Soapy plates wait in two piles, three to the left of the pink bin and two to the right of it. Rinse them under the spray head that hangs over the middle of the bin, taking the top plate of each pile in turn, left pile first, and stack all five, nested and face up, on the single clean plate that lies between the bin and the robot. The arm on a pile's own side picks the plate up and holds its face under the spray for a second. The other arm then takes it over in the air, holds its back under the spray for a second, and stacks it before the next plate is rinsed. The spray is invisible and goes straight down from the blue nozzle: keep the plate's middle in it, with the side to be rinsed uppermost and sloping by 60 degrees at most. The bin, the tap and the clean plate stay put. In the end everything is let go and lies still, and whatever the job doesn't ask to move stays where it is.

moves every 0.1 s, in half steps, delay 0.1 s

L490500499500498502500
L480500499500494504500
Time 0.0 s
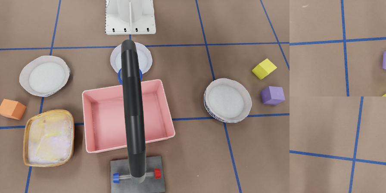C567 R307647296498600497402497482088 L697645337504600496400504500088

L448504499497486510500
L420508498495480516500
L376520495493470526460
L342530495490460532460
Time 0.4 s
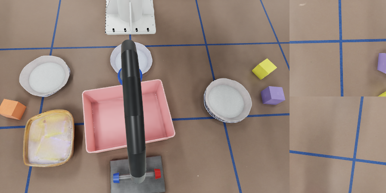C567 R307647296498600497402497482088 L691645337500600495400499493088

L310544494490452540460
L290554495488446543490
L278568496488444545460
L272580498489442547469
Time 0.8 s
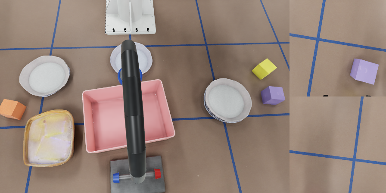C567 R307647296498600497402497482088 L668651335486598488405483474048

L276588500489444547483
L280592500489444547483
L304588499490450542489
L326580499492456538500
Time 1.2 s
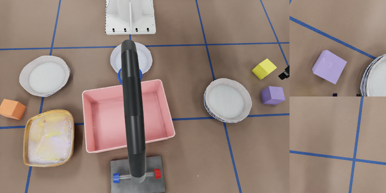C567 R307647296498600497402497482088 L642662334472593478418465454031

L368568499494468530500
L402558501495476522500
L438544501497486514500
L464532500498492508500
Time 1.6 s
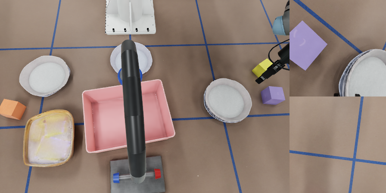C567 R307647296498600497402497482088 L626670334465589472430455445031

L480520499498496504500
L490510499
L494506498
L496502498
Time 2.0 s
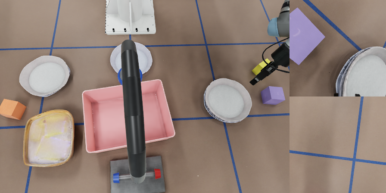C567 R307647296498600497402497482088 L624672334464588470431453444031

hold
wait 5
L498498496502504500500
L494494492502508500500
L491492485502512500500
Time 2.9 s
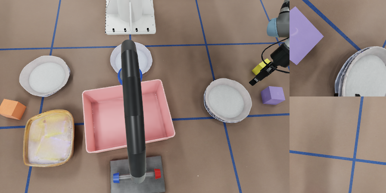C567 R307647296498600497402497482088 L623673334463588471431453445031

L489490481500516500500
L487490479500518500500
L487490479500518500500
L489492481500518500500
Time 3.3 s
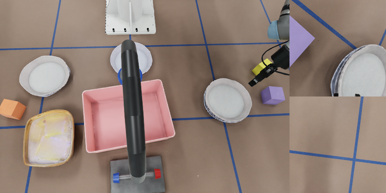C567 R307647296498600497402497482088 L622671332461588473428453449031

L491492483500514500500
L493494486500514500500
L493494486500512500500
L493496486500512500500
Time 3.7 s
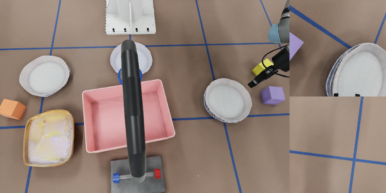C567 R307647296498600497402497482088 L620671330460588476425453454031

L493496488500510500500
L495496488500510500500
L495496490500508500500
L497498490500508500500
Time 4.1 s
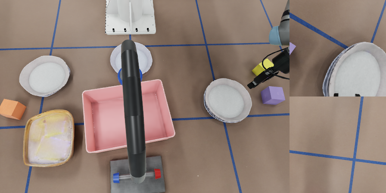C567 R307647296498600497402497482088 L619670329459588478423453458031

L497498490500508500500
L496498492500508500500
L496498492500506500500
L496498492
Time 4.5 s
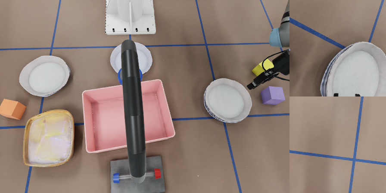C567 R307647296498600497402497482088 L619670328458588479421453460031

L498498492500506500500
L498498494
L498498494
L498498494500504500500
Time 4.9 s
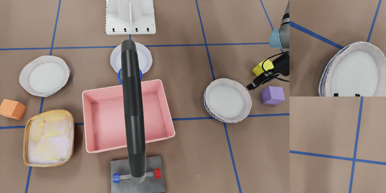C567 R307647296498600497402497482088 L618670327457588480421453462031

L498498494500506500500
L498498494
L498498492500506500500
L498498494
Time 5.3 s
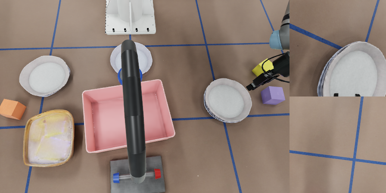C567 R307647296498600497402497482088 L617670326457588481420453464031

L500498494
L500498496
hold
hold
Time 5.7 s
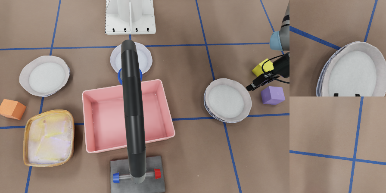C567 R307647296498600497402497482088 L617670326456588481419453465031

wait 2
L504500500
L506502502
L506502502
L506504504
L506502504
L506504504
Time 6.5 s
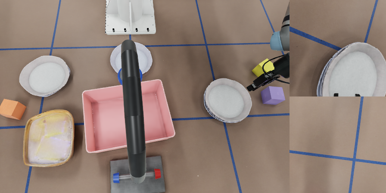C567 R307647296498600497402497482088 L618670325457588481419453465031

L506504504
L506506504
L506506504
L504508504
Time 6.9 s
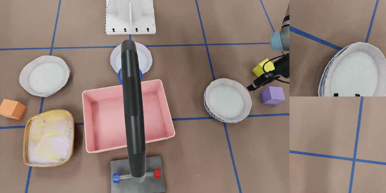C567 R307647296498600497402497482088 L618670326457588481419453465031

L504508504
L504508506
L504508506
L504510506
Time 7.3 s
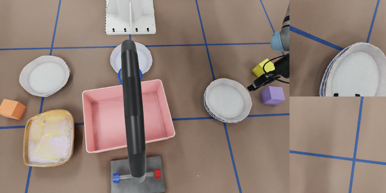C567 R307647296498600497402497482088 L619671326456588481419453465031

L504510506
L504510506
L504510506
L504508506
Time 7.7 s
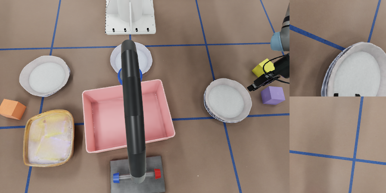C567 R307647296498600497402497482088 L620672326456588481419453465031

L504508506
L504508506
L504508506
L504510504
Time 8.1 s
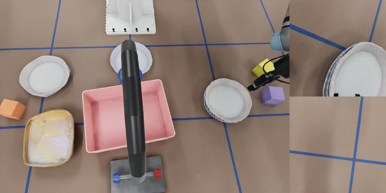C567 R307647296498600497402497482088 L620672327456588481419453465031

L504510504
L502510504
L502510504
L502510506
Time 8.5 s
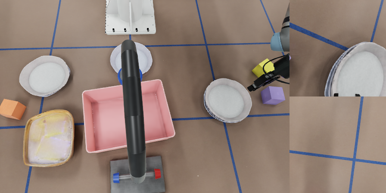C567 R307647296498600497402497482088 L621673327457588481419453465031

L502508506
L502508506
L502508504
L504510504
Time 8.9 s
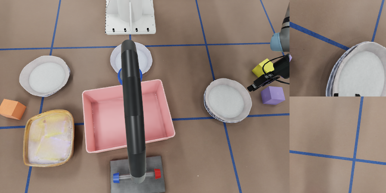C567 R307647296498600497402497482088 L621674327456588481419453465031

L504510504
L502510504
L502510504
L500508504
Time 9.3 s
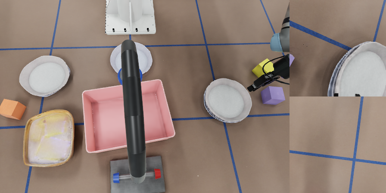C567 R307647296498600497402497482088 L622675327457588481419453465031

L500510504
L500510504
L500510504
L500510504
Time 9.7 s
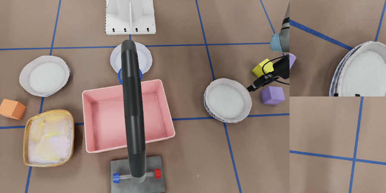C567 R307647296498600497402497482088 L622676328457588481419453465031

L498508504
L498508504
L498508504
L498510502
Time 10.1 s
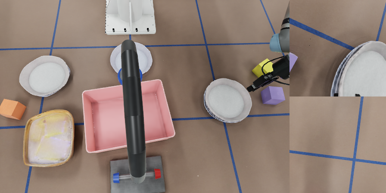C567 R307647296498600497402497482088 L622677328457588481419453465031

L498508502
L498508502
L498508502
L496510502
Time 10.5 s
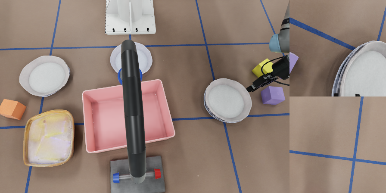C567 R307647296498600497402497482088 L622677328457588481419453465031

L496510502
L496510502
L496510502
L496510502
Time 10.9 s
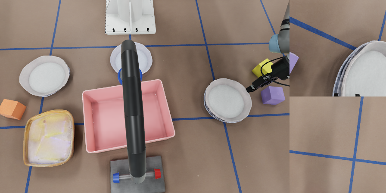C567 R307647296498600497402497482088 L622678328457588481419453465031

L496510502
L496508502
L496508500
L494508500
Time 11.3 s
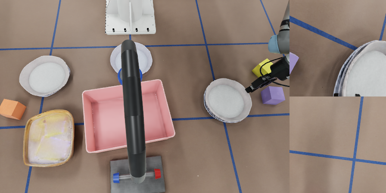C567 R307647296498600497402497482088 L622679328457588481419453465031

L494508500
L494508500
L494508500
L494508500
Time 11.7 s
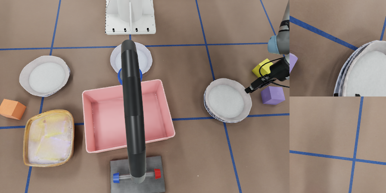C567 R307647296498600497402497482088 L622680328457588481419453465031

L494510502
L494508502
L494508502
L494508502
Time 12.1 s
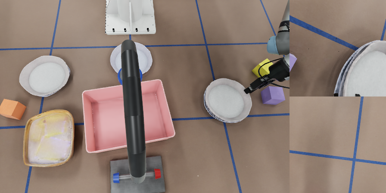C567 R307647296498600497402497482088 L621681328457588481419453465031

L494508500
L496506500
L496506500
L496504502
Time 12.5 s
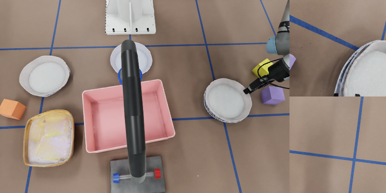C567 R307647296498600497402497482088 L621682328457588481419453465031

L496502502
L496502502
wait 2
L498500502500502500469
L498500502500500500469
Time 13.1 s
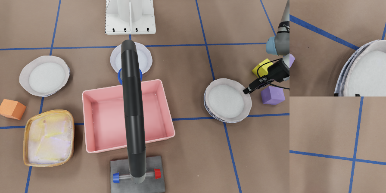C567 R307647296498600497402497482088 L621682328457588481419453465031

L500500500500500500469
hold
L500500500500500500479
L500500500500500500494
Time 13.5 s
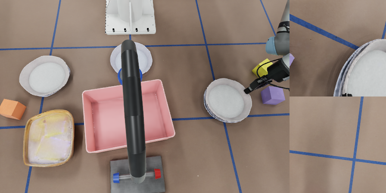C567 R307647296498600497402497482088 L621682328456588481419453465005

L502500500500500500495
L502500500500500500495
L502500500500500500495
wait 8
R512490501 L500490500496500506495
R524480501498500496500 L500482500491500514495
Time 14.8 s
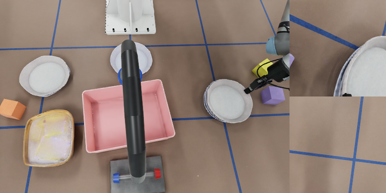C567 R307647296498600497402497482088 L621682328456588481419453465005

R560452503494498492500 L492456498485500523495
R592428505493498488500 L486432497478502529496
R638408507487496479460 L460398490477504527496
R672394511485496475460 L437372485475506521497
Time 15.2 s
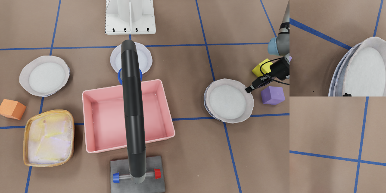C567 R315641296502600494402501481088 L620676327448582476424443469003

R704398513484496471460 L393352474471510512497
R725404516482496467490 L356340466470514504497
R737420517480494467460 L322346458466516500497
R743436517480494465474 L298352453464518496497
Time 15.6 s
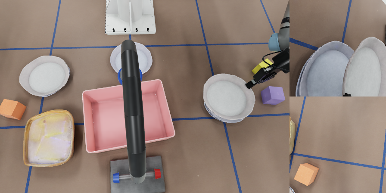C567 R340629297514598487403511479048 L607659324443576469426436479003

R747454519480494465484 L282368452462520494497
R747470519480494463484 L272380450460522494497
R749482520480494463500 L269398447460522494497
R751488518480494463500 L267414447458522494497
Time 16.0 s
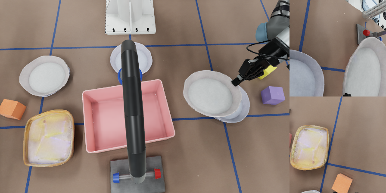C567 R369625299528594479406523476032 L581644317442572462423436496003

R751490518480494463500 L265434447458522494497
R751492518478494463500 L263450447458522494497
R753492518478494463500 L267466447460522494497
R753492518478494463500 L269480447460522494497
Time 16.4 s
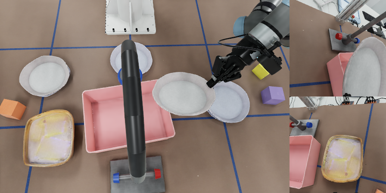C567 R399624301542586472411534471032 L553636310440567455422439514003

R753494518480494463500 L292490453466520494497
R751494518480494463500 L316496458468516494497
R745496517480494465500 L356498468476512497497
R743496517480494465500 L391498478482510497497
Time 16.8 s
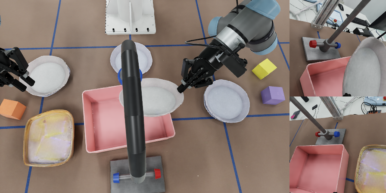C567 R429623303555576466417544465032 L529635304438561451422444528003

R719496516482496469500 L429500486488506499497
R695496515484496471500 L456500494494504500497
R652496510487496477500 L474500499
R614498508491498483500 L486500501
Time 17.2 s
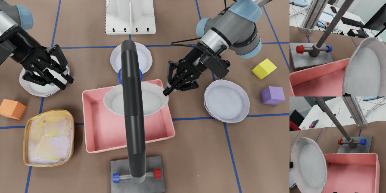C567 R455623304565566462424552460032 L522635303438559449422446533003

R574498506495498490500 L490500501
R544498502496500494500 L494500502
R524500501 L494498502
R512500501 L496498502
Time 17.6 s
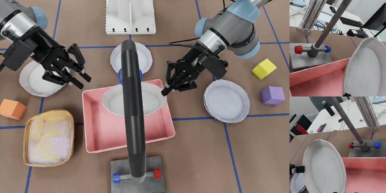C567 R463623305568562461427554458032 L521635303437559450423446533003

R506500500
hold
hold
hold
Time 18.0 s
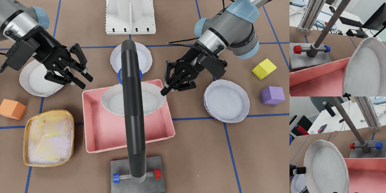C567 R464623305568561460427554458032 L520635303437559450423446533003

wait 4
R502506496500498500500
R507514490498496500500
R513522487
R517528481496496502500
R521530481496496502500
R523530481494496502500
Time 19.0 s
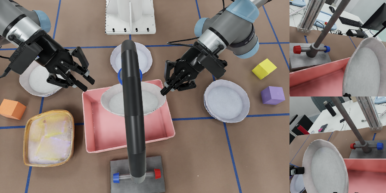C567 R466626303569561461428553456032 L520635303437559450423446533003

R519526483
R519524485
R519522487
R519520487
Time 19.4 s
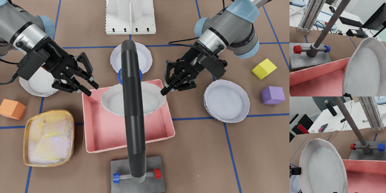C567 R468629301569561461428552454032 L520635303437559450423446533003

R519518489
R517516489
R517516489
R515514491498498500500
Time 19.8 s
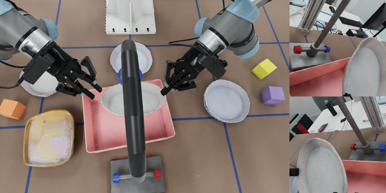C567 R470631300569561460428552454032 L520635303437559450423446533003

R512512493
R510510493
R510510495
R510510495
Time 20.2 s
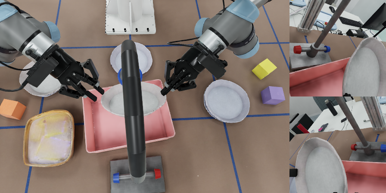C567 R471632299569560461428552453032 L520635303437559450423446533003

R510508495
R508508494
R508506496
R506506496
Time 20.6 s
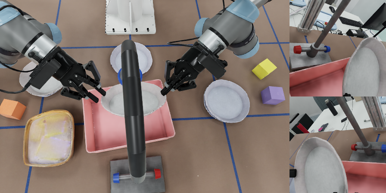C567 R473633298569560461428552453032 L520635303437559450423446533003

R506506496
R506506496
R506506496
R506504496
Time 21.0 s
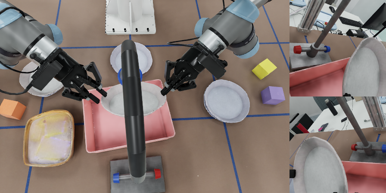C567 R473634298569560461428552453032 L520635303437559450423446533003

R506504498
R506504498
R506504498
R506504498
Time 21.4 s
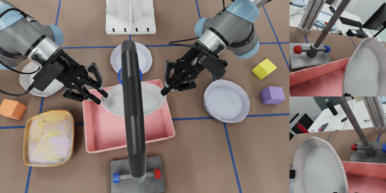C567 R474635297569560461428552453032 L520635303437559450423446533003

R506504496
R506504496
R504504498500500500469
R502502498500500500469
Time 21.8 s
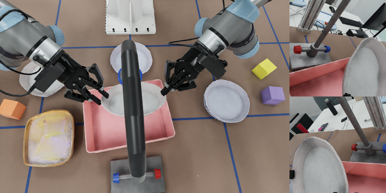C567 R475635297569560461428552453032 L520635303437559450423446533003

R502502500500500500469
hold
R502500500500500500484
hold
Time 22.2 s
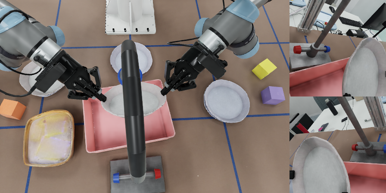C567 R475635297569560461428552453004 L520635303437559450423446533003

hold
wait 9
L500500500500500500528
L500500500500500500528
L500500500500500500528
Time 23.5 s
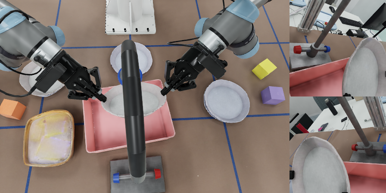C567 R475635297569560461428552453004 L520635303437559450423446533003

L500500500500500500528
L500500500500500500520
hold
hold
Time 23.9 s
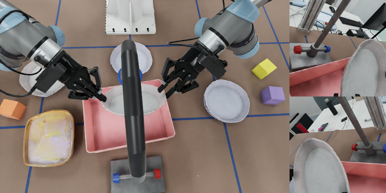C567 R475635297569560461428552453003 L520635303437559450423446533031

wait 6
L506496504
L510492509
R498500500498500502498 L523480517
R498498498494498504498 L535468526
R500494496480494507498 L542456532502502500500
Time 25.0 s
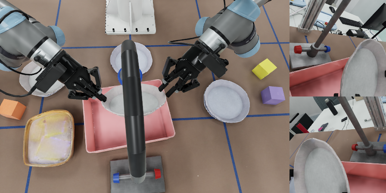C567 R475635297569560460428551453003 L522634304437559450423446533031

R502490496467490512498 L546448535
R504482494443482519498 L544446532504504498500
R504474494425476524498 L541446528506504498500
R506466494406470529498 L529456520506504498500
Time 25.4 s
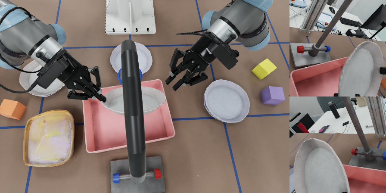C567 R475634296568557454428538442003 L527628308437560451423446533031

R508458498394466534498 L519468513506504498500
R510450503386464536498 L512480507
R512446507382464538498 L506488502
R513442513380464538498 L504494502
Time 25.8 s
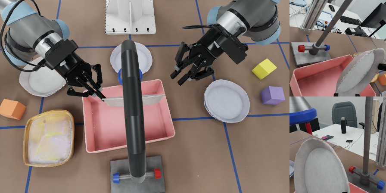C567 R476629296569543442436498423003 L529624309436561453423446533031

R513444517378464539498 L502496500
R513446523378464539498
R513448527378464539498
R514452531378464537498
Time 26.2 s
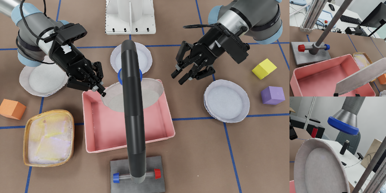C567 R478622298573523436453449428003 L530623309436562454423446533031

R516454533380464538498
R514464533390466534498
R512470531402470531498
R511480525425476522498
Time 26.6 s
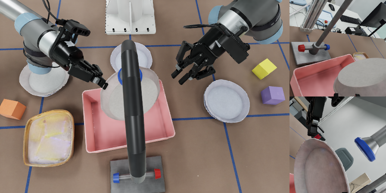C567 R479617301581504441473415456003 L530623309436562454423446533031

R507484518443482517498
R503488510463490510498
R502492506478494507498
R502494502488496503498
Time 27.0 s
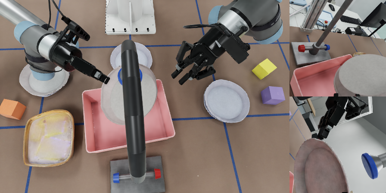C567 R480616304585497447481405474003 L530623309436562454423446533031

R502496500494498502498
hold
hold
hold
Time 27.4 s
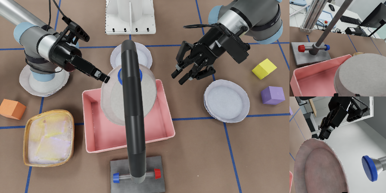C567 R480616304585497448482404477003 L530623309436562454423446533031

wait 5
R498502504506502498498
R497502510510504497498
R495502524527512489498
R494504538539518486498
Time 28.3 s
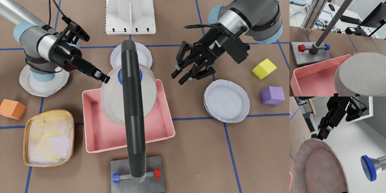C567 R480615304584497447481405475003 L530623309436562454423446533031

R489506557559526477498
R486506573576532472498
R483514587590538467498
R481522597600544463498
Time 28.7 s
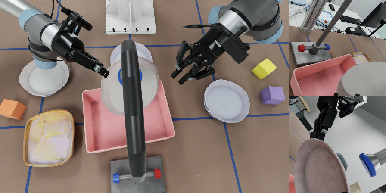C567 R479616311578504438468417454003 L530623309436562454423446533031

R478536603604546462498
R476546609608548460498
R476564613608548460498
R476576615608548460498
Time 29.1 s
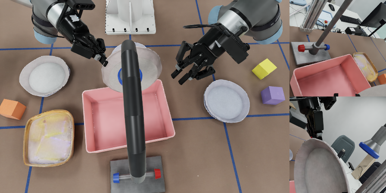C567 R477621323567523430446450432003 L530623309436562454423446533031

R478594617608548460498
R478606619610550460498
R479624623610550460498
R479636625610550460498
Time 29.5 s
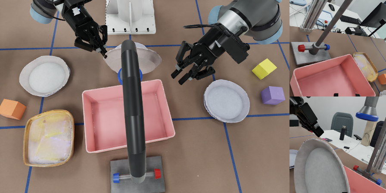C567 R475632337559544433427494432003 L530623309436562454423446533031

R481648629610548462498
R481654629610548462498
R483654633610548462498
R483650635610548462498
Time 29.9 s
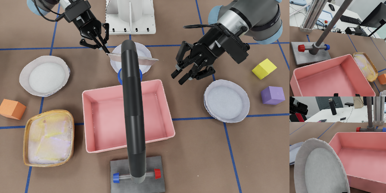C567 R473649352556563446418535454003 L530623309436562454423446533031

R483644633610548462498
R485632633608546464498
R488614619596542467498
R490600608584536470498
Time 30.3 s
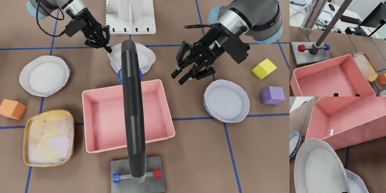C567 R471666367559573466421560493003 L530623309436562454423446533031

R492582582565528478498
R493568562547520485498
R494552540531512490498
R495538526518506495498
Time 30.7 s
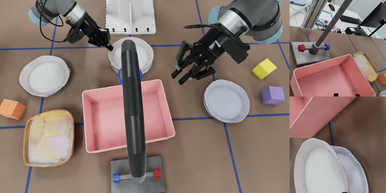C567 R471676376563575479427566518003 L530623309436562454423446533031

R497524516510504499498
R499514510
R500508506
R500504504
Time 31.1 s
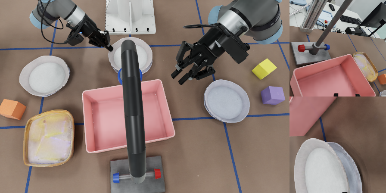C567 R470678378563575481428566522003 L530623309436562454423446533031

R500504504
R500502504
hold
hold
hold
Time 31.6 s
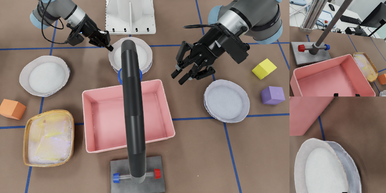C567 R470679378563575481428566522003 L530623309436562454423446533031

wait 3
R500502498
R500502500
R500504500
R500506500500500498498
R502508500
R502510500
R502508502
R502508502
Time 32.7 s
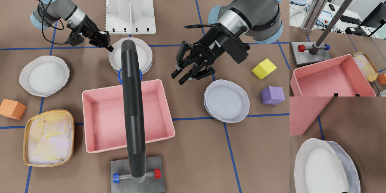C567 R470680378563575481428566522003 L530623309436562454423446533031

R502508502502500498498
R502508502
R502510502
R502510502
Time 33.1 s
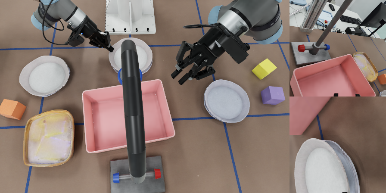C567 R470681379564575481429566522003 L530623309436562454423446533031

R502510500502500498498
R502508500
R502508502
R502506500
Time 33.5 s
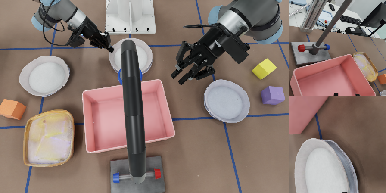C567 R470682379564575482429566523003 L530623309436562454423446533031

R500506500
R500508500500500498498
R500508500
R502508500
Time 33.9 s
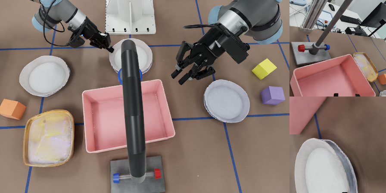C567 R470682379564574482429567523003 L530623309436562454423446533031

R502508500
R502510500
R502510500
R502508500
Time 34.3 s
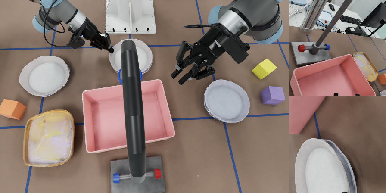C567 R471683379565574482429567523003 L530623309436562454423446533031

R500508500
R500508500
R500508500
R500508500
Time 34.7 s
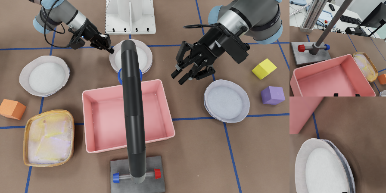C567 R470684379565574482429567523003 L530623309436562454423446533031

R502506500500500498529
R502504500500500498529
R502502500500500498529
R502500500500500500529
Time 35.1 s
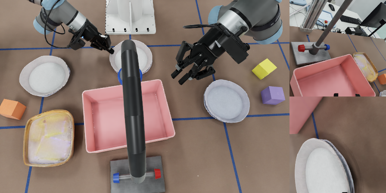C567 R471685379565574482430567523018 L530623309436562454423446533031

R500500500500502500514
hold
hold
hold
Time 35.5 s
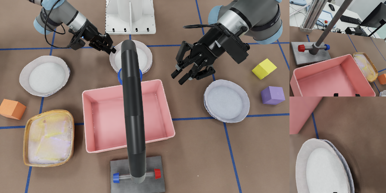C567 R471685379565574482430567523032 L530623309436562454423446533031

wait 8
R494498502
R488494501
R460478498502498502500
R434466492
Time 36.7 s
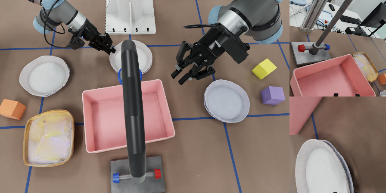C567 R470684379565574481430567523032 L530623309436562454423446533031

R391446482502498506500
R355434472502500508500
R320434460501500512500
R296440451503500514500
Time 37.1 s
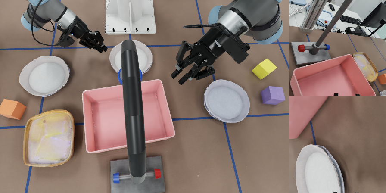C567 R456678377563576483428565523032 L530623309436562454423446533031

R283454444503500516500
R275464440503500516500
R271478439503500516500
R271486437503500516500
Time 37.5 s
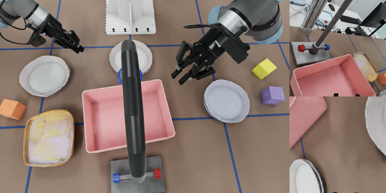C567 R429673370558580484424560524032 L530623309436562454423446533031

R269492437503500516500
R267500437503500516500
R271506437503500516500
R275512440503500516500
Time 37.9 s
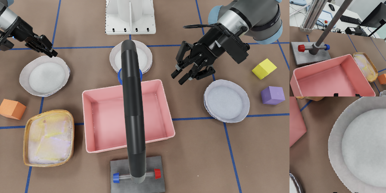C567 R402672362552584485420554525032 L530623309436562454423446533031

R299518447503500516500
R322522452503500514500
R364524465503500510500
R397524474502500508500
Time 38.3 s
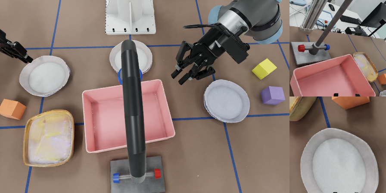C567 R379675356547587486416549525032 L530623309436562454423446533031

R435520482
R460516490
R478510495
R488506497
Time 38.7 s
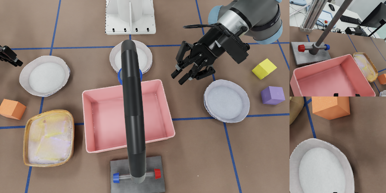C567 R371677354545588486415547525032 L530623309436562454423446533031

R494504498
R496502498
hold
hold
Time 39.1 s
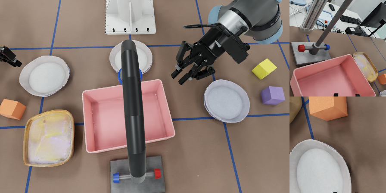C567 R371677354545588486415547525032 L530623309436562454423446533031

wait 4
R502502500
R502504500
R502506500500500498500
R502508500
R502508500
R500510500
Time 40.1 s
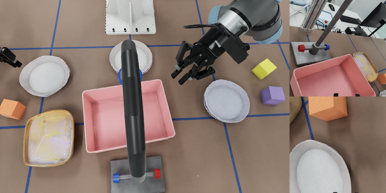C567 R371678353545588486416547525032 L530623309436562454423446533031

R500510502
R500508502
R500508502502500498500
R500508502
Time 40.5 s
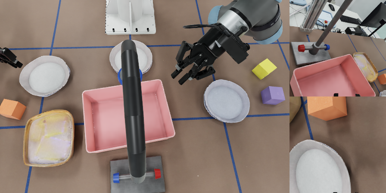C567 R371679353545588486416547525032 L530623309436562454423446533031

R500508500
R500508500
R498508500
R498508500
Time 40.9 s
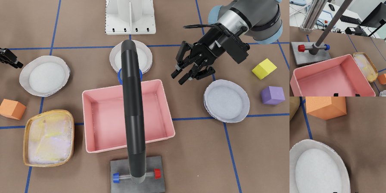C567 R371680353546588487416548525032 L530623309436562454423446533031

R498508502500500498500
R500508502
R500510502
R500508502502500498500
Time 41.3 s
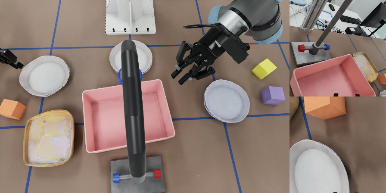C567 R371680353547587487416548525032 L530623309436562454423446533031

R500510500
R500508500
R500508500
R500508500
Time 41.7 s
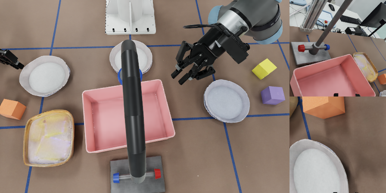C567 R371682353547587488417549526032 L530623309436562454423446533031

R500508500
R500510500500500498500
R500510502
R502510502
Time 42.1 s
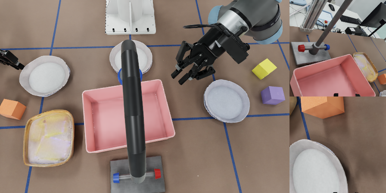C567 R371682353548587488417549526032 L530623309436562454423446533031

R502510502
R502508500
R502508500
R502508500
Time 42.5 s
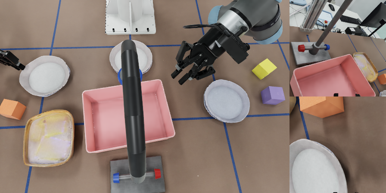C567 R371683353548587488417550526032 L530623309436562454423446533031

R502508500
R502510500
R502510500
R502510500
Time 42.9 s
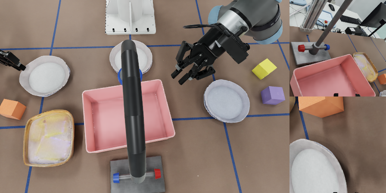C567 R372684353548587488417550526032 L530623309436562454423446533031

R502508500
R502508500
R502508500
R504508500
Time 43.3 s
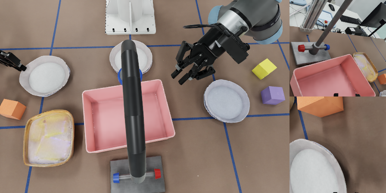C567 R372685353548587488417550526032 L530623309436562454423446533031

R504508500
R504508500
R504508500
R502508500
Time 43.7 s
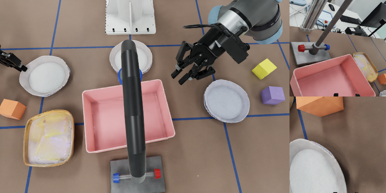C567 R372686353548587488417550526032 L530623309436562454423446533031

R502508500
R502508500
R502508500
R502510500
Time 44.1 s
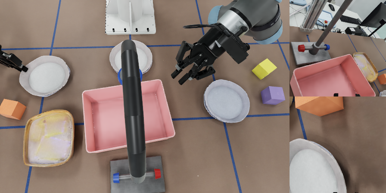C567 R373687353548587488417550526032 L530623309436562454423446533031

R502510500
R502508500
R502504500
hold
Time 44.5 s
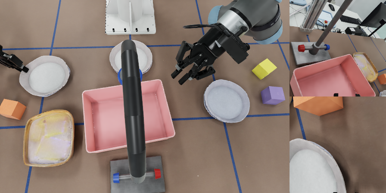C567 R373688353548587488417550526032 L530623309436562454423446533031

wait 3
R502498502
R504494502
R506490502
R508486504
R504488504500502500469
R502492504500502500469
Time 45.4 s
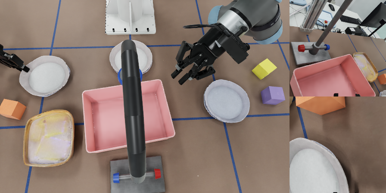C567 R374687353548587488417550526032 L530623309436562454423446533031

R500494502500502500469
R500496502
R498498502500500500484
R498500502500500500494
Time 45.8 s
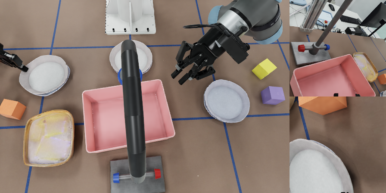C567 R375686353548587487417550526007 L530623309436562454423446533031

R496500502500500500495
R498500502500500500495
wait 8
R500492500500500494495
R500486500499500488495
R502466498497498480495
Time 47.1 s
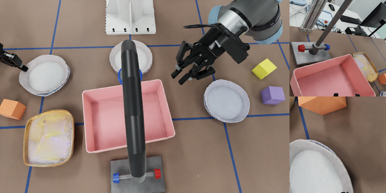C567 R374686354549586487418551526006 L530623309436562454423446533031

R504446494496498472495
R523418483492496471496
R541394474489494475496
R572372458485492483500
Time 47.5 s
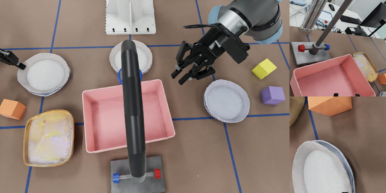C567 R375679353558580486423559525003 L530623309436562454423446533031

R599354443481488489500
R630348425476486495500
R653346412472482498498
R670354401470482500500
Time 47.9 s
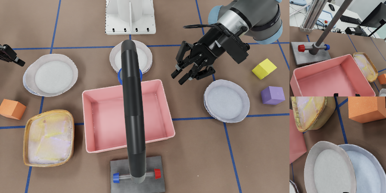C567 R388662346562577483425564516001 L530623309436562454423446533031

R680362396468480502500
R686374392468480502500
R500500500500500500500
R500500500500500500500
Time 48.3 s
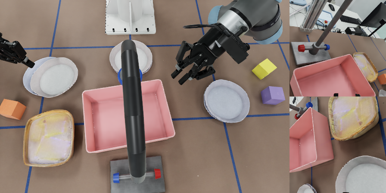C567 R408648334563575478424565502001 L530623309436562454423446533031

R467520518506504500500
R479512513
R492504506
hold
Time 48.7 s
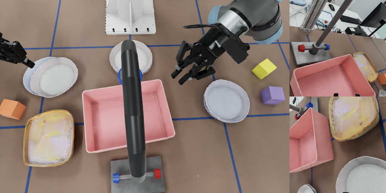C567 R404650336562575479424564505001 L530623309436562454423446533031

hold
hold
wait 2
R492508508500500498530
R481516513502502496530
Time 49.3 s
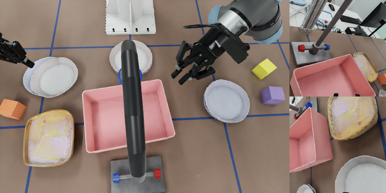C567 R403651337562576479424564506001 L530623309436562454423446533031

R450542535509506490530
R419570554513512487530
R394602570517516483515
R377626581521518481500
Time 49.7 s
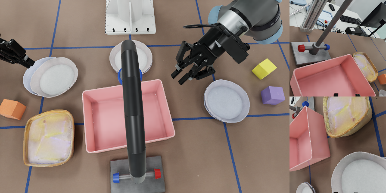C567 R397656341565574480427567510031 L530623309436562454423446533031

R390630574519516483500
R406626563517514487500
R436602543511510491500
R459580526506506494500
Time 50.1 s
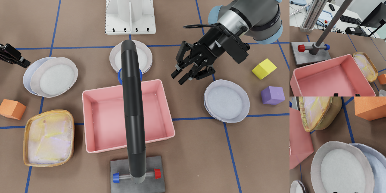C567 R385671350568571481432571520031 L530623309436562454423446533031

R477552513
R492530506
R496516502
R500508500
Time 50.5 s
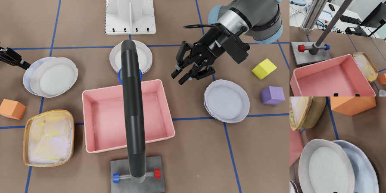C567 R382677351569570481433571522031 L530623309436562454423446533031

R500504500
hold
hold
hold
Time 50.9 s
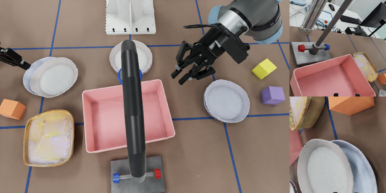C567 R382678351569570481433571522031 L530623309436562454423446533031

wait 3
R502502500
R502504498
R502504498
R502506498498500502500
R504506500
R504508500
R504506500
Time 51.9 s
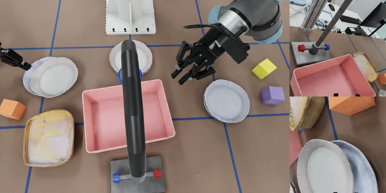C567 R382679351569570481433571521031 L530623309436562454423446533031

R504506500
R504506500
R504506498498500502500
R504508498
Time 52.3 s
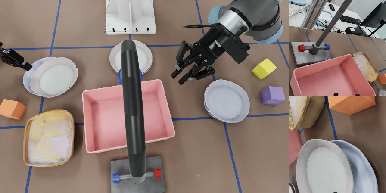C567 R383679351569570481433571521031 L530623309436562454423446533031

R502508498
R504508500
R504508500498500502500
R502508500
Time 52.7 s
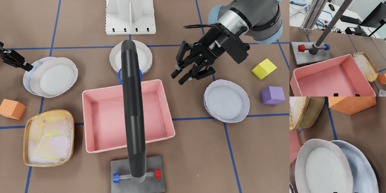C567 R383680351568570480433571521031 L530623309436562454423446533031

R502508500
R502508498
R502508498
R504508498
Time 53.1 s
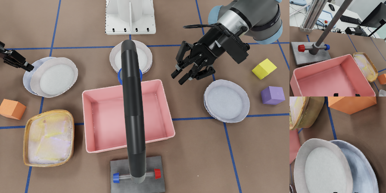C567 R384681351568571480432571520031 L530623309436562454423446533031

R504508498498500500500
R504508498
R504508498
R504506498
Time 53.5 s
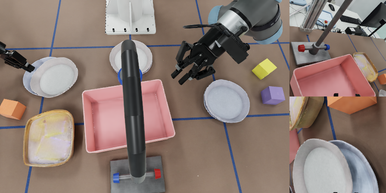C567 R384682351568570479432571520031 L530623309436562454423446533031

R504506500
R504506500
R504506500
R504506498
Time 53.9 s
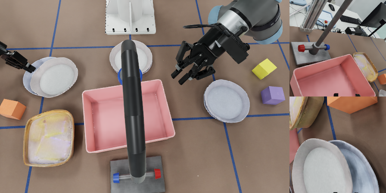C567 R385683351568570479432571520031 L530623309436562454423446533031

R504506498
R504506498
R504506498
R504506498
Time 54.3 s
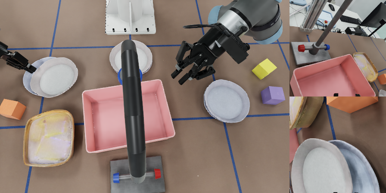C567 R385683350568570479432571520031 L530623309436562454423446533031

R504508498
R504508498
R504506500
R504506500
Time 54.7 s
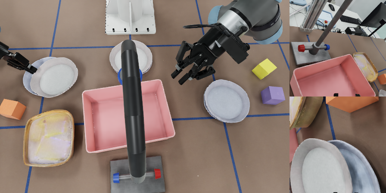C567 R386684350568570479432571520031 L530623309436562454423446533031

R504506500
R504506498
R504506498
R504506498
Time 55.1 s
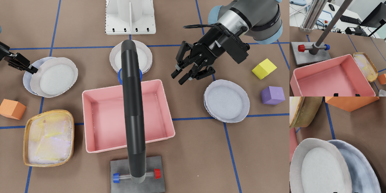C567 R386685350568570479432571519031 L530623309436562454423446533031

R504506498
R504506498
R504506498
R504506500
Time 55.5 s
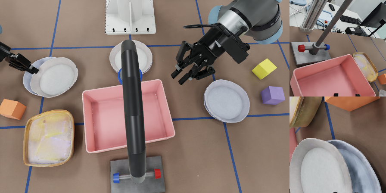C567 R387686350568570479432571519031 L530623309436562454423446533031

R504506500
R504506500
R504506500
R502504500
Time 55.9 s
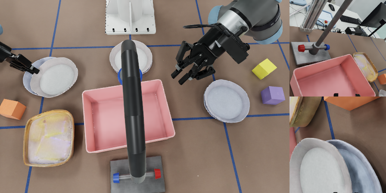C567 R387686350568570479432571519031 L530623309436562454423446533031

hold
R500500500
hold
R500498500
R498496500
R498494500
R498494502
R496496500
R496498502
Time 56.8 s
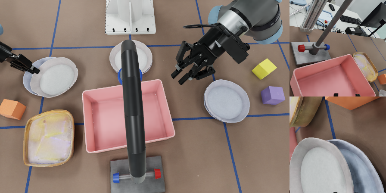C567 R388686350568570479433571519031 L530623309436562454423446533031

R496498500
R496498500
R496498500500500500470
R498500500500500500470
R498500500500500500470
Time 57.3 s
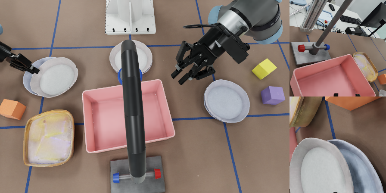C567 R387686350568570479432571519031 L530623309436562454423446533031

hold
R500500500500500500485
hold
hold
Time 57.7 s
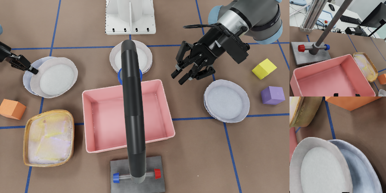C567 R387686350568570479432571519004 L530623309436562454423446533031

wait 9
R500492500
R500484500
R500460500
R500438500
R506406496
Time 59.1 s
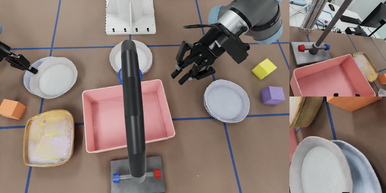C567 R387683350568571479432571520003 L530623309436562454423446533031

R512380495496498500498
R537358480492496500498
R558344469488494501498
R593342447480490503498
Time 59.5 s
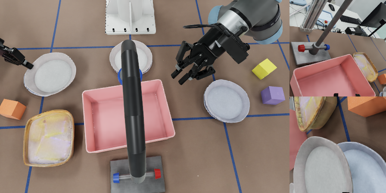C567 R390669348568570478432571518003 L530623309436562454423446533031

R622344431474488505498
R651356412468484506498
R674364399464482508498
R688382392462482508498
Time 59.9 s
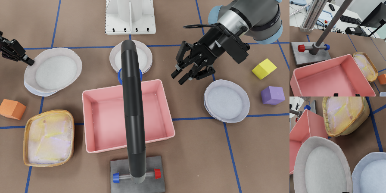C567 R404652339567569474430571506003 L530623309436562454423446533031

R696394386460480508498
R701412385460480508498
R703424385460480508498
R703442383460480508498
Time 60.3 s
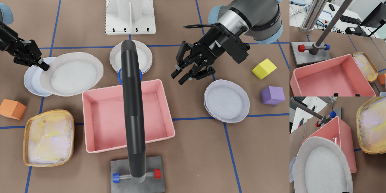C567 R428640326567567468427568489003 L530623309436562454423446533031

R703456383458480508498
R698472387459480510498
R696482390459482510498
R675488403466484508498
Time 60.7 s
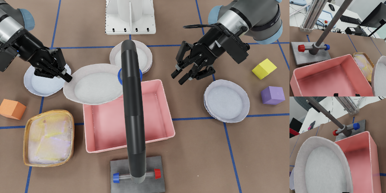C567 R451635311567564462426562472003 L530623309436562454423446533031

R657490414470486506498
R622492435476488505498
R593494451482490503498
R560496469488494501498
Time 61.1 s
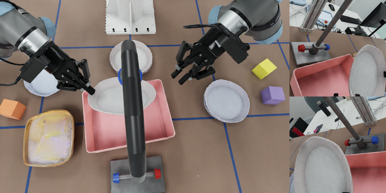C567 R468635302568561458426555461003 L530623309436562454423446533031

R537498484494496502498
R522498493
R512498497
R508498498
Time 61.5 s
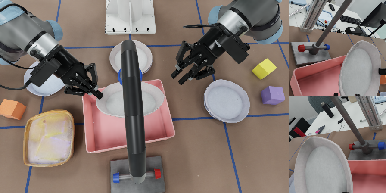C567 R472634299568560458427554459003 L530623309436562454423446533031

R506498500
R504498500
hold
hold
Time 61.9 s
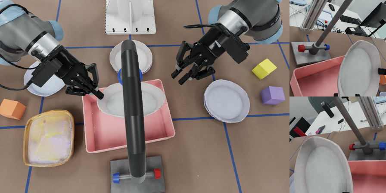C567 R473634299568560458427554458003 L530623309436562454423446533031

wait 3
L496506496
L493512490
L487520483502500502500
L479526479
L475530479502500504500
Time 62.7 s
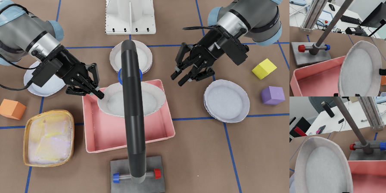C567 R473634299568560458427554458003 L529625308436562454423445533031

L475530479
L477526483
L479524485
L479522487
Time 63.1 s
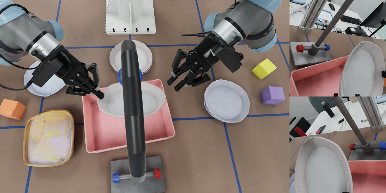C567 R473634299568560458427554458003 L526628305436561454424444533031

L479520487
L479520489
L479518489502500502500
L481518489
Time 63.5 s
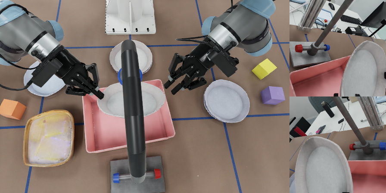C567 R473634299568560458427554458003 L524630304435561454424444533031

L482516491
L484514493
L486512493
L486510495
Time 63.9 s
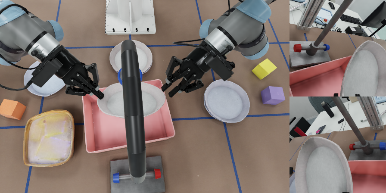C567 R473634299568560458427554458003 L523632302435561454424443532031

L486510495
L488510495
L488510495
L490508497
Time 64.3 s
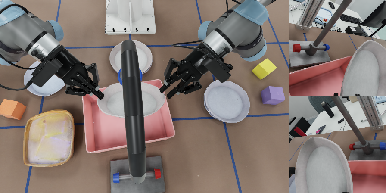C567 R473634299568560458427554458003 L521633301435561454424443532031

L490508497
L490506497
L490506497
L490506497
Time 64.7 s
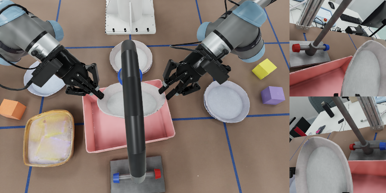C567 R473634299568560458427554458003 L521634301435561454424443532031

L492506498
L492506500
L492506500
L492506500
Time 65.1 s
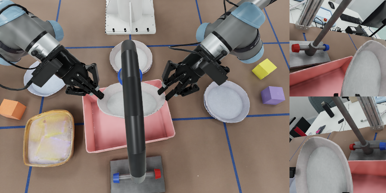C567 R473634299568560458427554458003 L520634300435561454424443532031

L492506498
L492506498
L492506498
L492506500500500500469
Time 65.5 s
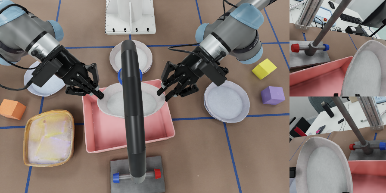C567 R473634299568560458427554458003 L519635300435561454424443532031

L494504500500500500469
L496504502500500500469
L496502502
L496502502500502500479
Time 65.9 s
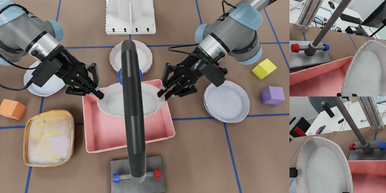C567 R473634299568560458427554458003 L519635300435561454424443532006

L496502502500502500494
L498502502
hold
L498500504
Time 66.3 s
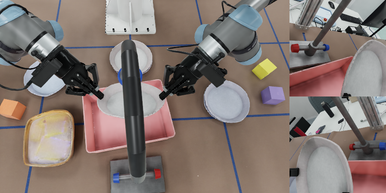C567 R473634299568560458427554458003 L519636300435561454424443532003

L498500504
L498498504
L498498502
L498498502
hold
L498498502
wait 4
L498498502
hold
R502500502500500500529 L498498502
R502500502500500500529
R502500502500500500529 L498498502
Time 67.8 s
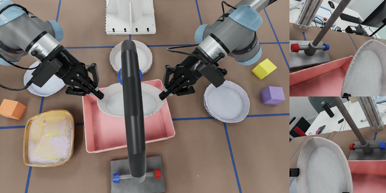C567 R473634299568560458427554458003 L519636300435561454424443532003

R502500500500500500529
R502500500500500500514
hold
hold
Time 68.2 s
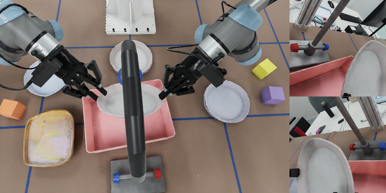C567 R473634299568560458427554458032 L519635300435561455424443533003

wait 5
R494496504
R488492507
R473480515 L500500500498500500497
R461468522 L500498500494500498497
R449458525 L500496496482504493497
R442450527502498500500 L500494494473508486497
R443448525 L500488492453514477497
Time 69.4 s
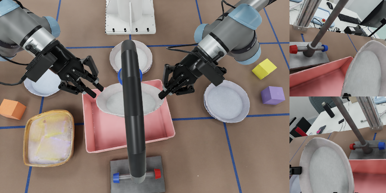C567 R469630302568560458427554458032 L518635300435560453424446536003

R445450523504496500500 L501482490438520471497
R457460516 L499474490420526462497
R468470508 L498468492408530457497
R480480505 L494462494400532453497
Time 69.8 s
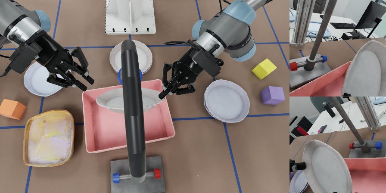C567 R463625305569561460427554458032 L518632299437553443423468555003

R486488501 L492458498397532450497
R492494500 L490454501395532450497
R494496500 L490452505393534450497
R494498500 L487452509393534450497
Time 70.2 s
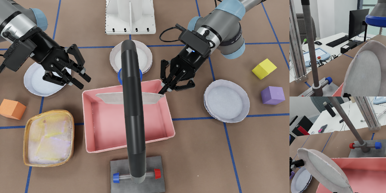C567 R462624305569561461428554458032 L517626298438538432430512570003

R496498500 L487454513391534450497
R496498500 L487456519391532450497
L483458521391532450497
L483462525393532450497
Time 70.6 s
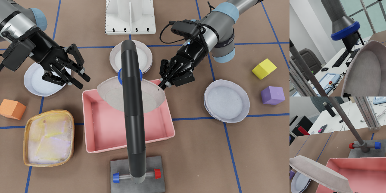C567 R462623305569561460428554458032 L515621300433519428448557564003

L483468527394532452497
L485474525406528457497
L487480523418526461497
L489488519438520471497
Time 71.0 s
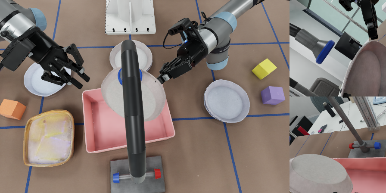C567 R462623305569561460428554458032 L513617303426503433469587538003

L493492514453514477497
L498494506469508486497
L500498502482504491497
L500498500490502495497
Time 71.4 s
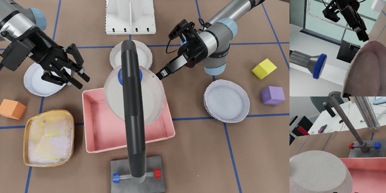C567 R462623305569561460428554458032 L512616305422497438478595523003

hold
hold
hold
hold
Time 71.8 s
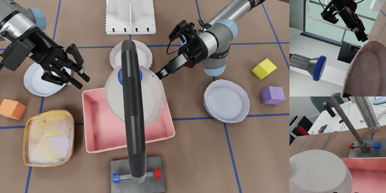C567 R462623305569561460428554458032 L512616305422497438480596521003

hold
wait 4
L500502504506498502497
L499500510510496505497
L501500524523490511497
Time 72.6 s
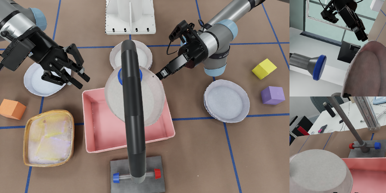C567 R462623305569561460428554458032 L512615305422497438479595522003

L502502538537484518497
L503504558557474529497
L504504574574468536497
L505508588588462543497
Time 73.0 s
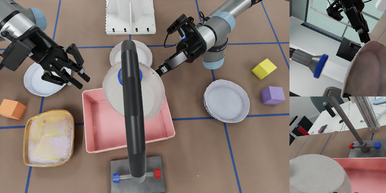C567 R462623305569561460428554458032 L512616310427502432469588536003

L507512599596458547497
L508522605601454550497
L508532609603452550497
L510548613603452552497
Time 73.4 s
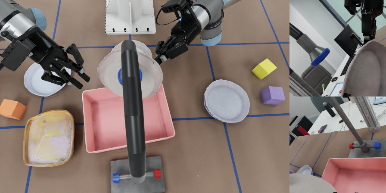C567 R462623305569561460428554458032 L512618321438519424445559559003

L510560615605452552497
L510578617605452552497
L508590619605452552497
L507608623605452550497
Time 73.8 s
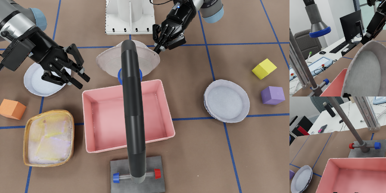C567 R462623305569561460428554458032 L513625334447540425424517563003

L505622626605452550497
L505638628605452550497
L503648630607452550497
L501652632607452550497
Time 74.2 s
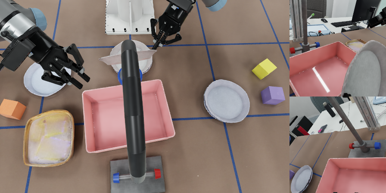C567 R462623305569561460428554458032 L514640349450560438414474545003

L501652634607452550497
L501646634605452550497
L499636634604454548497
L497618622592458543497
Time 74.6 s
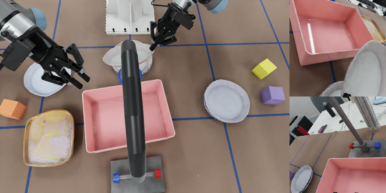C567 R462623305569561460428554458032 L513658365446572457418443509003

L496604608582464539497
L497584584562474529497
L499570564547480521497
L500552542529488514497
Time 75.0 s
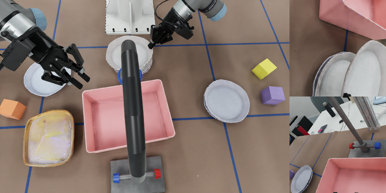C567 R462623305569561460428554458032 L513670376439575472429434478003

L501538526518494507497
L501524516508496504497
L499514510
L500508506
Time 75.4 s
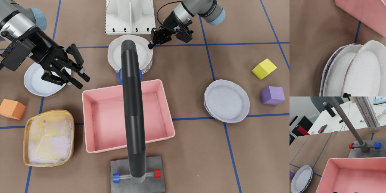C567 R462623305569561460428554458032 L513674379438575476431433471003

L500504504
L500502504
L500502502
hold
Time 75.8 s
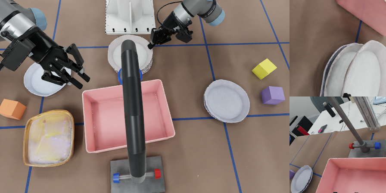C567 R462623305569561460428554458032 L513674379438574476432433470003

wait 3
L500502500
L502504502
L502506502
L502506502
L502506502
L502506504
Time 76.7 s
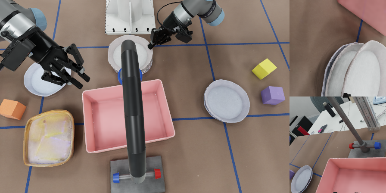C567 R462623305569561460428554458032 L513675380438574476432433471003

L502506502
L502506504
L502506502
L502508504
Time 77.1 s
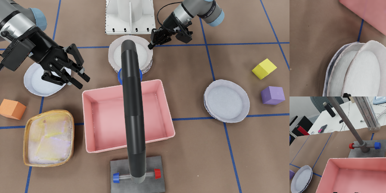C567 R462623305569561460428554458032 L513676380438574476432433471003

L502508502
L502508504
L502508504
L502506504500500498497
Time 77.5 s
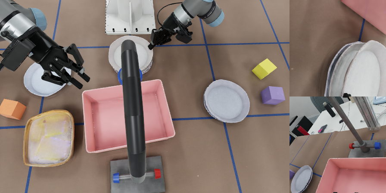C567 R462623305569561460428554458032 L514677381438574476432433471003

L502506502
L500506502
L500508502
L500508500
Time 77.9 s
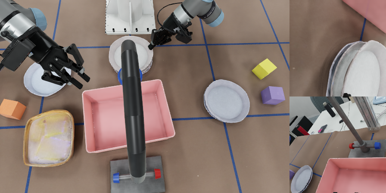C567 R462623305569561460428554458032 L514678381438575476431434471003

L500508500
L500508500
L498506500
L498506500
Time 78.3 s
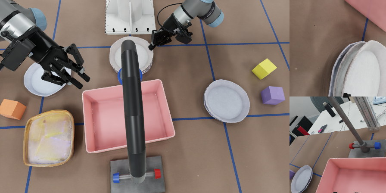C567 R462623305569561460428554458032 L514679381439575476431434470003

L498504500
L496504500
L496506500
L496506500
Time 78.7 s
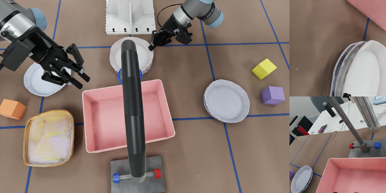C567 R462623305569561460428554458032 L514680381439575476431434470003

L496506500
L498504500500500500528
L498502500500500500528
L498500500500500500528
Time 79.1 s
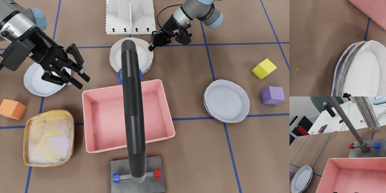C567 R462623305569561460428554458032 L514681381439575476431434470003

L498498500500500500528
L498498500500500500520
hold
hold
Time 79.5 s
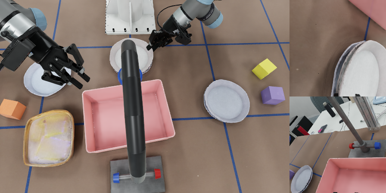C567 R462623305569561460428554458032 L514681381439575476431434470031

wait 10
L506496500
L512492501
L538480494
L565470485500498498500
L608458468502496496500
L641448454502494494500
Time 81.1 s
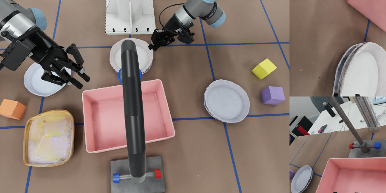C567 R462623305569561460428554458032 L519678380439575476431434470031

L674452433505494490500
L697458419505492488500
L709470409507492488500
L718480402507490488500
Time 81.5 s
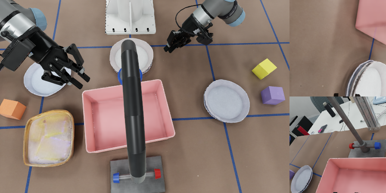C567 R462623305569561460428554458032 L540673372443578475429438467031

L720488400507490488500
L722496398507490486500
L724498396507490486500
L724500396505490486500
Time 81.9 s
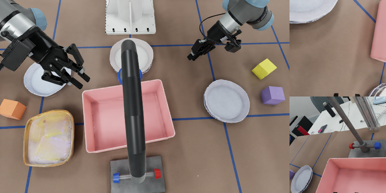C567 R462623305569561460428554458032 L566671360448582475427442463031

L724500396505490486500
L724502396505490486500
L720506398507490488500
L718510400507492488500
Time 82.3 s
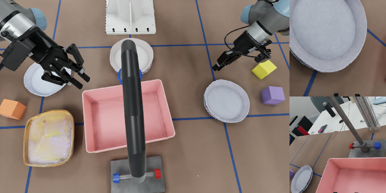C567 R462623305569561460428554458032 L592672347454585475426447459031

L693516410505492490500
L671520419505494490500
L631522439502494492500
L599522453502496494500
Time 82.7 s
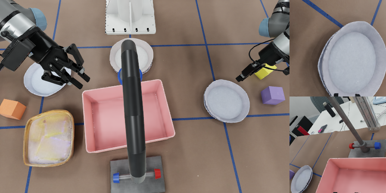C567 R462623305569561460428554458032 L615674336458588476425452455031

L562518471
L537514482
L521510491
L510506495
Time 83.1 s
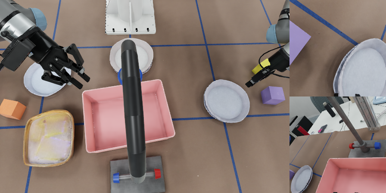C567 R462623305569561460428554458032 L622676333460588476424453454031

L506502496
L502500498
hold
hold
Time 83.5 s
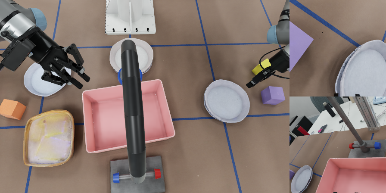C567 R462623305569561460428554458032 L623677333460588476424453454031

L500502498
hold
L498506498
L498506498
L498508498
L496508500
L496510500
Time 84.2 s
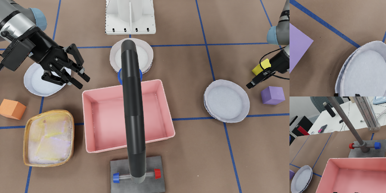C567 R462623305569561460428554458032 L623677332460588476424453454031

L496508500
L496508500
L496508500
L496508500
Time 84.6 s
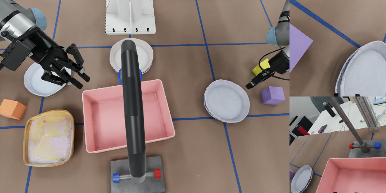C567 R462623305569561460428554458032 L622678332460588476424453454031

L496510500
L496510500
L496510502
L494510502
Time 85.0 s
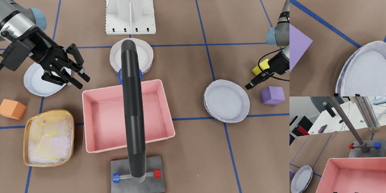C567 R462623305569561460428554458032 L622679332460588476424453454031

L494510502
L494510500
L496508500
L496508500
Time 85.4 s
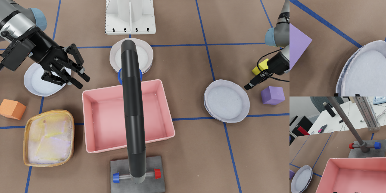C567 R462623305569561460428554458032 L622680332460588476424453454031

L496508500
L496508500
L496508500
L496510500
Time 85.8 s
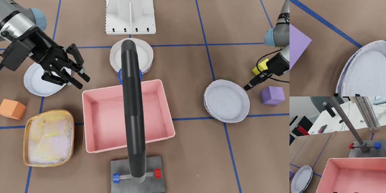C567 R462623305569561460428554458032 L621680331460588476424453454031

L496510500
L496510500
L494510500
L494510500
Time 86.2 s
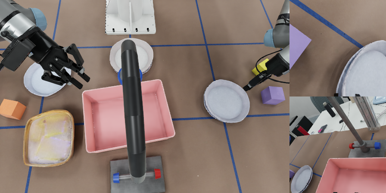C567 R462623305569561460428554458032 L621681331460588476424453454031

L496508502
L496508502
L496508502
L496508500
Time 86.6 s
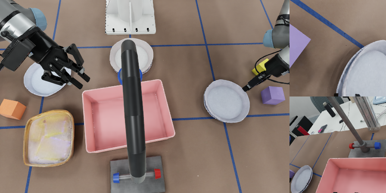C567 R462623305569561460428554458032 L621682331460588476424453454031

L496508500
L494510500
L494510500
L494510500
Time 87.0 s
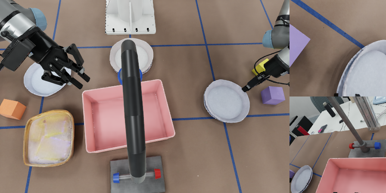C567 R462623305569561460428554458032 L620683331460588476424453454031

L496510500
L496510500
L496508500
L496508500
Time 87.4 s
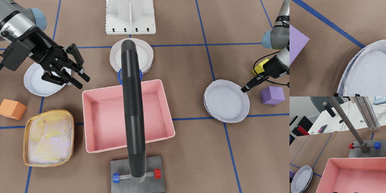C567 R462623305569561460428554458032 L620684331460588476424453454031

L496508500
L496508500
L496508502
L496506502
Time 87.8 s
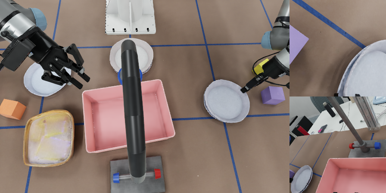C567 R462623305569561460428554458032 L620685330460588476424453454031

L496504502
L496504502
L498502502
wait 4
L500500500500500500469
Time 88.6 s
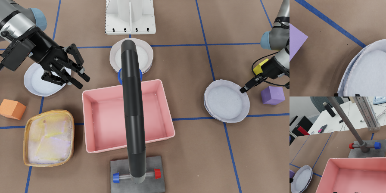C567 R462623305569561460428554458032 L619685331460588476424453454031

L500500500500500500469
L500500500500500500469
hold
L500500500500500500479
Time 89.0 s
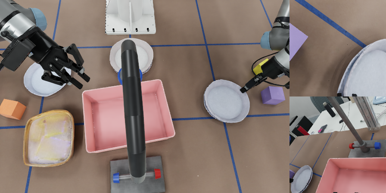C567 R462623305569561460428554458032 L619685331460588476424453454007

L500500500500500500493
L500500500500500500493
L500500500500500500493
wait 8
L500492500496500506493
L500484500491500512493
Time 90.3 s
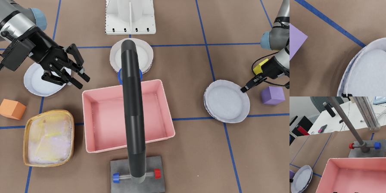C567 R462623305569561460428554458032 L619685331460588476424453454007

L498462498485500521493
L494444498479500527494
L474412491477504525494
L455388486475506521495
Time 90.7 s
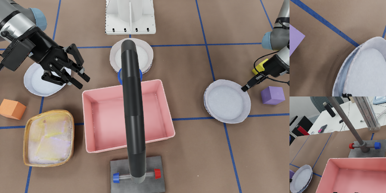C567 R462623305569561460428554458032 L618681331452583470429444458005

L419366476473512513495
L390350468474516505495
L356348458470520498495
L330350453468524494495
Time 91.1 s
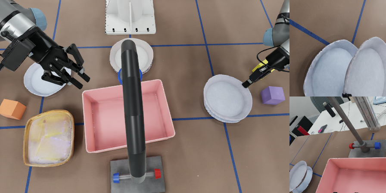C567 R462623305569561460428554458032 L608665327447577464430436468005

L313360448466526494495
L299368445464528492495
L293384443464528492495
L291398443462528492495
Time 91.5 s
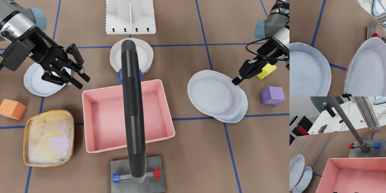C567 R462623305569561460428554458032 L585649321445573460425435485005

L289414440462528492495
L287426440462528492495
L285444440462528492495
L285456440462528492495
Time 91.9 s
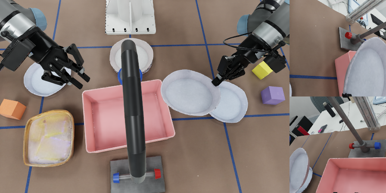C567 R462623305569561460428554458032 L560639313442568455422437504005

L289470442464528492495
L297482443466528492495
L318490450470524492495
L340494455472522492495
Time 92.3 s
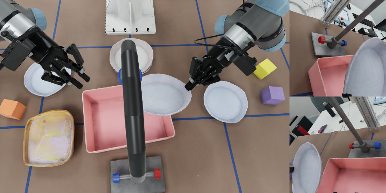C567 R462623305569561460428554458032 L535635306439563452422441522005

L378496465478516495495
L407498473484512495495
L441498483490508497495
L464500490494504498495
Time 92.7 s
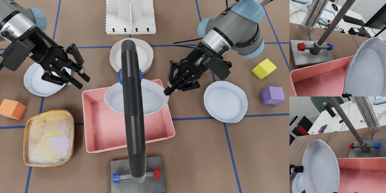C567 R462623305569561460428554458032 L521635303437561451422445532005

L482500495
L490500497
L494500498
hold
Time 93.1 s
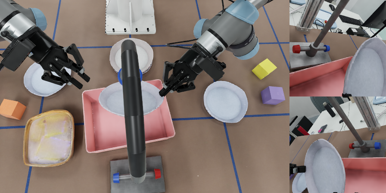C567 R462623305569561460428554458032 L519635302437560451422446533005

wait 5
R504506496500500502500
R508512492
R515522487498500504500
R521528483
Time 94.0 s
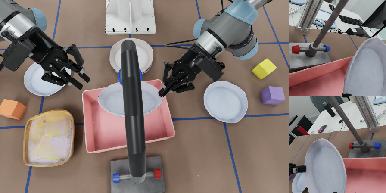C567 R462624305568561460427554458032 L519635302437560451422446533005

R523530481
R523530481498500504500
R521524485
R521520487
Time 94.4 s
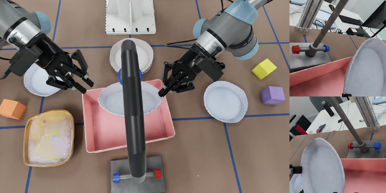C567 R464627302567562460426553457032 L519635302437560451422446533005

R521518489
R521518489
R519518489
R519516491
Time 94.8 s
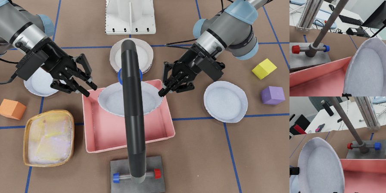C567 R467630301567562460426552457032 L519635302437560451422446533005

R517516491
R516514493
R514512493
R512510495
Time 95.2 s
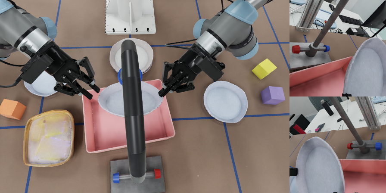C567 R468632300567562460426552457032 L519635302437561451422446533005

R512508495
R512508495
R510508495
R510508495
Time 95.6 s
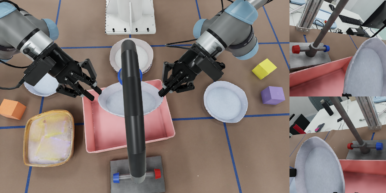C567 R469633299567562460426552457032 L519635302437560451422446533005

R510506497
R508506496
R508506496
R508506496
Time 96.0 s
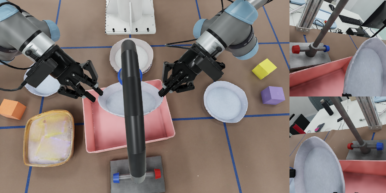C567 R470633299567562460426552457032 L519635302437560451422446533005

R508506496
R508506498
R508504498
R508504498
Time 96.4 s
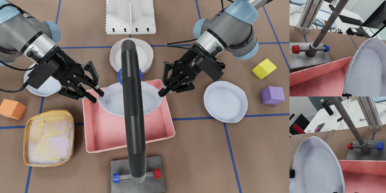C567 R471634298567562460426552457032 L519635302437560451422446533005

R508504498
R508506496
R508504498
R506504498500500500469
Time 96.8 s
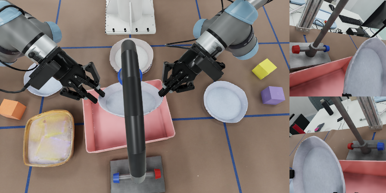C567 R471635298567562460426552457032 L519635302437560451422446533005

R506502498500500500469
R504502500500500500469
hold
R502500500500500500484
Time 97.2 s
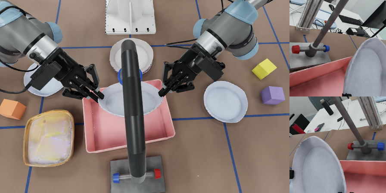C567 R472635298567562459426552457006 L519635302437560451422446533005

R500502500500500500495
R500502500500500500495
R500502500500500500495
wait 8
L502500500500500500526
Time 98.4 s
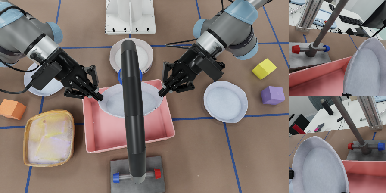C567 R472635298567562459426552457006 L519635302437560451422446533005

L502500500500500500526
L500500500500500500526
L500500500500500500526
L500500500500500500519
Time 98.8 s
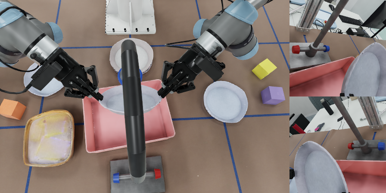C567 R472635298567562460426552457004 L519635302437560451422446533027

hold
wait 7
L506496504
L512490509
R500498500496498502497 L523478517
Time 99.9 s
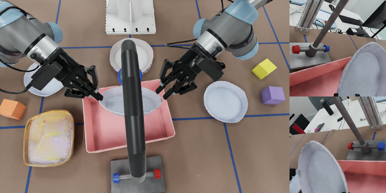C567 R472635298567562459426552457004 L519635302437560451422446533031

R500498500494498504497 L535468526
R500494496480492507497 L542458532
R502490496467488512497 L548450537502502500500
R504484494443480519497 L548448535
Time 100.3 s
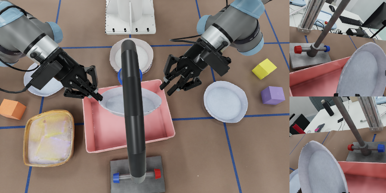C567 R472634297567561457426548453004 L523631305437560451422446533031

R506476494424474526497 L544448532504504500500
R508468494406468531497 L535458524
R510460497394464534497 L523470515
R514454503386462538497 L514482509
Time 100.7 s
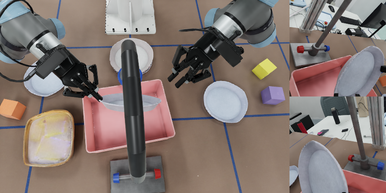C567 R473631296566553446429521433004 L528625308436561452423446534031

R516450507382460538497 L508490504
R517448511380460540497 L504494502
R517450515378462539497
R517450521378462539497
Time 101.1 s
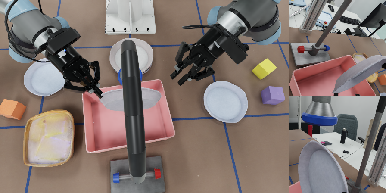C567 R475625297569533436442474423004 L529623309436561453423446534031

R519450525378462539497
R520452529378462539497
R520458531380462540497
R518466531392464534497
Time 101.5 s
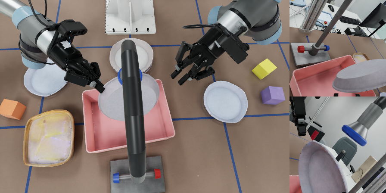C567 R477619299576512437462429441004 L529623309436561453423446534031

R516474529402468531497
R513482525425474524497
R509486517443482519497
R505490510463488512497
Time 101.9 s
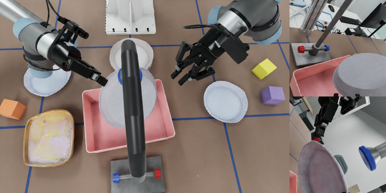C567 R478616303583499445478408468004 L529623309436561453423446534031

R504494506478492507497
R502496502488496503497
R502498502494498502497
hold
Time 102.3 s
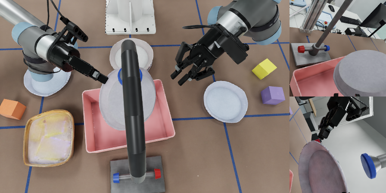C567 R479616304585497447482404477004 L529624309436561453423446534031

hold
hold
hold
hold
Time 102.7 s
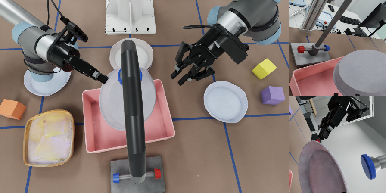C567 R479615304585497448482404477004 L529624309436561453423446534031

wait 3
R500500504506502498497
R499500510512504497497
R499498524529510492497
R496498538543516486497
R493496558563524479497
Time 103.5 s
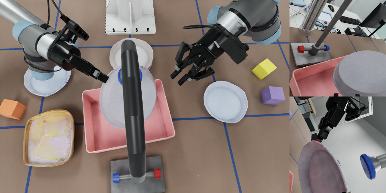C567 R479615305584499445479407471004 L529624309436561453423446534031

R490496574580530474497
R487496587596536471497
R485498595604538468498
R482508601610540466497
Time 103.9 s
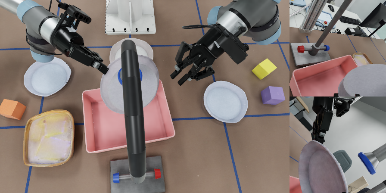C567 R478615314577511437465425444003 L529624309436561453423446534031

R482516603614542466497
R480534605614544466497
R480548607616544466497
R478566609616544466497
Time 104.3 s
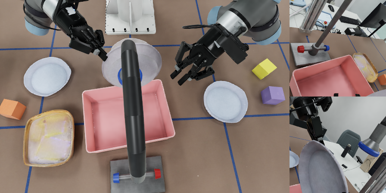C567 R477618326569532434445463425003 L529624309436561453423446534031

R478582611616544464497
R478602615616544464498
R478616617616544464498
R480632619618544466498
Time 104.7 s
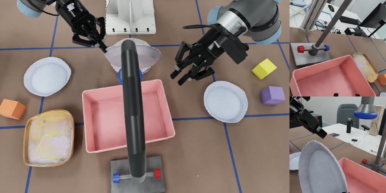C567 R474628339564552443430510430003 L529624309436561453423446534031

R479644621618544466497
R481652625618544466498
R481658627618544466498
R481652627616542466498
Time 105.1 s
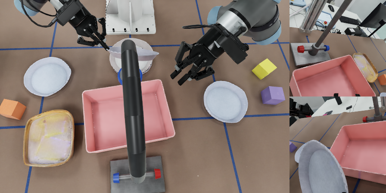C567 R472645353564566462424550458003 L529624309436561453423446534031

R483642627614540468498
R484626617602536471498
R486612605589532475498
R487592583569524482497
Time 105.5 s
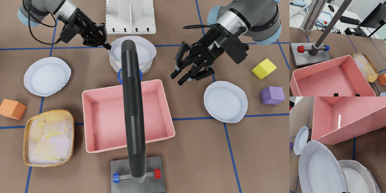C567 R471662368569570482429570498003 L529624309436561453423446534031

R491576564551518487497
R492556540532512492498
R495540524518506495497
R497524514510504497498
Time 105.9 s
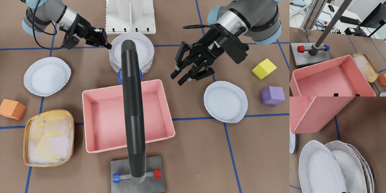C567 R470670375572569491433572518003 L529624309436561453423446534031

R500514508
R500508504
R500504504
hold
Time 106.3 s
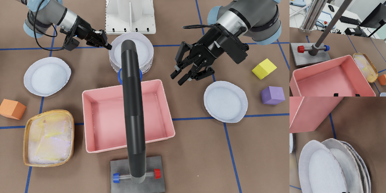C567 R470672375572569492434572520004 L529624309436561453423446534031

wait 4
R498502500
R498504498
R498506498
R498508498
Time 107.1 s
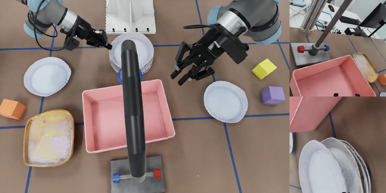C567 R470672376572568492434572520003 L529624309436561453423446534031

R498508500500500502498
R498508500
R498506500
R498508500
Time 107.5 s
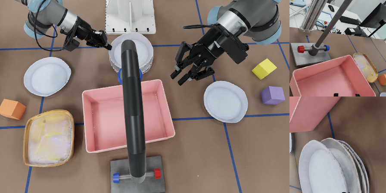C567 R470673376572569492434572520003 L529624309436561453423446534031

R498508500
R498508500498500502498
R498508500
R498506500
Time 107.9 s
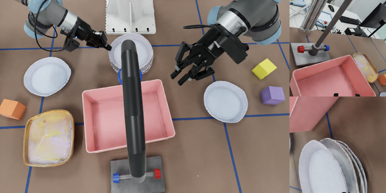C567 R469674376572569492433572520003 L529624309436561453423446534031

R498506500
R498508500
R498508498
R500508498
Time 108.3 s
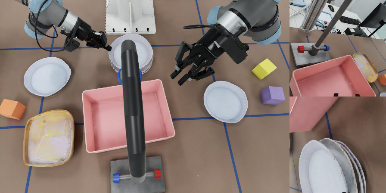C567 R469675376572569491433572520003 L529624309436561453423446534031

R500508498
R500508500
R502506500
R502506500
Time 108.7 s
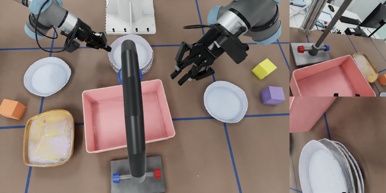C567 R469676376571570491433571520003 L529624309436561453423446534031

R502506500
R502506500
R502506500
R502506498
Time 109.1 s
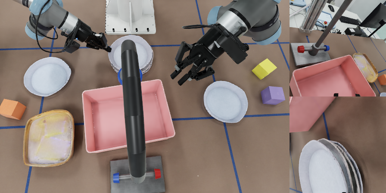C567 R469677376571570491433571520003 L529624309436561453423446534031

R502504498500500502529
R502502498500500502529
R502500500500500502529
R502500500500500500529
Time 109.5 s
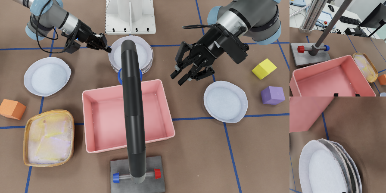C567 R469678376571570491432571520018 L529624309436561453423446534031

R502498500500500500514
R504496500
R504496500
hold
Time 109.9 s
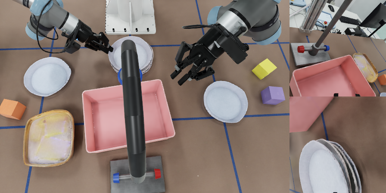C567 R469678376571570491432571520032 L529624309436561453423446534031

hold
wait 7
R490498499
R484494499
R450484495500502502500
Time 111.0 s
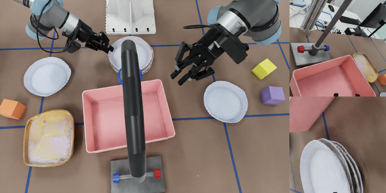C567 R469677376571570491432571520032 L529624309436561453423446534031

R418476490500502506500
R367470479499502510500
R327470469499504514500
R292476459499504518500
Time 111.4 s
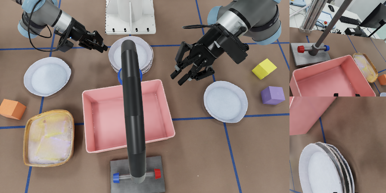C567 R458675374569572491431569520032 L529624309436561453423446534031

R270482453499506520500
R258488449499506522500
R251492446501506524500
R249498444501506524500
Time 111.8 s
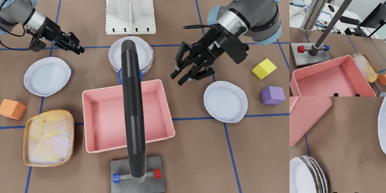C567 R430673368562578489425563522032 L529624309436561453423446534031

R249500444501506524500
R249508446501506524500
R249518446501506524500
R270528451499506522500
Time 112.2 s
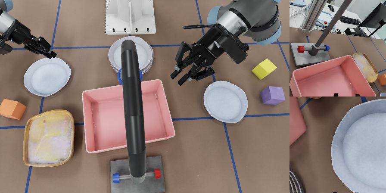C567 R400674361554583488420555523032 L529624309436561453423446534031

R292536457499506520500
R338538467499504516500
R375538475499504512500
R417530485502502508500
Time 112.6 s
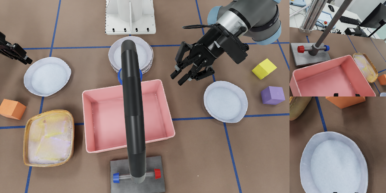C567 R378678356547587486416549525032 L529624309436561453423446534031

R448524491
R470516496
R484510497
R492506498
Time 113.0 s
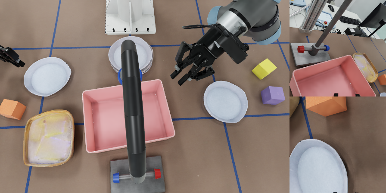C567 R372680355545588487415547526032 L529624309436561453423446534031

R498502498
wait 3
R500502498
R502504498
R502506498
R504506500
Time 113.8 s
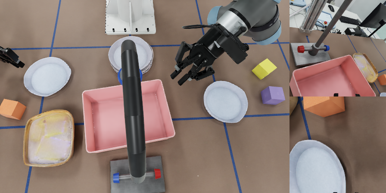C567 R371681355545588487415547526032 L529624309436561453423446534031

R504506500
R504508500
R504508500500500502500
R504508500
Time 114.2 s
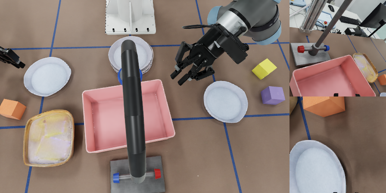C567 R372682355545588487415547526032 L529624309436561453423446534031

R504508500
R504508500
R506508500
R506508500
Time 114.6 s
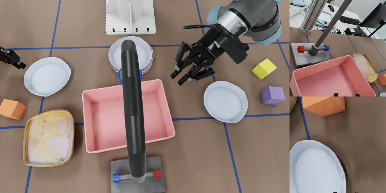C567 R372682355544589487415546526032 L529624309436561453423446534031

R504508500
R504508500500500502500
R504508498
R504508500
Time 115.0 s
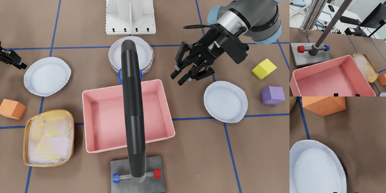C567 R373683354544589487415546525032 L529624309436561453423446534031

R504508500
R504508500
R504508500
R504508500
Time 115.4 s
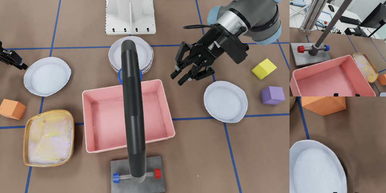C567 R373684354544589486415546525032 L529624309436561453423446534031

R504508500
R504510500
R502510500
R502510500
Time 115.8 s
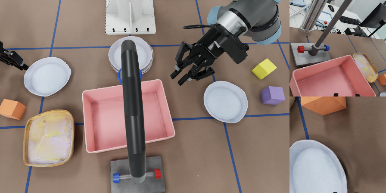C567 R374685354544589486415546525032 L529624309436561453423446534031

R502508500
R504506500
R504506500
R504508500
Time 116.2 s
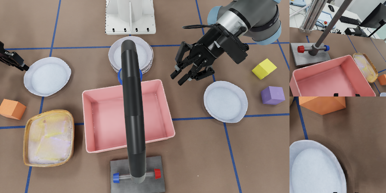C567 R374686354544589486415546525032 L529624309436561453423446534031

R504508500
R504508500
R504508500
R504508500
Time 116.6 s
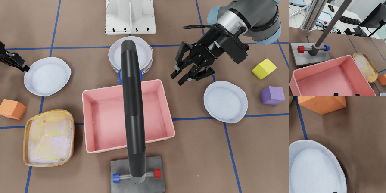C567 R374687354544589486415546525032 L529624309436561453423446534031

R504508500
R504508502
R504508502
R504508502
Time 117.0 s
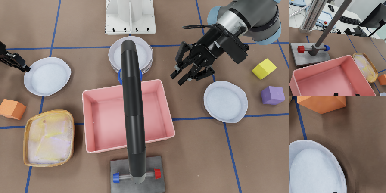C567 R375688354544589486415546525032 L529624309436561453423446534031

R504508500
R502506500
R502504500
hold
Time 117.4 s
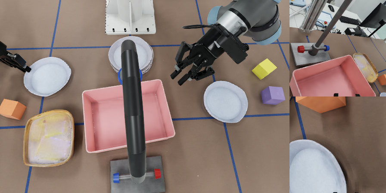C567 R375688354544589486415546525032 L529624309436561453423446534031

hold
hold
R500500502500500502469
R500500502500500502469
R500500500500500502469
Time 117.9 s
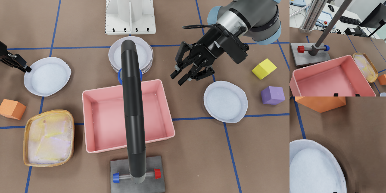C567 R375689354543589486415545526032 L529624309436561453423446534031

hold
R498500500500500500484
R496500502500500500494
R496500502500500500495
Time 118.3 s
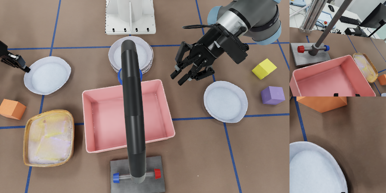C567 R375688354543589486414545525006 L529624309436561453423446534031

R496500502500500500495
hold
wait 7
R500494500498500494495
R500488500499500486495
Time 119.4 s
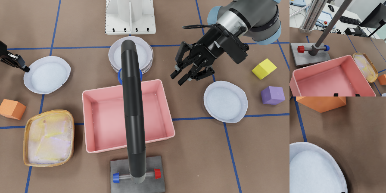C567 R375688354543589486415545525006 L529624309436561453423446534031

R504468498495500474495
R506450496494500464495
R525420485490498465495
R541398474488496467496
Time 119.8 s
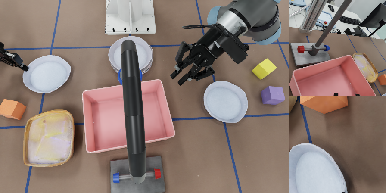C567 R375684354553584485420555524004 L529624309436561453423446534031

R572374458485492477497
R597356443481488485497
R628346425476486493497
R651342412472484496497
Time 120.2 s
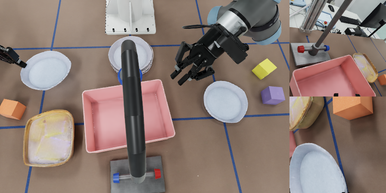C567 R383670349560578482424563518004 L529624309436561453423446534031

R668348403470482500497
R680354396468480500497
R684366392468480502497
R688376390466480502497
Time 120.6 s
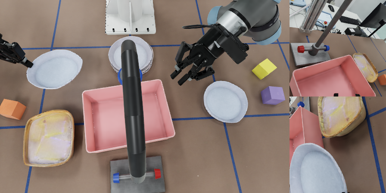C567 R403653337562575477423564504004 L529624309436561453423446534031

R690390390466480502497
R690400390466480500497
R690416390466478500497
R692426390466478500497
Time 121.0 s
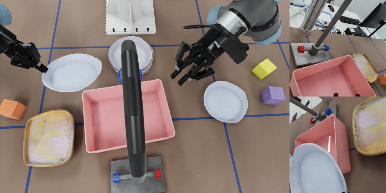C567 R426641324563572472423563489004 L529624309436561453423446534031

R690444388466480502497
R690456388466480502497
R686470392466480502497
R680480398468480502497
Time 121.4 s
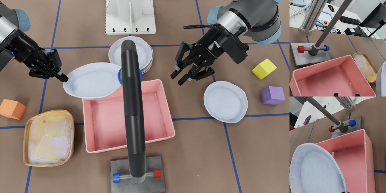C567 R448634311565568468424560474004 L529624309436561453423446534031

R659486410472484500497
R640490423476486501497
R607492442482490501497
R582492456486492499497
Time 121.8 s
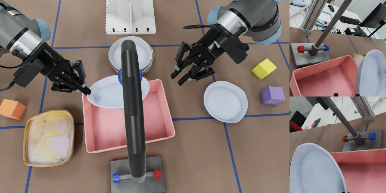C567 R466634300567565464426555462004 L529624309436561453423446534031

R554494473490494499497
R535494484494496500497
R521494491
R512494497
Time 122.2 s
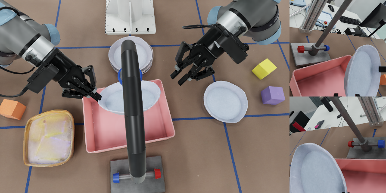C567 R472633297568564464427554459004 L529624309436561453423446534031

R510496499
R506496498
R506496498
R504498500
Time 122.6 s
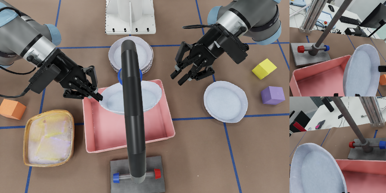C567 R473633297568564464427554458004 L529624309436561453423446534031

hold
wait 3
L498500500500500498500
L496500502500500496500
L488502499496500492500
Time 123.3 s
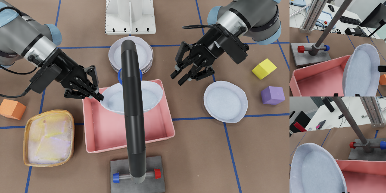C567 R473633297568564464427554458004 L529624309437562453423446534031

L478504497495498490500
L472512492495498490500
L469516488494500492500
L471518486496500494500
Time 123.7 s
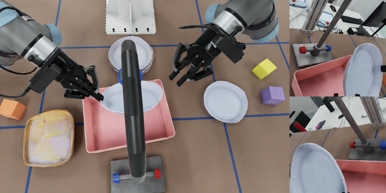C567 R473633297568564464427554458004 L527625308440563451420450534031

L471520486
L477520489
L479518489
L481518489500500498500
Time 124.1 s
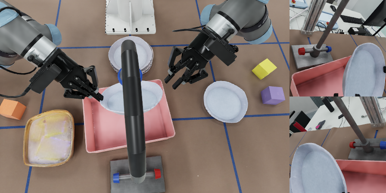C567 R473633297568564464427554458004 L524627306441564451419452534031

L483516489
L483516489
L484514491
L484514491
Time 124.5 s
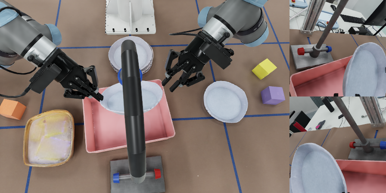C567 R473633297568564464427554458004 L523629305441564451419452534031

L486512493
L486510495
L488510495
L488508495
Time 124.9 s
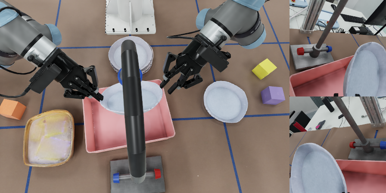C567 R473633297568564464427554458004 L521630304441564451419452534031

L490508495
L490506495
L490506497
L490506497
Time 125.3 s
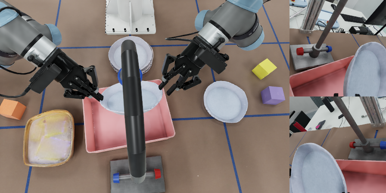C567 R473633297568564464427554458004 L521631303441564451419452534031

L490506497
L492506498
L492506498
L492506498
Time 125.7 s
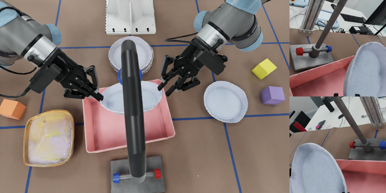C567 R473633297568564464427554458004 L520632303441564451419452534031

L490506497
L490506497
L490506497
L492504498
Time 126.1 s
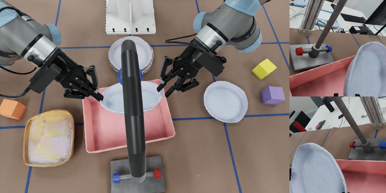C567 R473633297568564464427554458004 L519632302441564451419452534031

L492504500500500500469
L494502500500500500469
L494502502500500500469
L496502502
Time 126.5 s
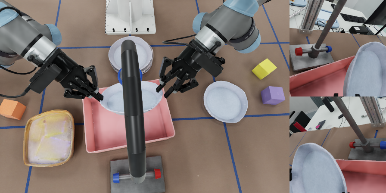C567 R473633297568564464427554458004 L519632302441564450419452534021

L496502502500500500479
L498500502500500500494
hold
hold
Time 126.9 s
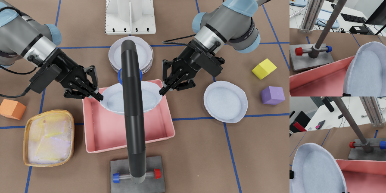C567 R473633297568564464427554458004 L519633302442564450419453534003

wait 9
R500498500500500500528
R500498500500500500528
R500500500500500500528
R500500500500500500528
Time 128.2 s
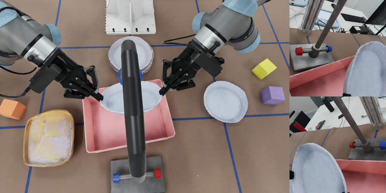C567 R473633297568564464427554458018 L519633302442564450419453534003

R500500500500500500513
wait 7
R496494502
R490490505
R475476513 L500500498496502498497
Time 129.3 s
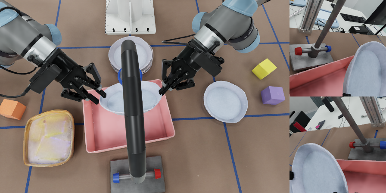C567 R473632297568564464427554458032 L519633302441564451419452534003

R461466520 L500500498494502498497
R448460527498502498500 L500496496480508491497
R442456535 L498492494469512486497
R444458539 L496486494447520475497
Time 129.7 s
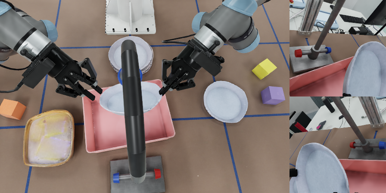C567 R469628300568563463427554458032 L518632302442563449419456538003

R446462541496504498500 L498482494430526466497
R458472534 L494474494412534459497
R469482524 L494468496400538453497
R479490517 L490464497393540450497
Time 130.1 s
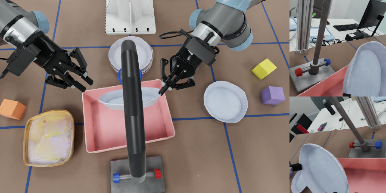C567 R463624304568562462427554458032 L518629300443553437420482558003

R489498511 L490460501389540448497
R494500506 L488460503387540448497
R496502504 L488460507387540448497
R498502502 L485460513387540446497
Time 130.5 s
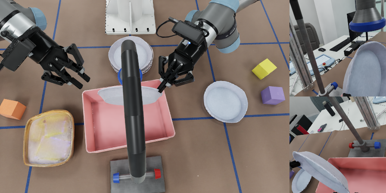C567 R462623305568562461427554458032 L516623300440533427433529568003

R498502502 L483460515387540446497
L483464519387540448497
L483468523387540448497
L485474523398538454497
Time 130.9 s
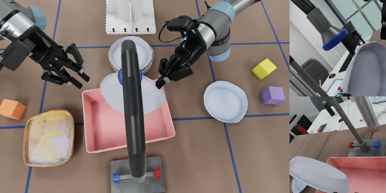C567 R461623305568562461427554458032 L514618302432512428456572554003

L487480523408534459497
L489486517430526468497
L493490512445518475497
L498496508465512484497
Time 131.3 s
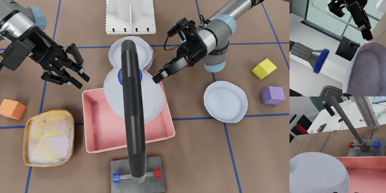C567 R461623305568562461427554458032 L512616305424499436475592529003

L500498504480506491497
L500500502490504495497
hold
hold
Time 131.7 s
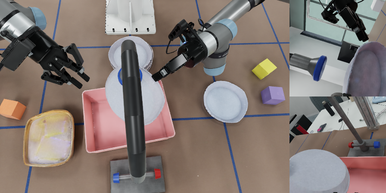C567 R461623305568562461427554458032 L512615305422497438479595521003

hold
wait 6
L500500504504498502497
L501500510510494505497
L501500524523488511497
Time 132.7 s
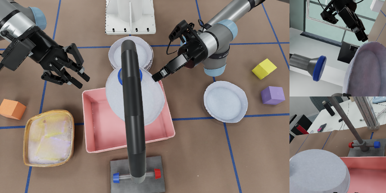C567 R461623305568562461427554458032 L512615305422497438479595522003

L502502540537484518497
L503504560557474529497
L504506574572468536497
L505508590586462543497
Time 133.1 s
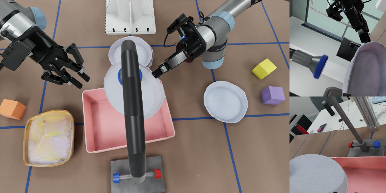C567 R461623305568562461427554458032 L512616310427502432468588536003

L507508601596458547497
L506514606599454551497
L508518613603452552497
L508530615603452552497
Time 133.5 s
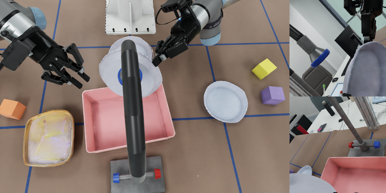C567 R461623305568562461427554458032 L512617322438518423445560558003

L508540619605452552497
L507556621605452552497
L507570623605452552497
L507586627605450552497
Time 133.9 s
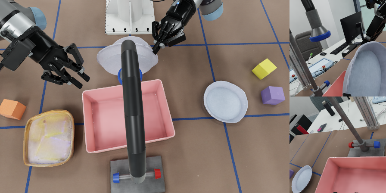C567 R461623305568562461427554458032 L513622335447539425424517563003

L505600628605450552497
L503616630605450552497
L503630634605452552497
L501638636605452552497
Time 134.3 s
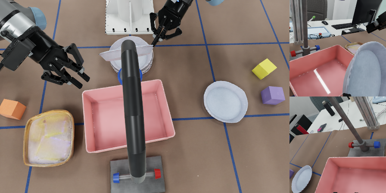C567 R461623305568562461427554458032 L513635350450559436414475544003

L499644638605452552497
L499638638603452552497
L497634636601454550497
L497618622592460545497
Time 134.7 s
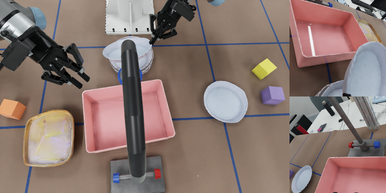C567 R461623305568562461427554458032 L513651366446571455418444508003

L496604610582464539497
L497586584562474529497
L499572564547480521497
L500554542529488514497
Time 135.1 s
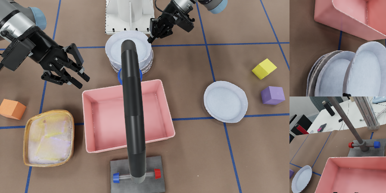C567 R461623305568562461427554458032 L512663378440574470429434478003

L501540526518492507497
L501526516508496502497
L501516510
L500508506
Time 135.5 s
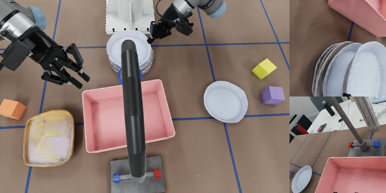C567 R461623305568562461427554458032 L512667381439575473431433471003

L500504504
L500502504
hold
hold
hold
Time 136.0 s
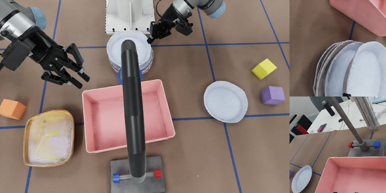C567 R461623305568562461427554458032 L512668381439575473431433471003

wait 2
L502502500
L502504500
L502506500
L502508500
L502508500
L504508500
L502508500
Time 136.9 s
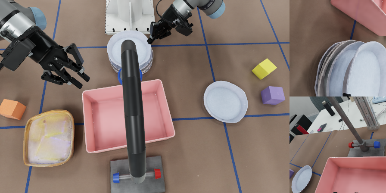C567 R461623305568562461427554458032 L512669382439575473431434471003

L502508500
L502508500
L502508500
L502508500
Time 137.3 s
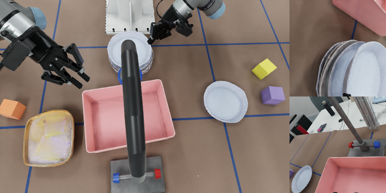C567 R461623305568562461427554458032 L513670382439575473431434471003

L502508500
L502508500
L502508500
L502508502
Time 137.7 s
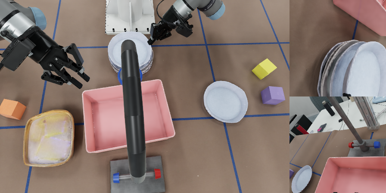C567 R461623305568562461427554458032 L513671382439575473431434471003

L502508500
L502508500
L502508500
L500508500
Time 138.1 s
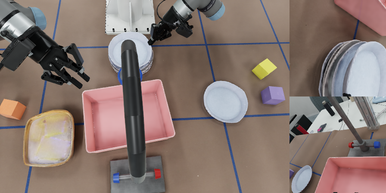C567 R461623305568562461427554458032 L513672382439575473431434471003

L500508500
L500508500
L500508500
L498506500
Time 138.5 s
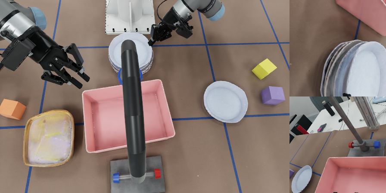C567 R461623305568562461427554458032 L513673382439575474431434471003

L498506500
L498506500
L498508500
L498506500
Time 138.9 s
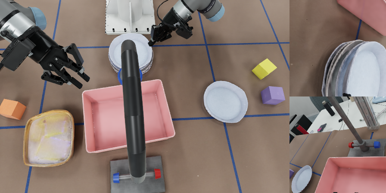C567 R461623305568562461427554458032 L514673382439575474431434471003

L496506500500500500528
L496502500500500500528
L496502500500500500528
L498500500500500500528
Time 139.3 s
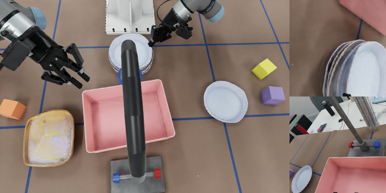C567 R461623305568562461427554458032 L513674382439575474431434471011

L498500500500500500520
hold
hold
hold
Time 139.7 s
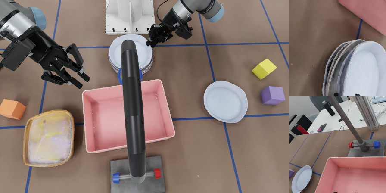C567 R461623305568562461427554458032 L513674382439575474431434471031

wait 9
L508496498
L514490499
L546482493500498498500
L575472484502496498500
L624468463502492496500
L663466447504490494500
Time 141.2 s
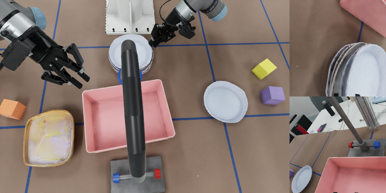C567 R461623305568562461427554458032 L519672381440576473431435470031

L694472426507486490500
L715478412507484488500
L726484400509482488500
L732490394509482488500
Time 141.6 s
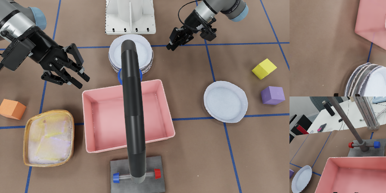C567 R461623305568562461427554458032 L543670372445579472430438464031

L736492393509482488500
L740498391509482486500
L740502391509482486500
L740506391509480486500
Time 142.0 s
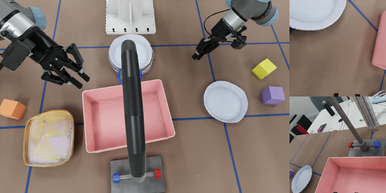C567 R461623305568562461427554458032 L571669358451582471430443457031

L738516393509480486500
L738526393509480486500
L718538402509482488500
L697546411507484490500
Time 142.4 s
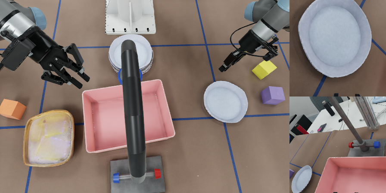C567 R461623305568562461427554458032 L599672345459586470430449449031

L652546430504488492500
L617546446504492494500
L576536464502496496500
L545528478
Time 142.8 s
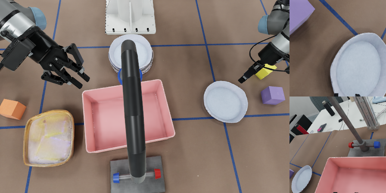C567 R461623305568562461427554458032 L617678337463588471431453445031

L523516487
L510508493
L504504496
hold
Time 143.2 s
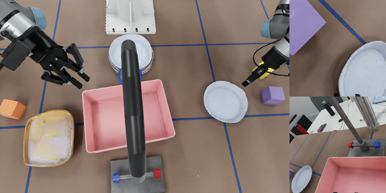C567 R461623305568562461427554458032 L620680336464589471431453444031

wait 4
L498500500
L498502498
L498504498
L498506498
L498508498
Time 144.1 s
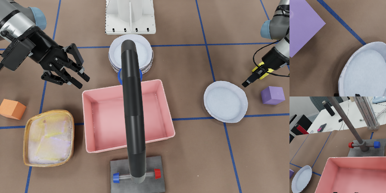C567 R461623305568562461427554458032 L620680336464588471431453444031

L498510498
L498510500
L498510500
L498508500
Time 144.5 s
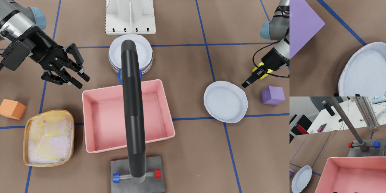C567 R461623305568562461427554458032 L620681335464588471431453445031

L496508500
L496508500
L496510500
L496510500
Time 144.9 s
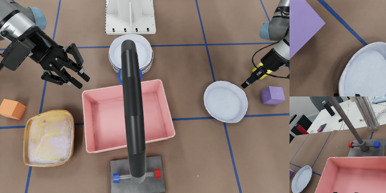C567 R461623305568562461427554458032 L620682335464588471431453445031

L496510500
L496510500
L498510498
L498510498
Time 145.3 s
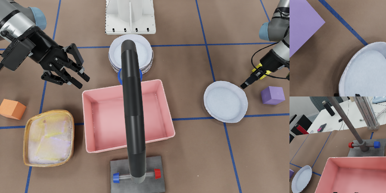C567 R461623305568562461427554458032 L619683335464588471431453445031

L498508500
L498508500
L496508500
L496510500
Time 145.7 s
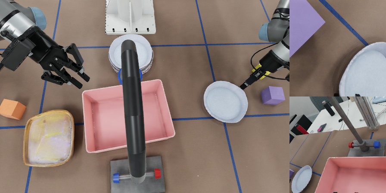C567 R461623305568562461427554458032 L619683334464588471431453445031

L496510500
L496510500
L496510500
L496510500
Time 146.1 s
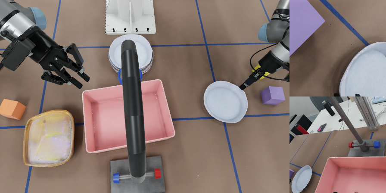C567 R461623305568562461427554458032 L619684334464588471431453445031

L496510500
L496510500
L498508500
L498508500
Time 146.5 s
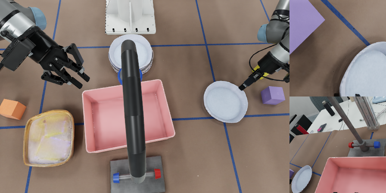C567 R461623305568562461427554458032 L619685334464588471431453445031

L498508500
L496508500
L496510500
L496510500
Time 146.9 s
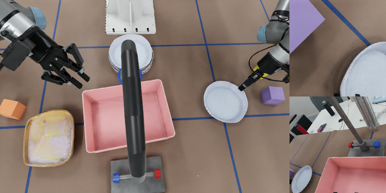C567 R461623305568562461427554458032 L618686334464588471431453445031

L496510500
L496510500
L496510500
L496510500
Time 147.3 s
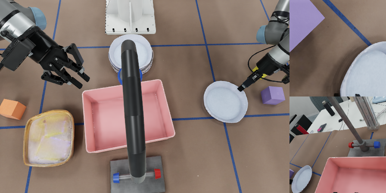C567 R461623305568562461427554458032 L618687334464588471431453445031

L498508500
L498508500
L498508500
L496508500
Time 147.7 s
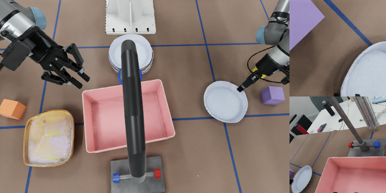C567 R461623305568562461427554458032 L618688333464588471431453445031

L496508500
L496506500
L498506502
L498504502
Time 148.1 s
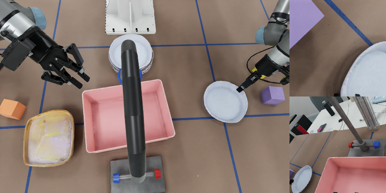C567 R461623305568562461427554458032 L617688333464588471431453445031

hold
hold
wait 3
L500500500500500500469
L502500500500500500469
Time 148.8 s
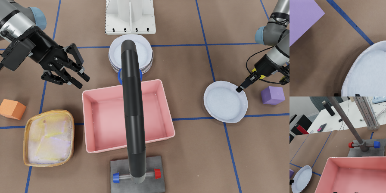C567 R461623305568562461427554458032 L617689333464588471431453444031

L502500500500500500469
hold
L500500500500500500479
L500500500500500500493
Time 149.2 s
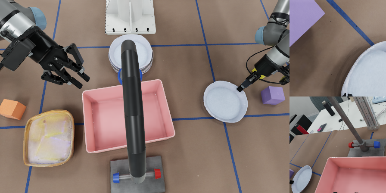C567 R461623305568562461427554458032 L617689333464588471431453444007

L502500500500500500493
L502500500500500500493
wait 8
L500492500496500506494
L500484500491500512494
L496462498485500521494
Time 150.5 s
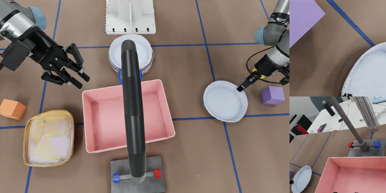C567 R461623305568562461427554458032 L617688333463588470432452445006

L492444498479500527494
L470414490477504525495
L451388483475508521496
L417366473475516513496
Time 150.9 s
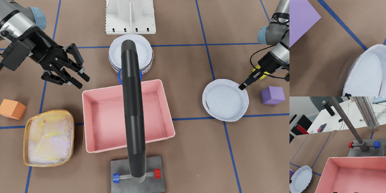C567 R461623305568562461427554458032 L616681333454581463437441450004

L388348464474522505497
L356342454472528498497
L333342447468532494497
L313350440466534492497
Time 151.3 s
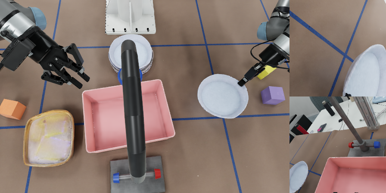C567 R461623305568562461427554458032 L602664328449576459433435463003

L301358435464536490497
L295372433464538490497
L289384434465538488497
L287400434465538488497
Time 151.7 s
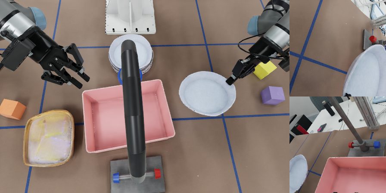C567 R461623305568562461427554458032 L579648320446572456426434483003

L285412434465538488497
L285428434465538488497
L283440432464540490497
L287456434464538490497
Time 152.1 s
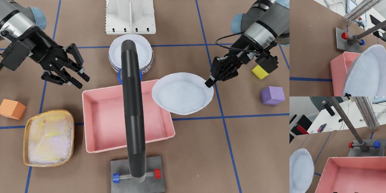C567 R461623305568562461427554458032 L554638312443568455422437504003

L293470435466538490497
L315480444470532490497
L336486451474528493497
L374492463480522493497
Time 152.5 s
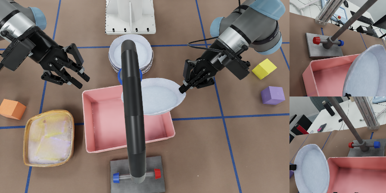C567 R461623305568562461427554458032 L531635304439565455422443524003

L405494473484516495497
L437496485490510497497
L460498492494506500497
L476498497
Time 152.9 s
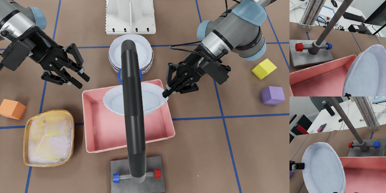C567 R461623305568562461427554458032 L520634300437563455422446532003

L486498499
L490496501
L492496502
L494498502
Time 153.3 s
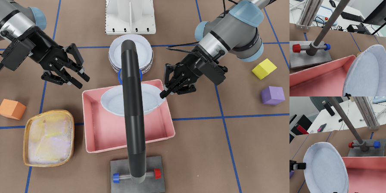C567 R461623305568562461427554458032 L519634300437563455422446533003

L496498502
hold
hold
hold
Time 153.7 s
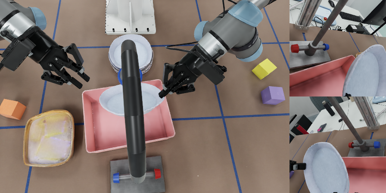C567 R461623305568562461427554458032 L519634300437563455423446533003

hold
R498502498498498498500
R496504498496496498500
R494510494492492498500
R493518490490490499500
R499524484490488499500
R505530480490488499500
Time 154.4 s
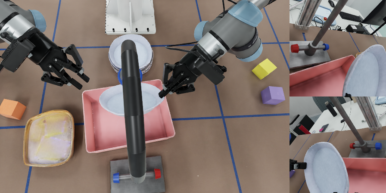C567 R461624305570560461429553454032 L518634300437563455423446533003

R511534477490488499500
R513526481492490500500
R519526481494492500500
R521524483496494500500
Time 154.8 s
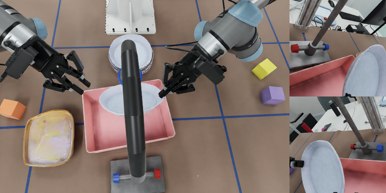C567 R462628302572559462431551449032 L519634301437563455423446533003

R525526483496496500500
R527526485
R527524487496496500500
R521518489
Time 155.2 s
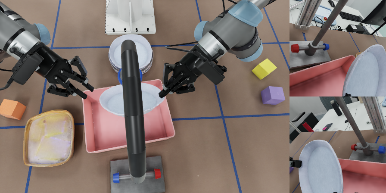C567 R464631300572558463432551447032 L519634301437563455423446533003

R521516491
R518516493
R518516493
R518514493
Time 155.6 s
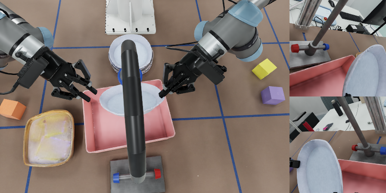C567 R466633299573558463432550446032 L519634301437563455423446533003

R518514493
R518512493
R516512495
R514510495
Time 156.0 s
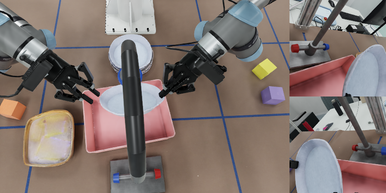C567 R468635298573558463432550446032 L519634300437563455423446533003

R514510497
R512508497
R512508497
R512506497
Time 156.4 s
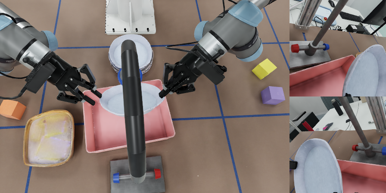C567 R469636297573558463432550446032 L519634300437563455423446533003

R510506497
R510506499
R510506499
R510506499
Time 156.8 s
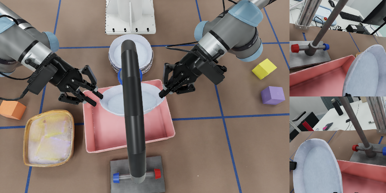C567 R470636297573558463432550446032 L519634300437563455423446533003

R510506499
R510506499
R508504498
R508504498
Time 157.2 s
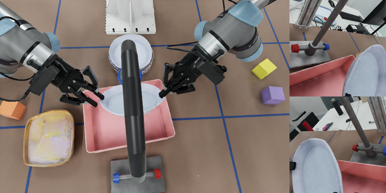C567 R471637296573558463432550446032 L519634300437563455423446533003

R508504498
R508504498
R508504498
R508504500500500500470
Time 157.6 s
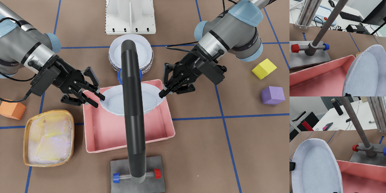C567 R472637296573558463432550446032 L519634300437563455423446533003

R506502500500500500470
R506502502500500500470
R504502502
R502502500500500500485
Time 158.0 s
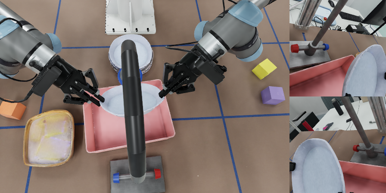C567 R473637296573557463433550446004 L518634301436563455423446533003

R498504500
R498504500
R498504500
R498504500
R498504500
R498504500
R498504500
R498504500
R498504500
R498504500
R498504500
R498504500
R498504500
R498504500
R498504500
R498504500 L502502500500500498528
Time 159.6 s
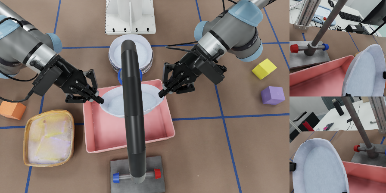C567 R473637296573557463433550446003 L518634301436563455423446533003

R498504500 L502502500500500498528
R498504500 L502502500500500498528
R498504500 L502502500500500498528
R498504500 L500500500500500500520
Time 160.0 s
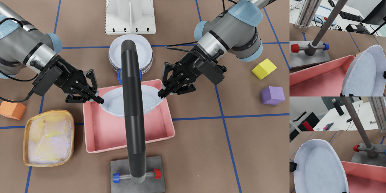C567 R473637296573557463433550446003 L519634301437563455423446533027

hold
hold
hold
hold
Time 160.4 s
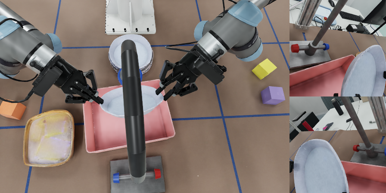C567 R472638296573558463433550446003 L518634301437563455423446533031

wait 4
L506496502
L512492507
R500498500498498502498 L523480515
R500498498494498502498 L535466526
R502494498482494505498 L542458534
R502488496467492510498 L550450539
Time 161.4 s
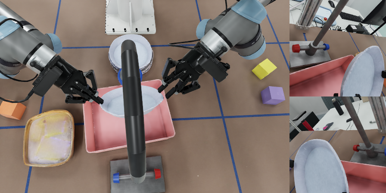C567 R472638296573557462433549444003 L521631303437563455423446533031

R504478494445486517498 L548450541498500500500
R506470494427480522498 L546452541
R508462494408476527498 L534464532498498502500
R510454499394472530498 L525474525
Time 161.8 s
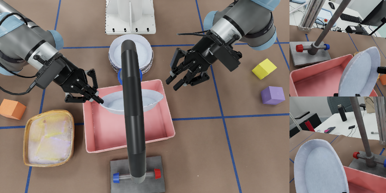C567 R473636295572553454434529431003 L527625307437562454423446533031

R512446503386470534498 L515484515
R514440507382468536498 L510492509
R515438513380468536498 L506496504
R517436517380468536498
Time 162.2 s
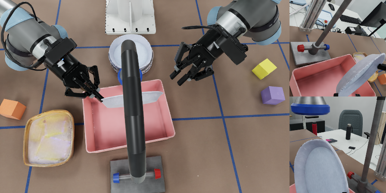C567 R475629295572537442444483419003 L529624309436562454423446533031

R517440523378468535498
R517442527378470535498
R518446529380470536498
R518450533382470534498
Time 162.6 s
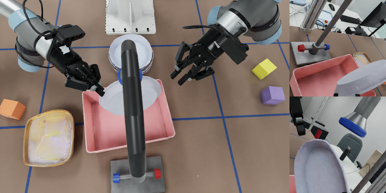C567 R477622298577517439461437433003 L529624309436562454423446533031

R516460531394474530498
R514468529404476527498
R511476523427482520498
R509484519443486515498
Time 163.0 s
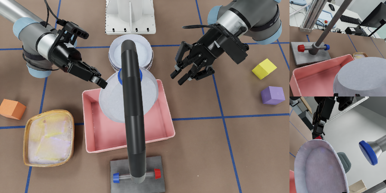C567 R478618302582502443477410463003 L529624309436562454423446533031

R505490512463490510498
R504494506480494505498
R504496502490496503498
R502496500
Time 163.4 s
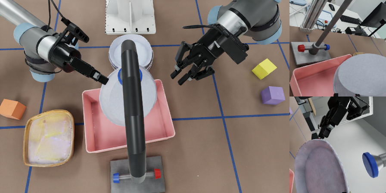C567 R479617304585497447482405476003 L529624309437562454423446533031

R502496498
R500494498
R500496498
hold
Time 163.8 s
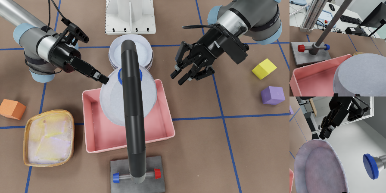C567 R479616303585497447482404477003 L529624309437562454423446533031

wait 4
R500500506504504496498
R499500510510506495498
R497500526525512489498
R494504540539516486498
R491506560561524479498
R488508575578532472498
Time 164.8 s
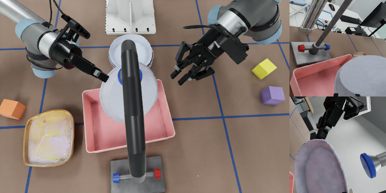C567 R479616306582499443476409467003 L529624309437562454423446533031

R483510589592538467498
R480510601600542463498
R478514607606544462498
R478516613608546462498
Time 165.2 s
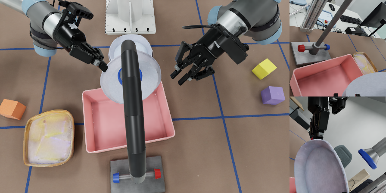C567 R478617317573513433457432441003 L529624309437562454423446533031

R478526615610546462498
R478536617610546462498
R480552619610546460498
R479564621610546460498
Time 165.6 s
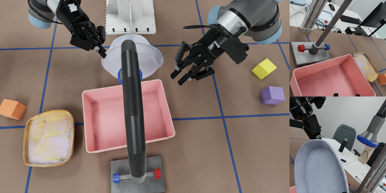C567 R475620330564534431437472428003 L529624309437562454423446533031

R479582625612548460498
R481596627612548462498
R481612631612548462498
R483626633612546462498
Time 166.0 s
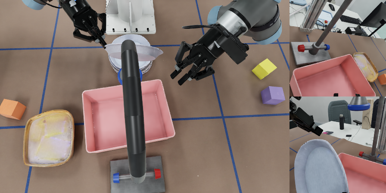C567 R473630345559555440422517439003 L529624309437562454423446533031

R485636635612546462498
R485640637612546462498
R487638635610546462498
R487634635608544464498
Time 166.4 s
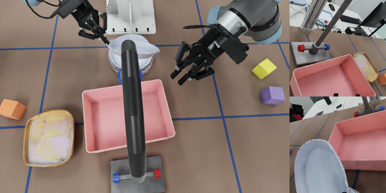C567 R472645361559569458420552471003 L529624309437562454423446533031

R489620622598540467498
R490606608586536473498
R491588584567526480498
R493574564549520485498
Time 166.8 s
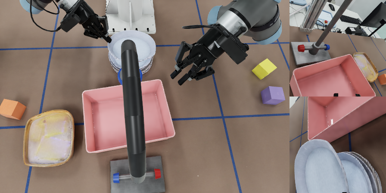C567 R471659375564573476426567508003 L529624309437562454423446533031

R494556542531512490498
R495542526518506495498
R495528516510504497498
R495520510
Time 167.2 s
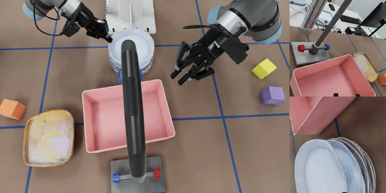C567 R471665379566573482430568520003 L529624309437562454423446533031

R498512506
R498508504
R498506504
R498506504
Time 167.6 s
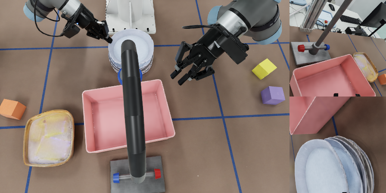C567 R471666379566573483430568521003 L529624309437562454423446533031

R498504504
R498504502
hold
hold
hold
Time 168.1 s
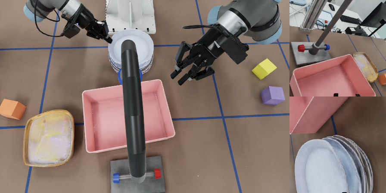C567 R470667380566573483430568522003 L529624309436562454423446533031

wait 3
R500500500
R500502498
R500504498
R500506498500500502498
R500508498
R500506498
R500508498
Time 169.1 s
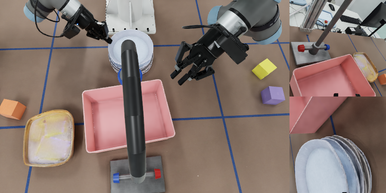C567 R470667380566573483430568521003 L529624309436562454423446533031

R500508498
R500508498
R500506498
R502506498502500502498
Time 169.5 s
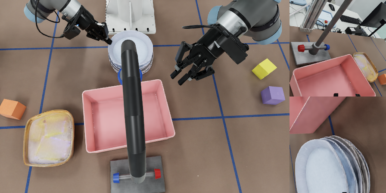C567 R470669380565574483429567521003 L529624309436562454423446533031

R502506498
R502506500
R500506500
R500506500
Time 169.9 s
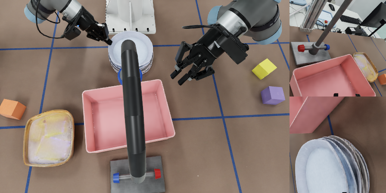C567 R470669380565574484429567522003 L529624309436562454423446533031

R500506498
R502508498
R502508498
R502506498
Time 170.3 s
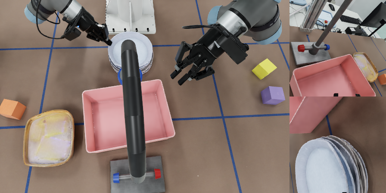C567 R470670380564575484429566522003 L529624309436562454423446533031

R502506500
R502504500
R502504500
R502506500
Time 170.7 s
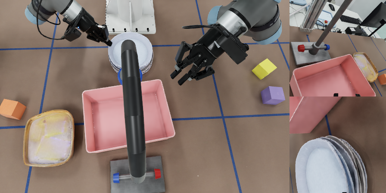C567 R470671379564575484429566522003 L529624309437562454423446533031

R502506500
R502508500
R502506500500500500529
R502504500500500500529
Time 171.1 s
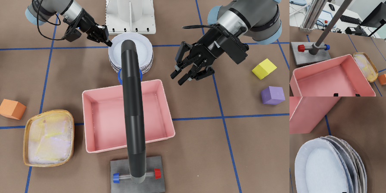C567 R470672379565575484429567522003 L529624309437562454423446533031

R502502502500500500529
R502502502500500500529
R502500502500500500514
hold
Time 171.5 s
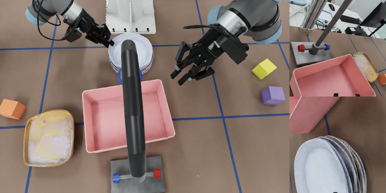C567 R470672379565575484429567522032 L529624309437562454423446533031

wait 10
R496494500
R490488501
R478472505
R464460508
R451440511
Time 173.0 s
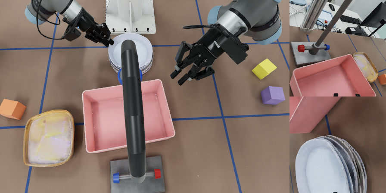C567 R469670380565574484429567522032 L529624309437562454423446533031

R445426513
R441414515
R441408515
R449420513
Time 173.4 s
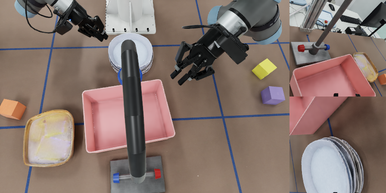C567 R462661381565574484429567522032 L529624309437562454423446533031

R459432512
R471454508
R482472505
R490486503
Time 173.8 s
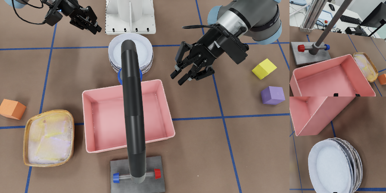C567 R458653383565574484429567522032 L529624309437562454423446533031

R494494502
hold
hold
hold
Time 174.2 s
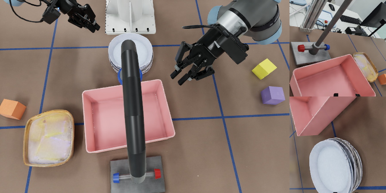C567 R457652383565575484429567522032 L529624309437562454423446533031

hold
hold
hold
hold
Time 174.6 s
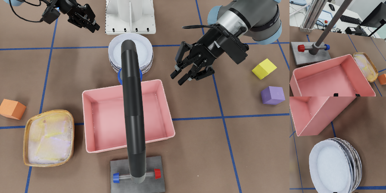C567 R457652383565575484429567522032 L529624309437562454423446533031

hold
hold
hold
hold
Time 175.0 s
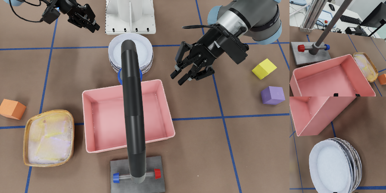C567 R457652383564575484429567522032 L529624309437562454423446533031

hold
hold
hold
hold
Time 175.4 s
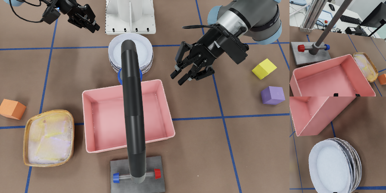C567 R457652383564575484429566522032 L529624309437562454423446533031

done
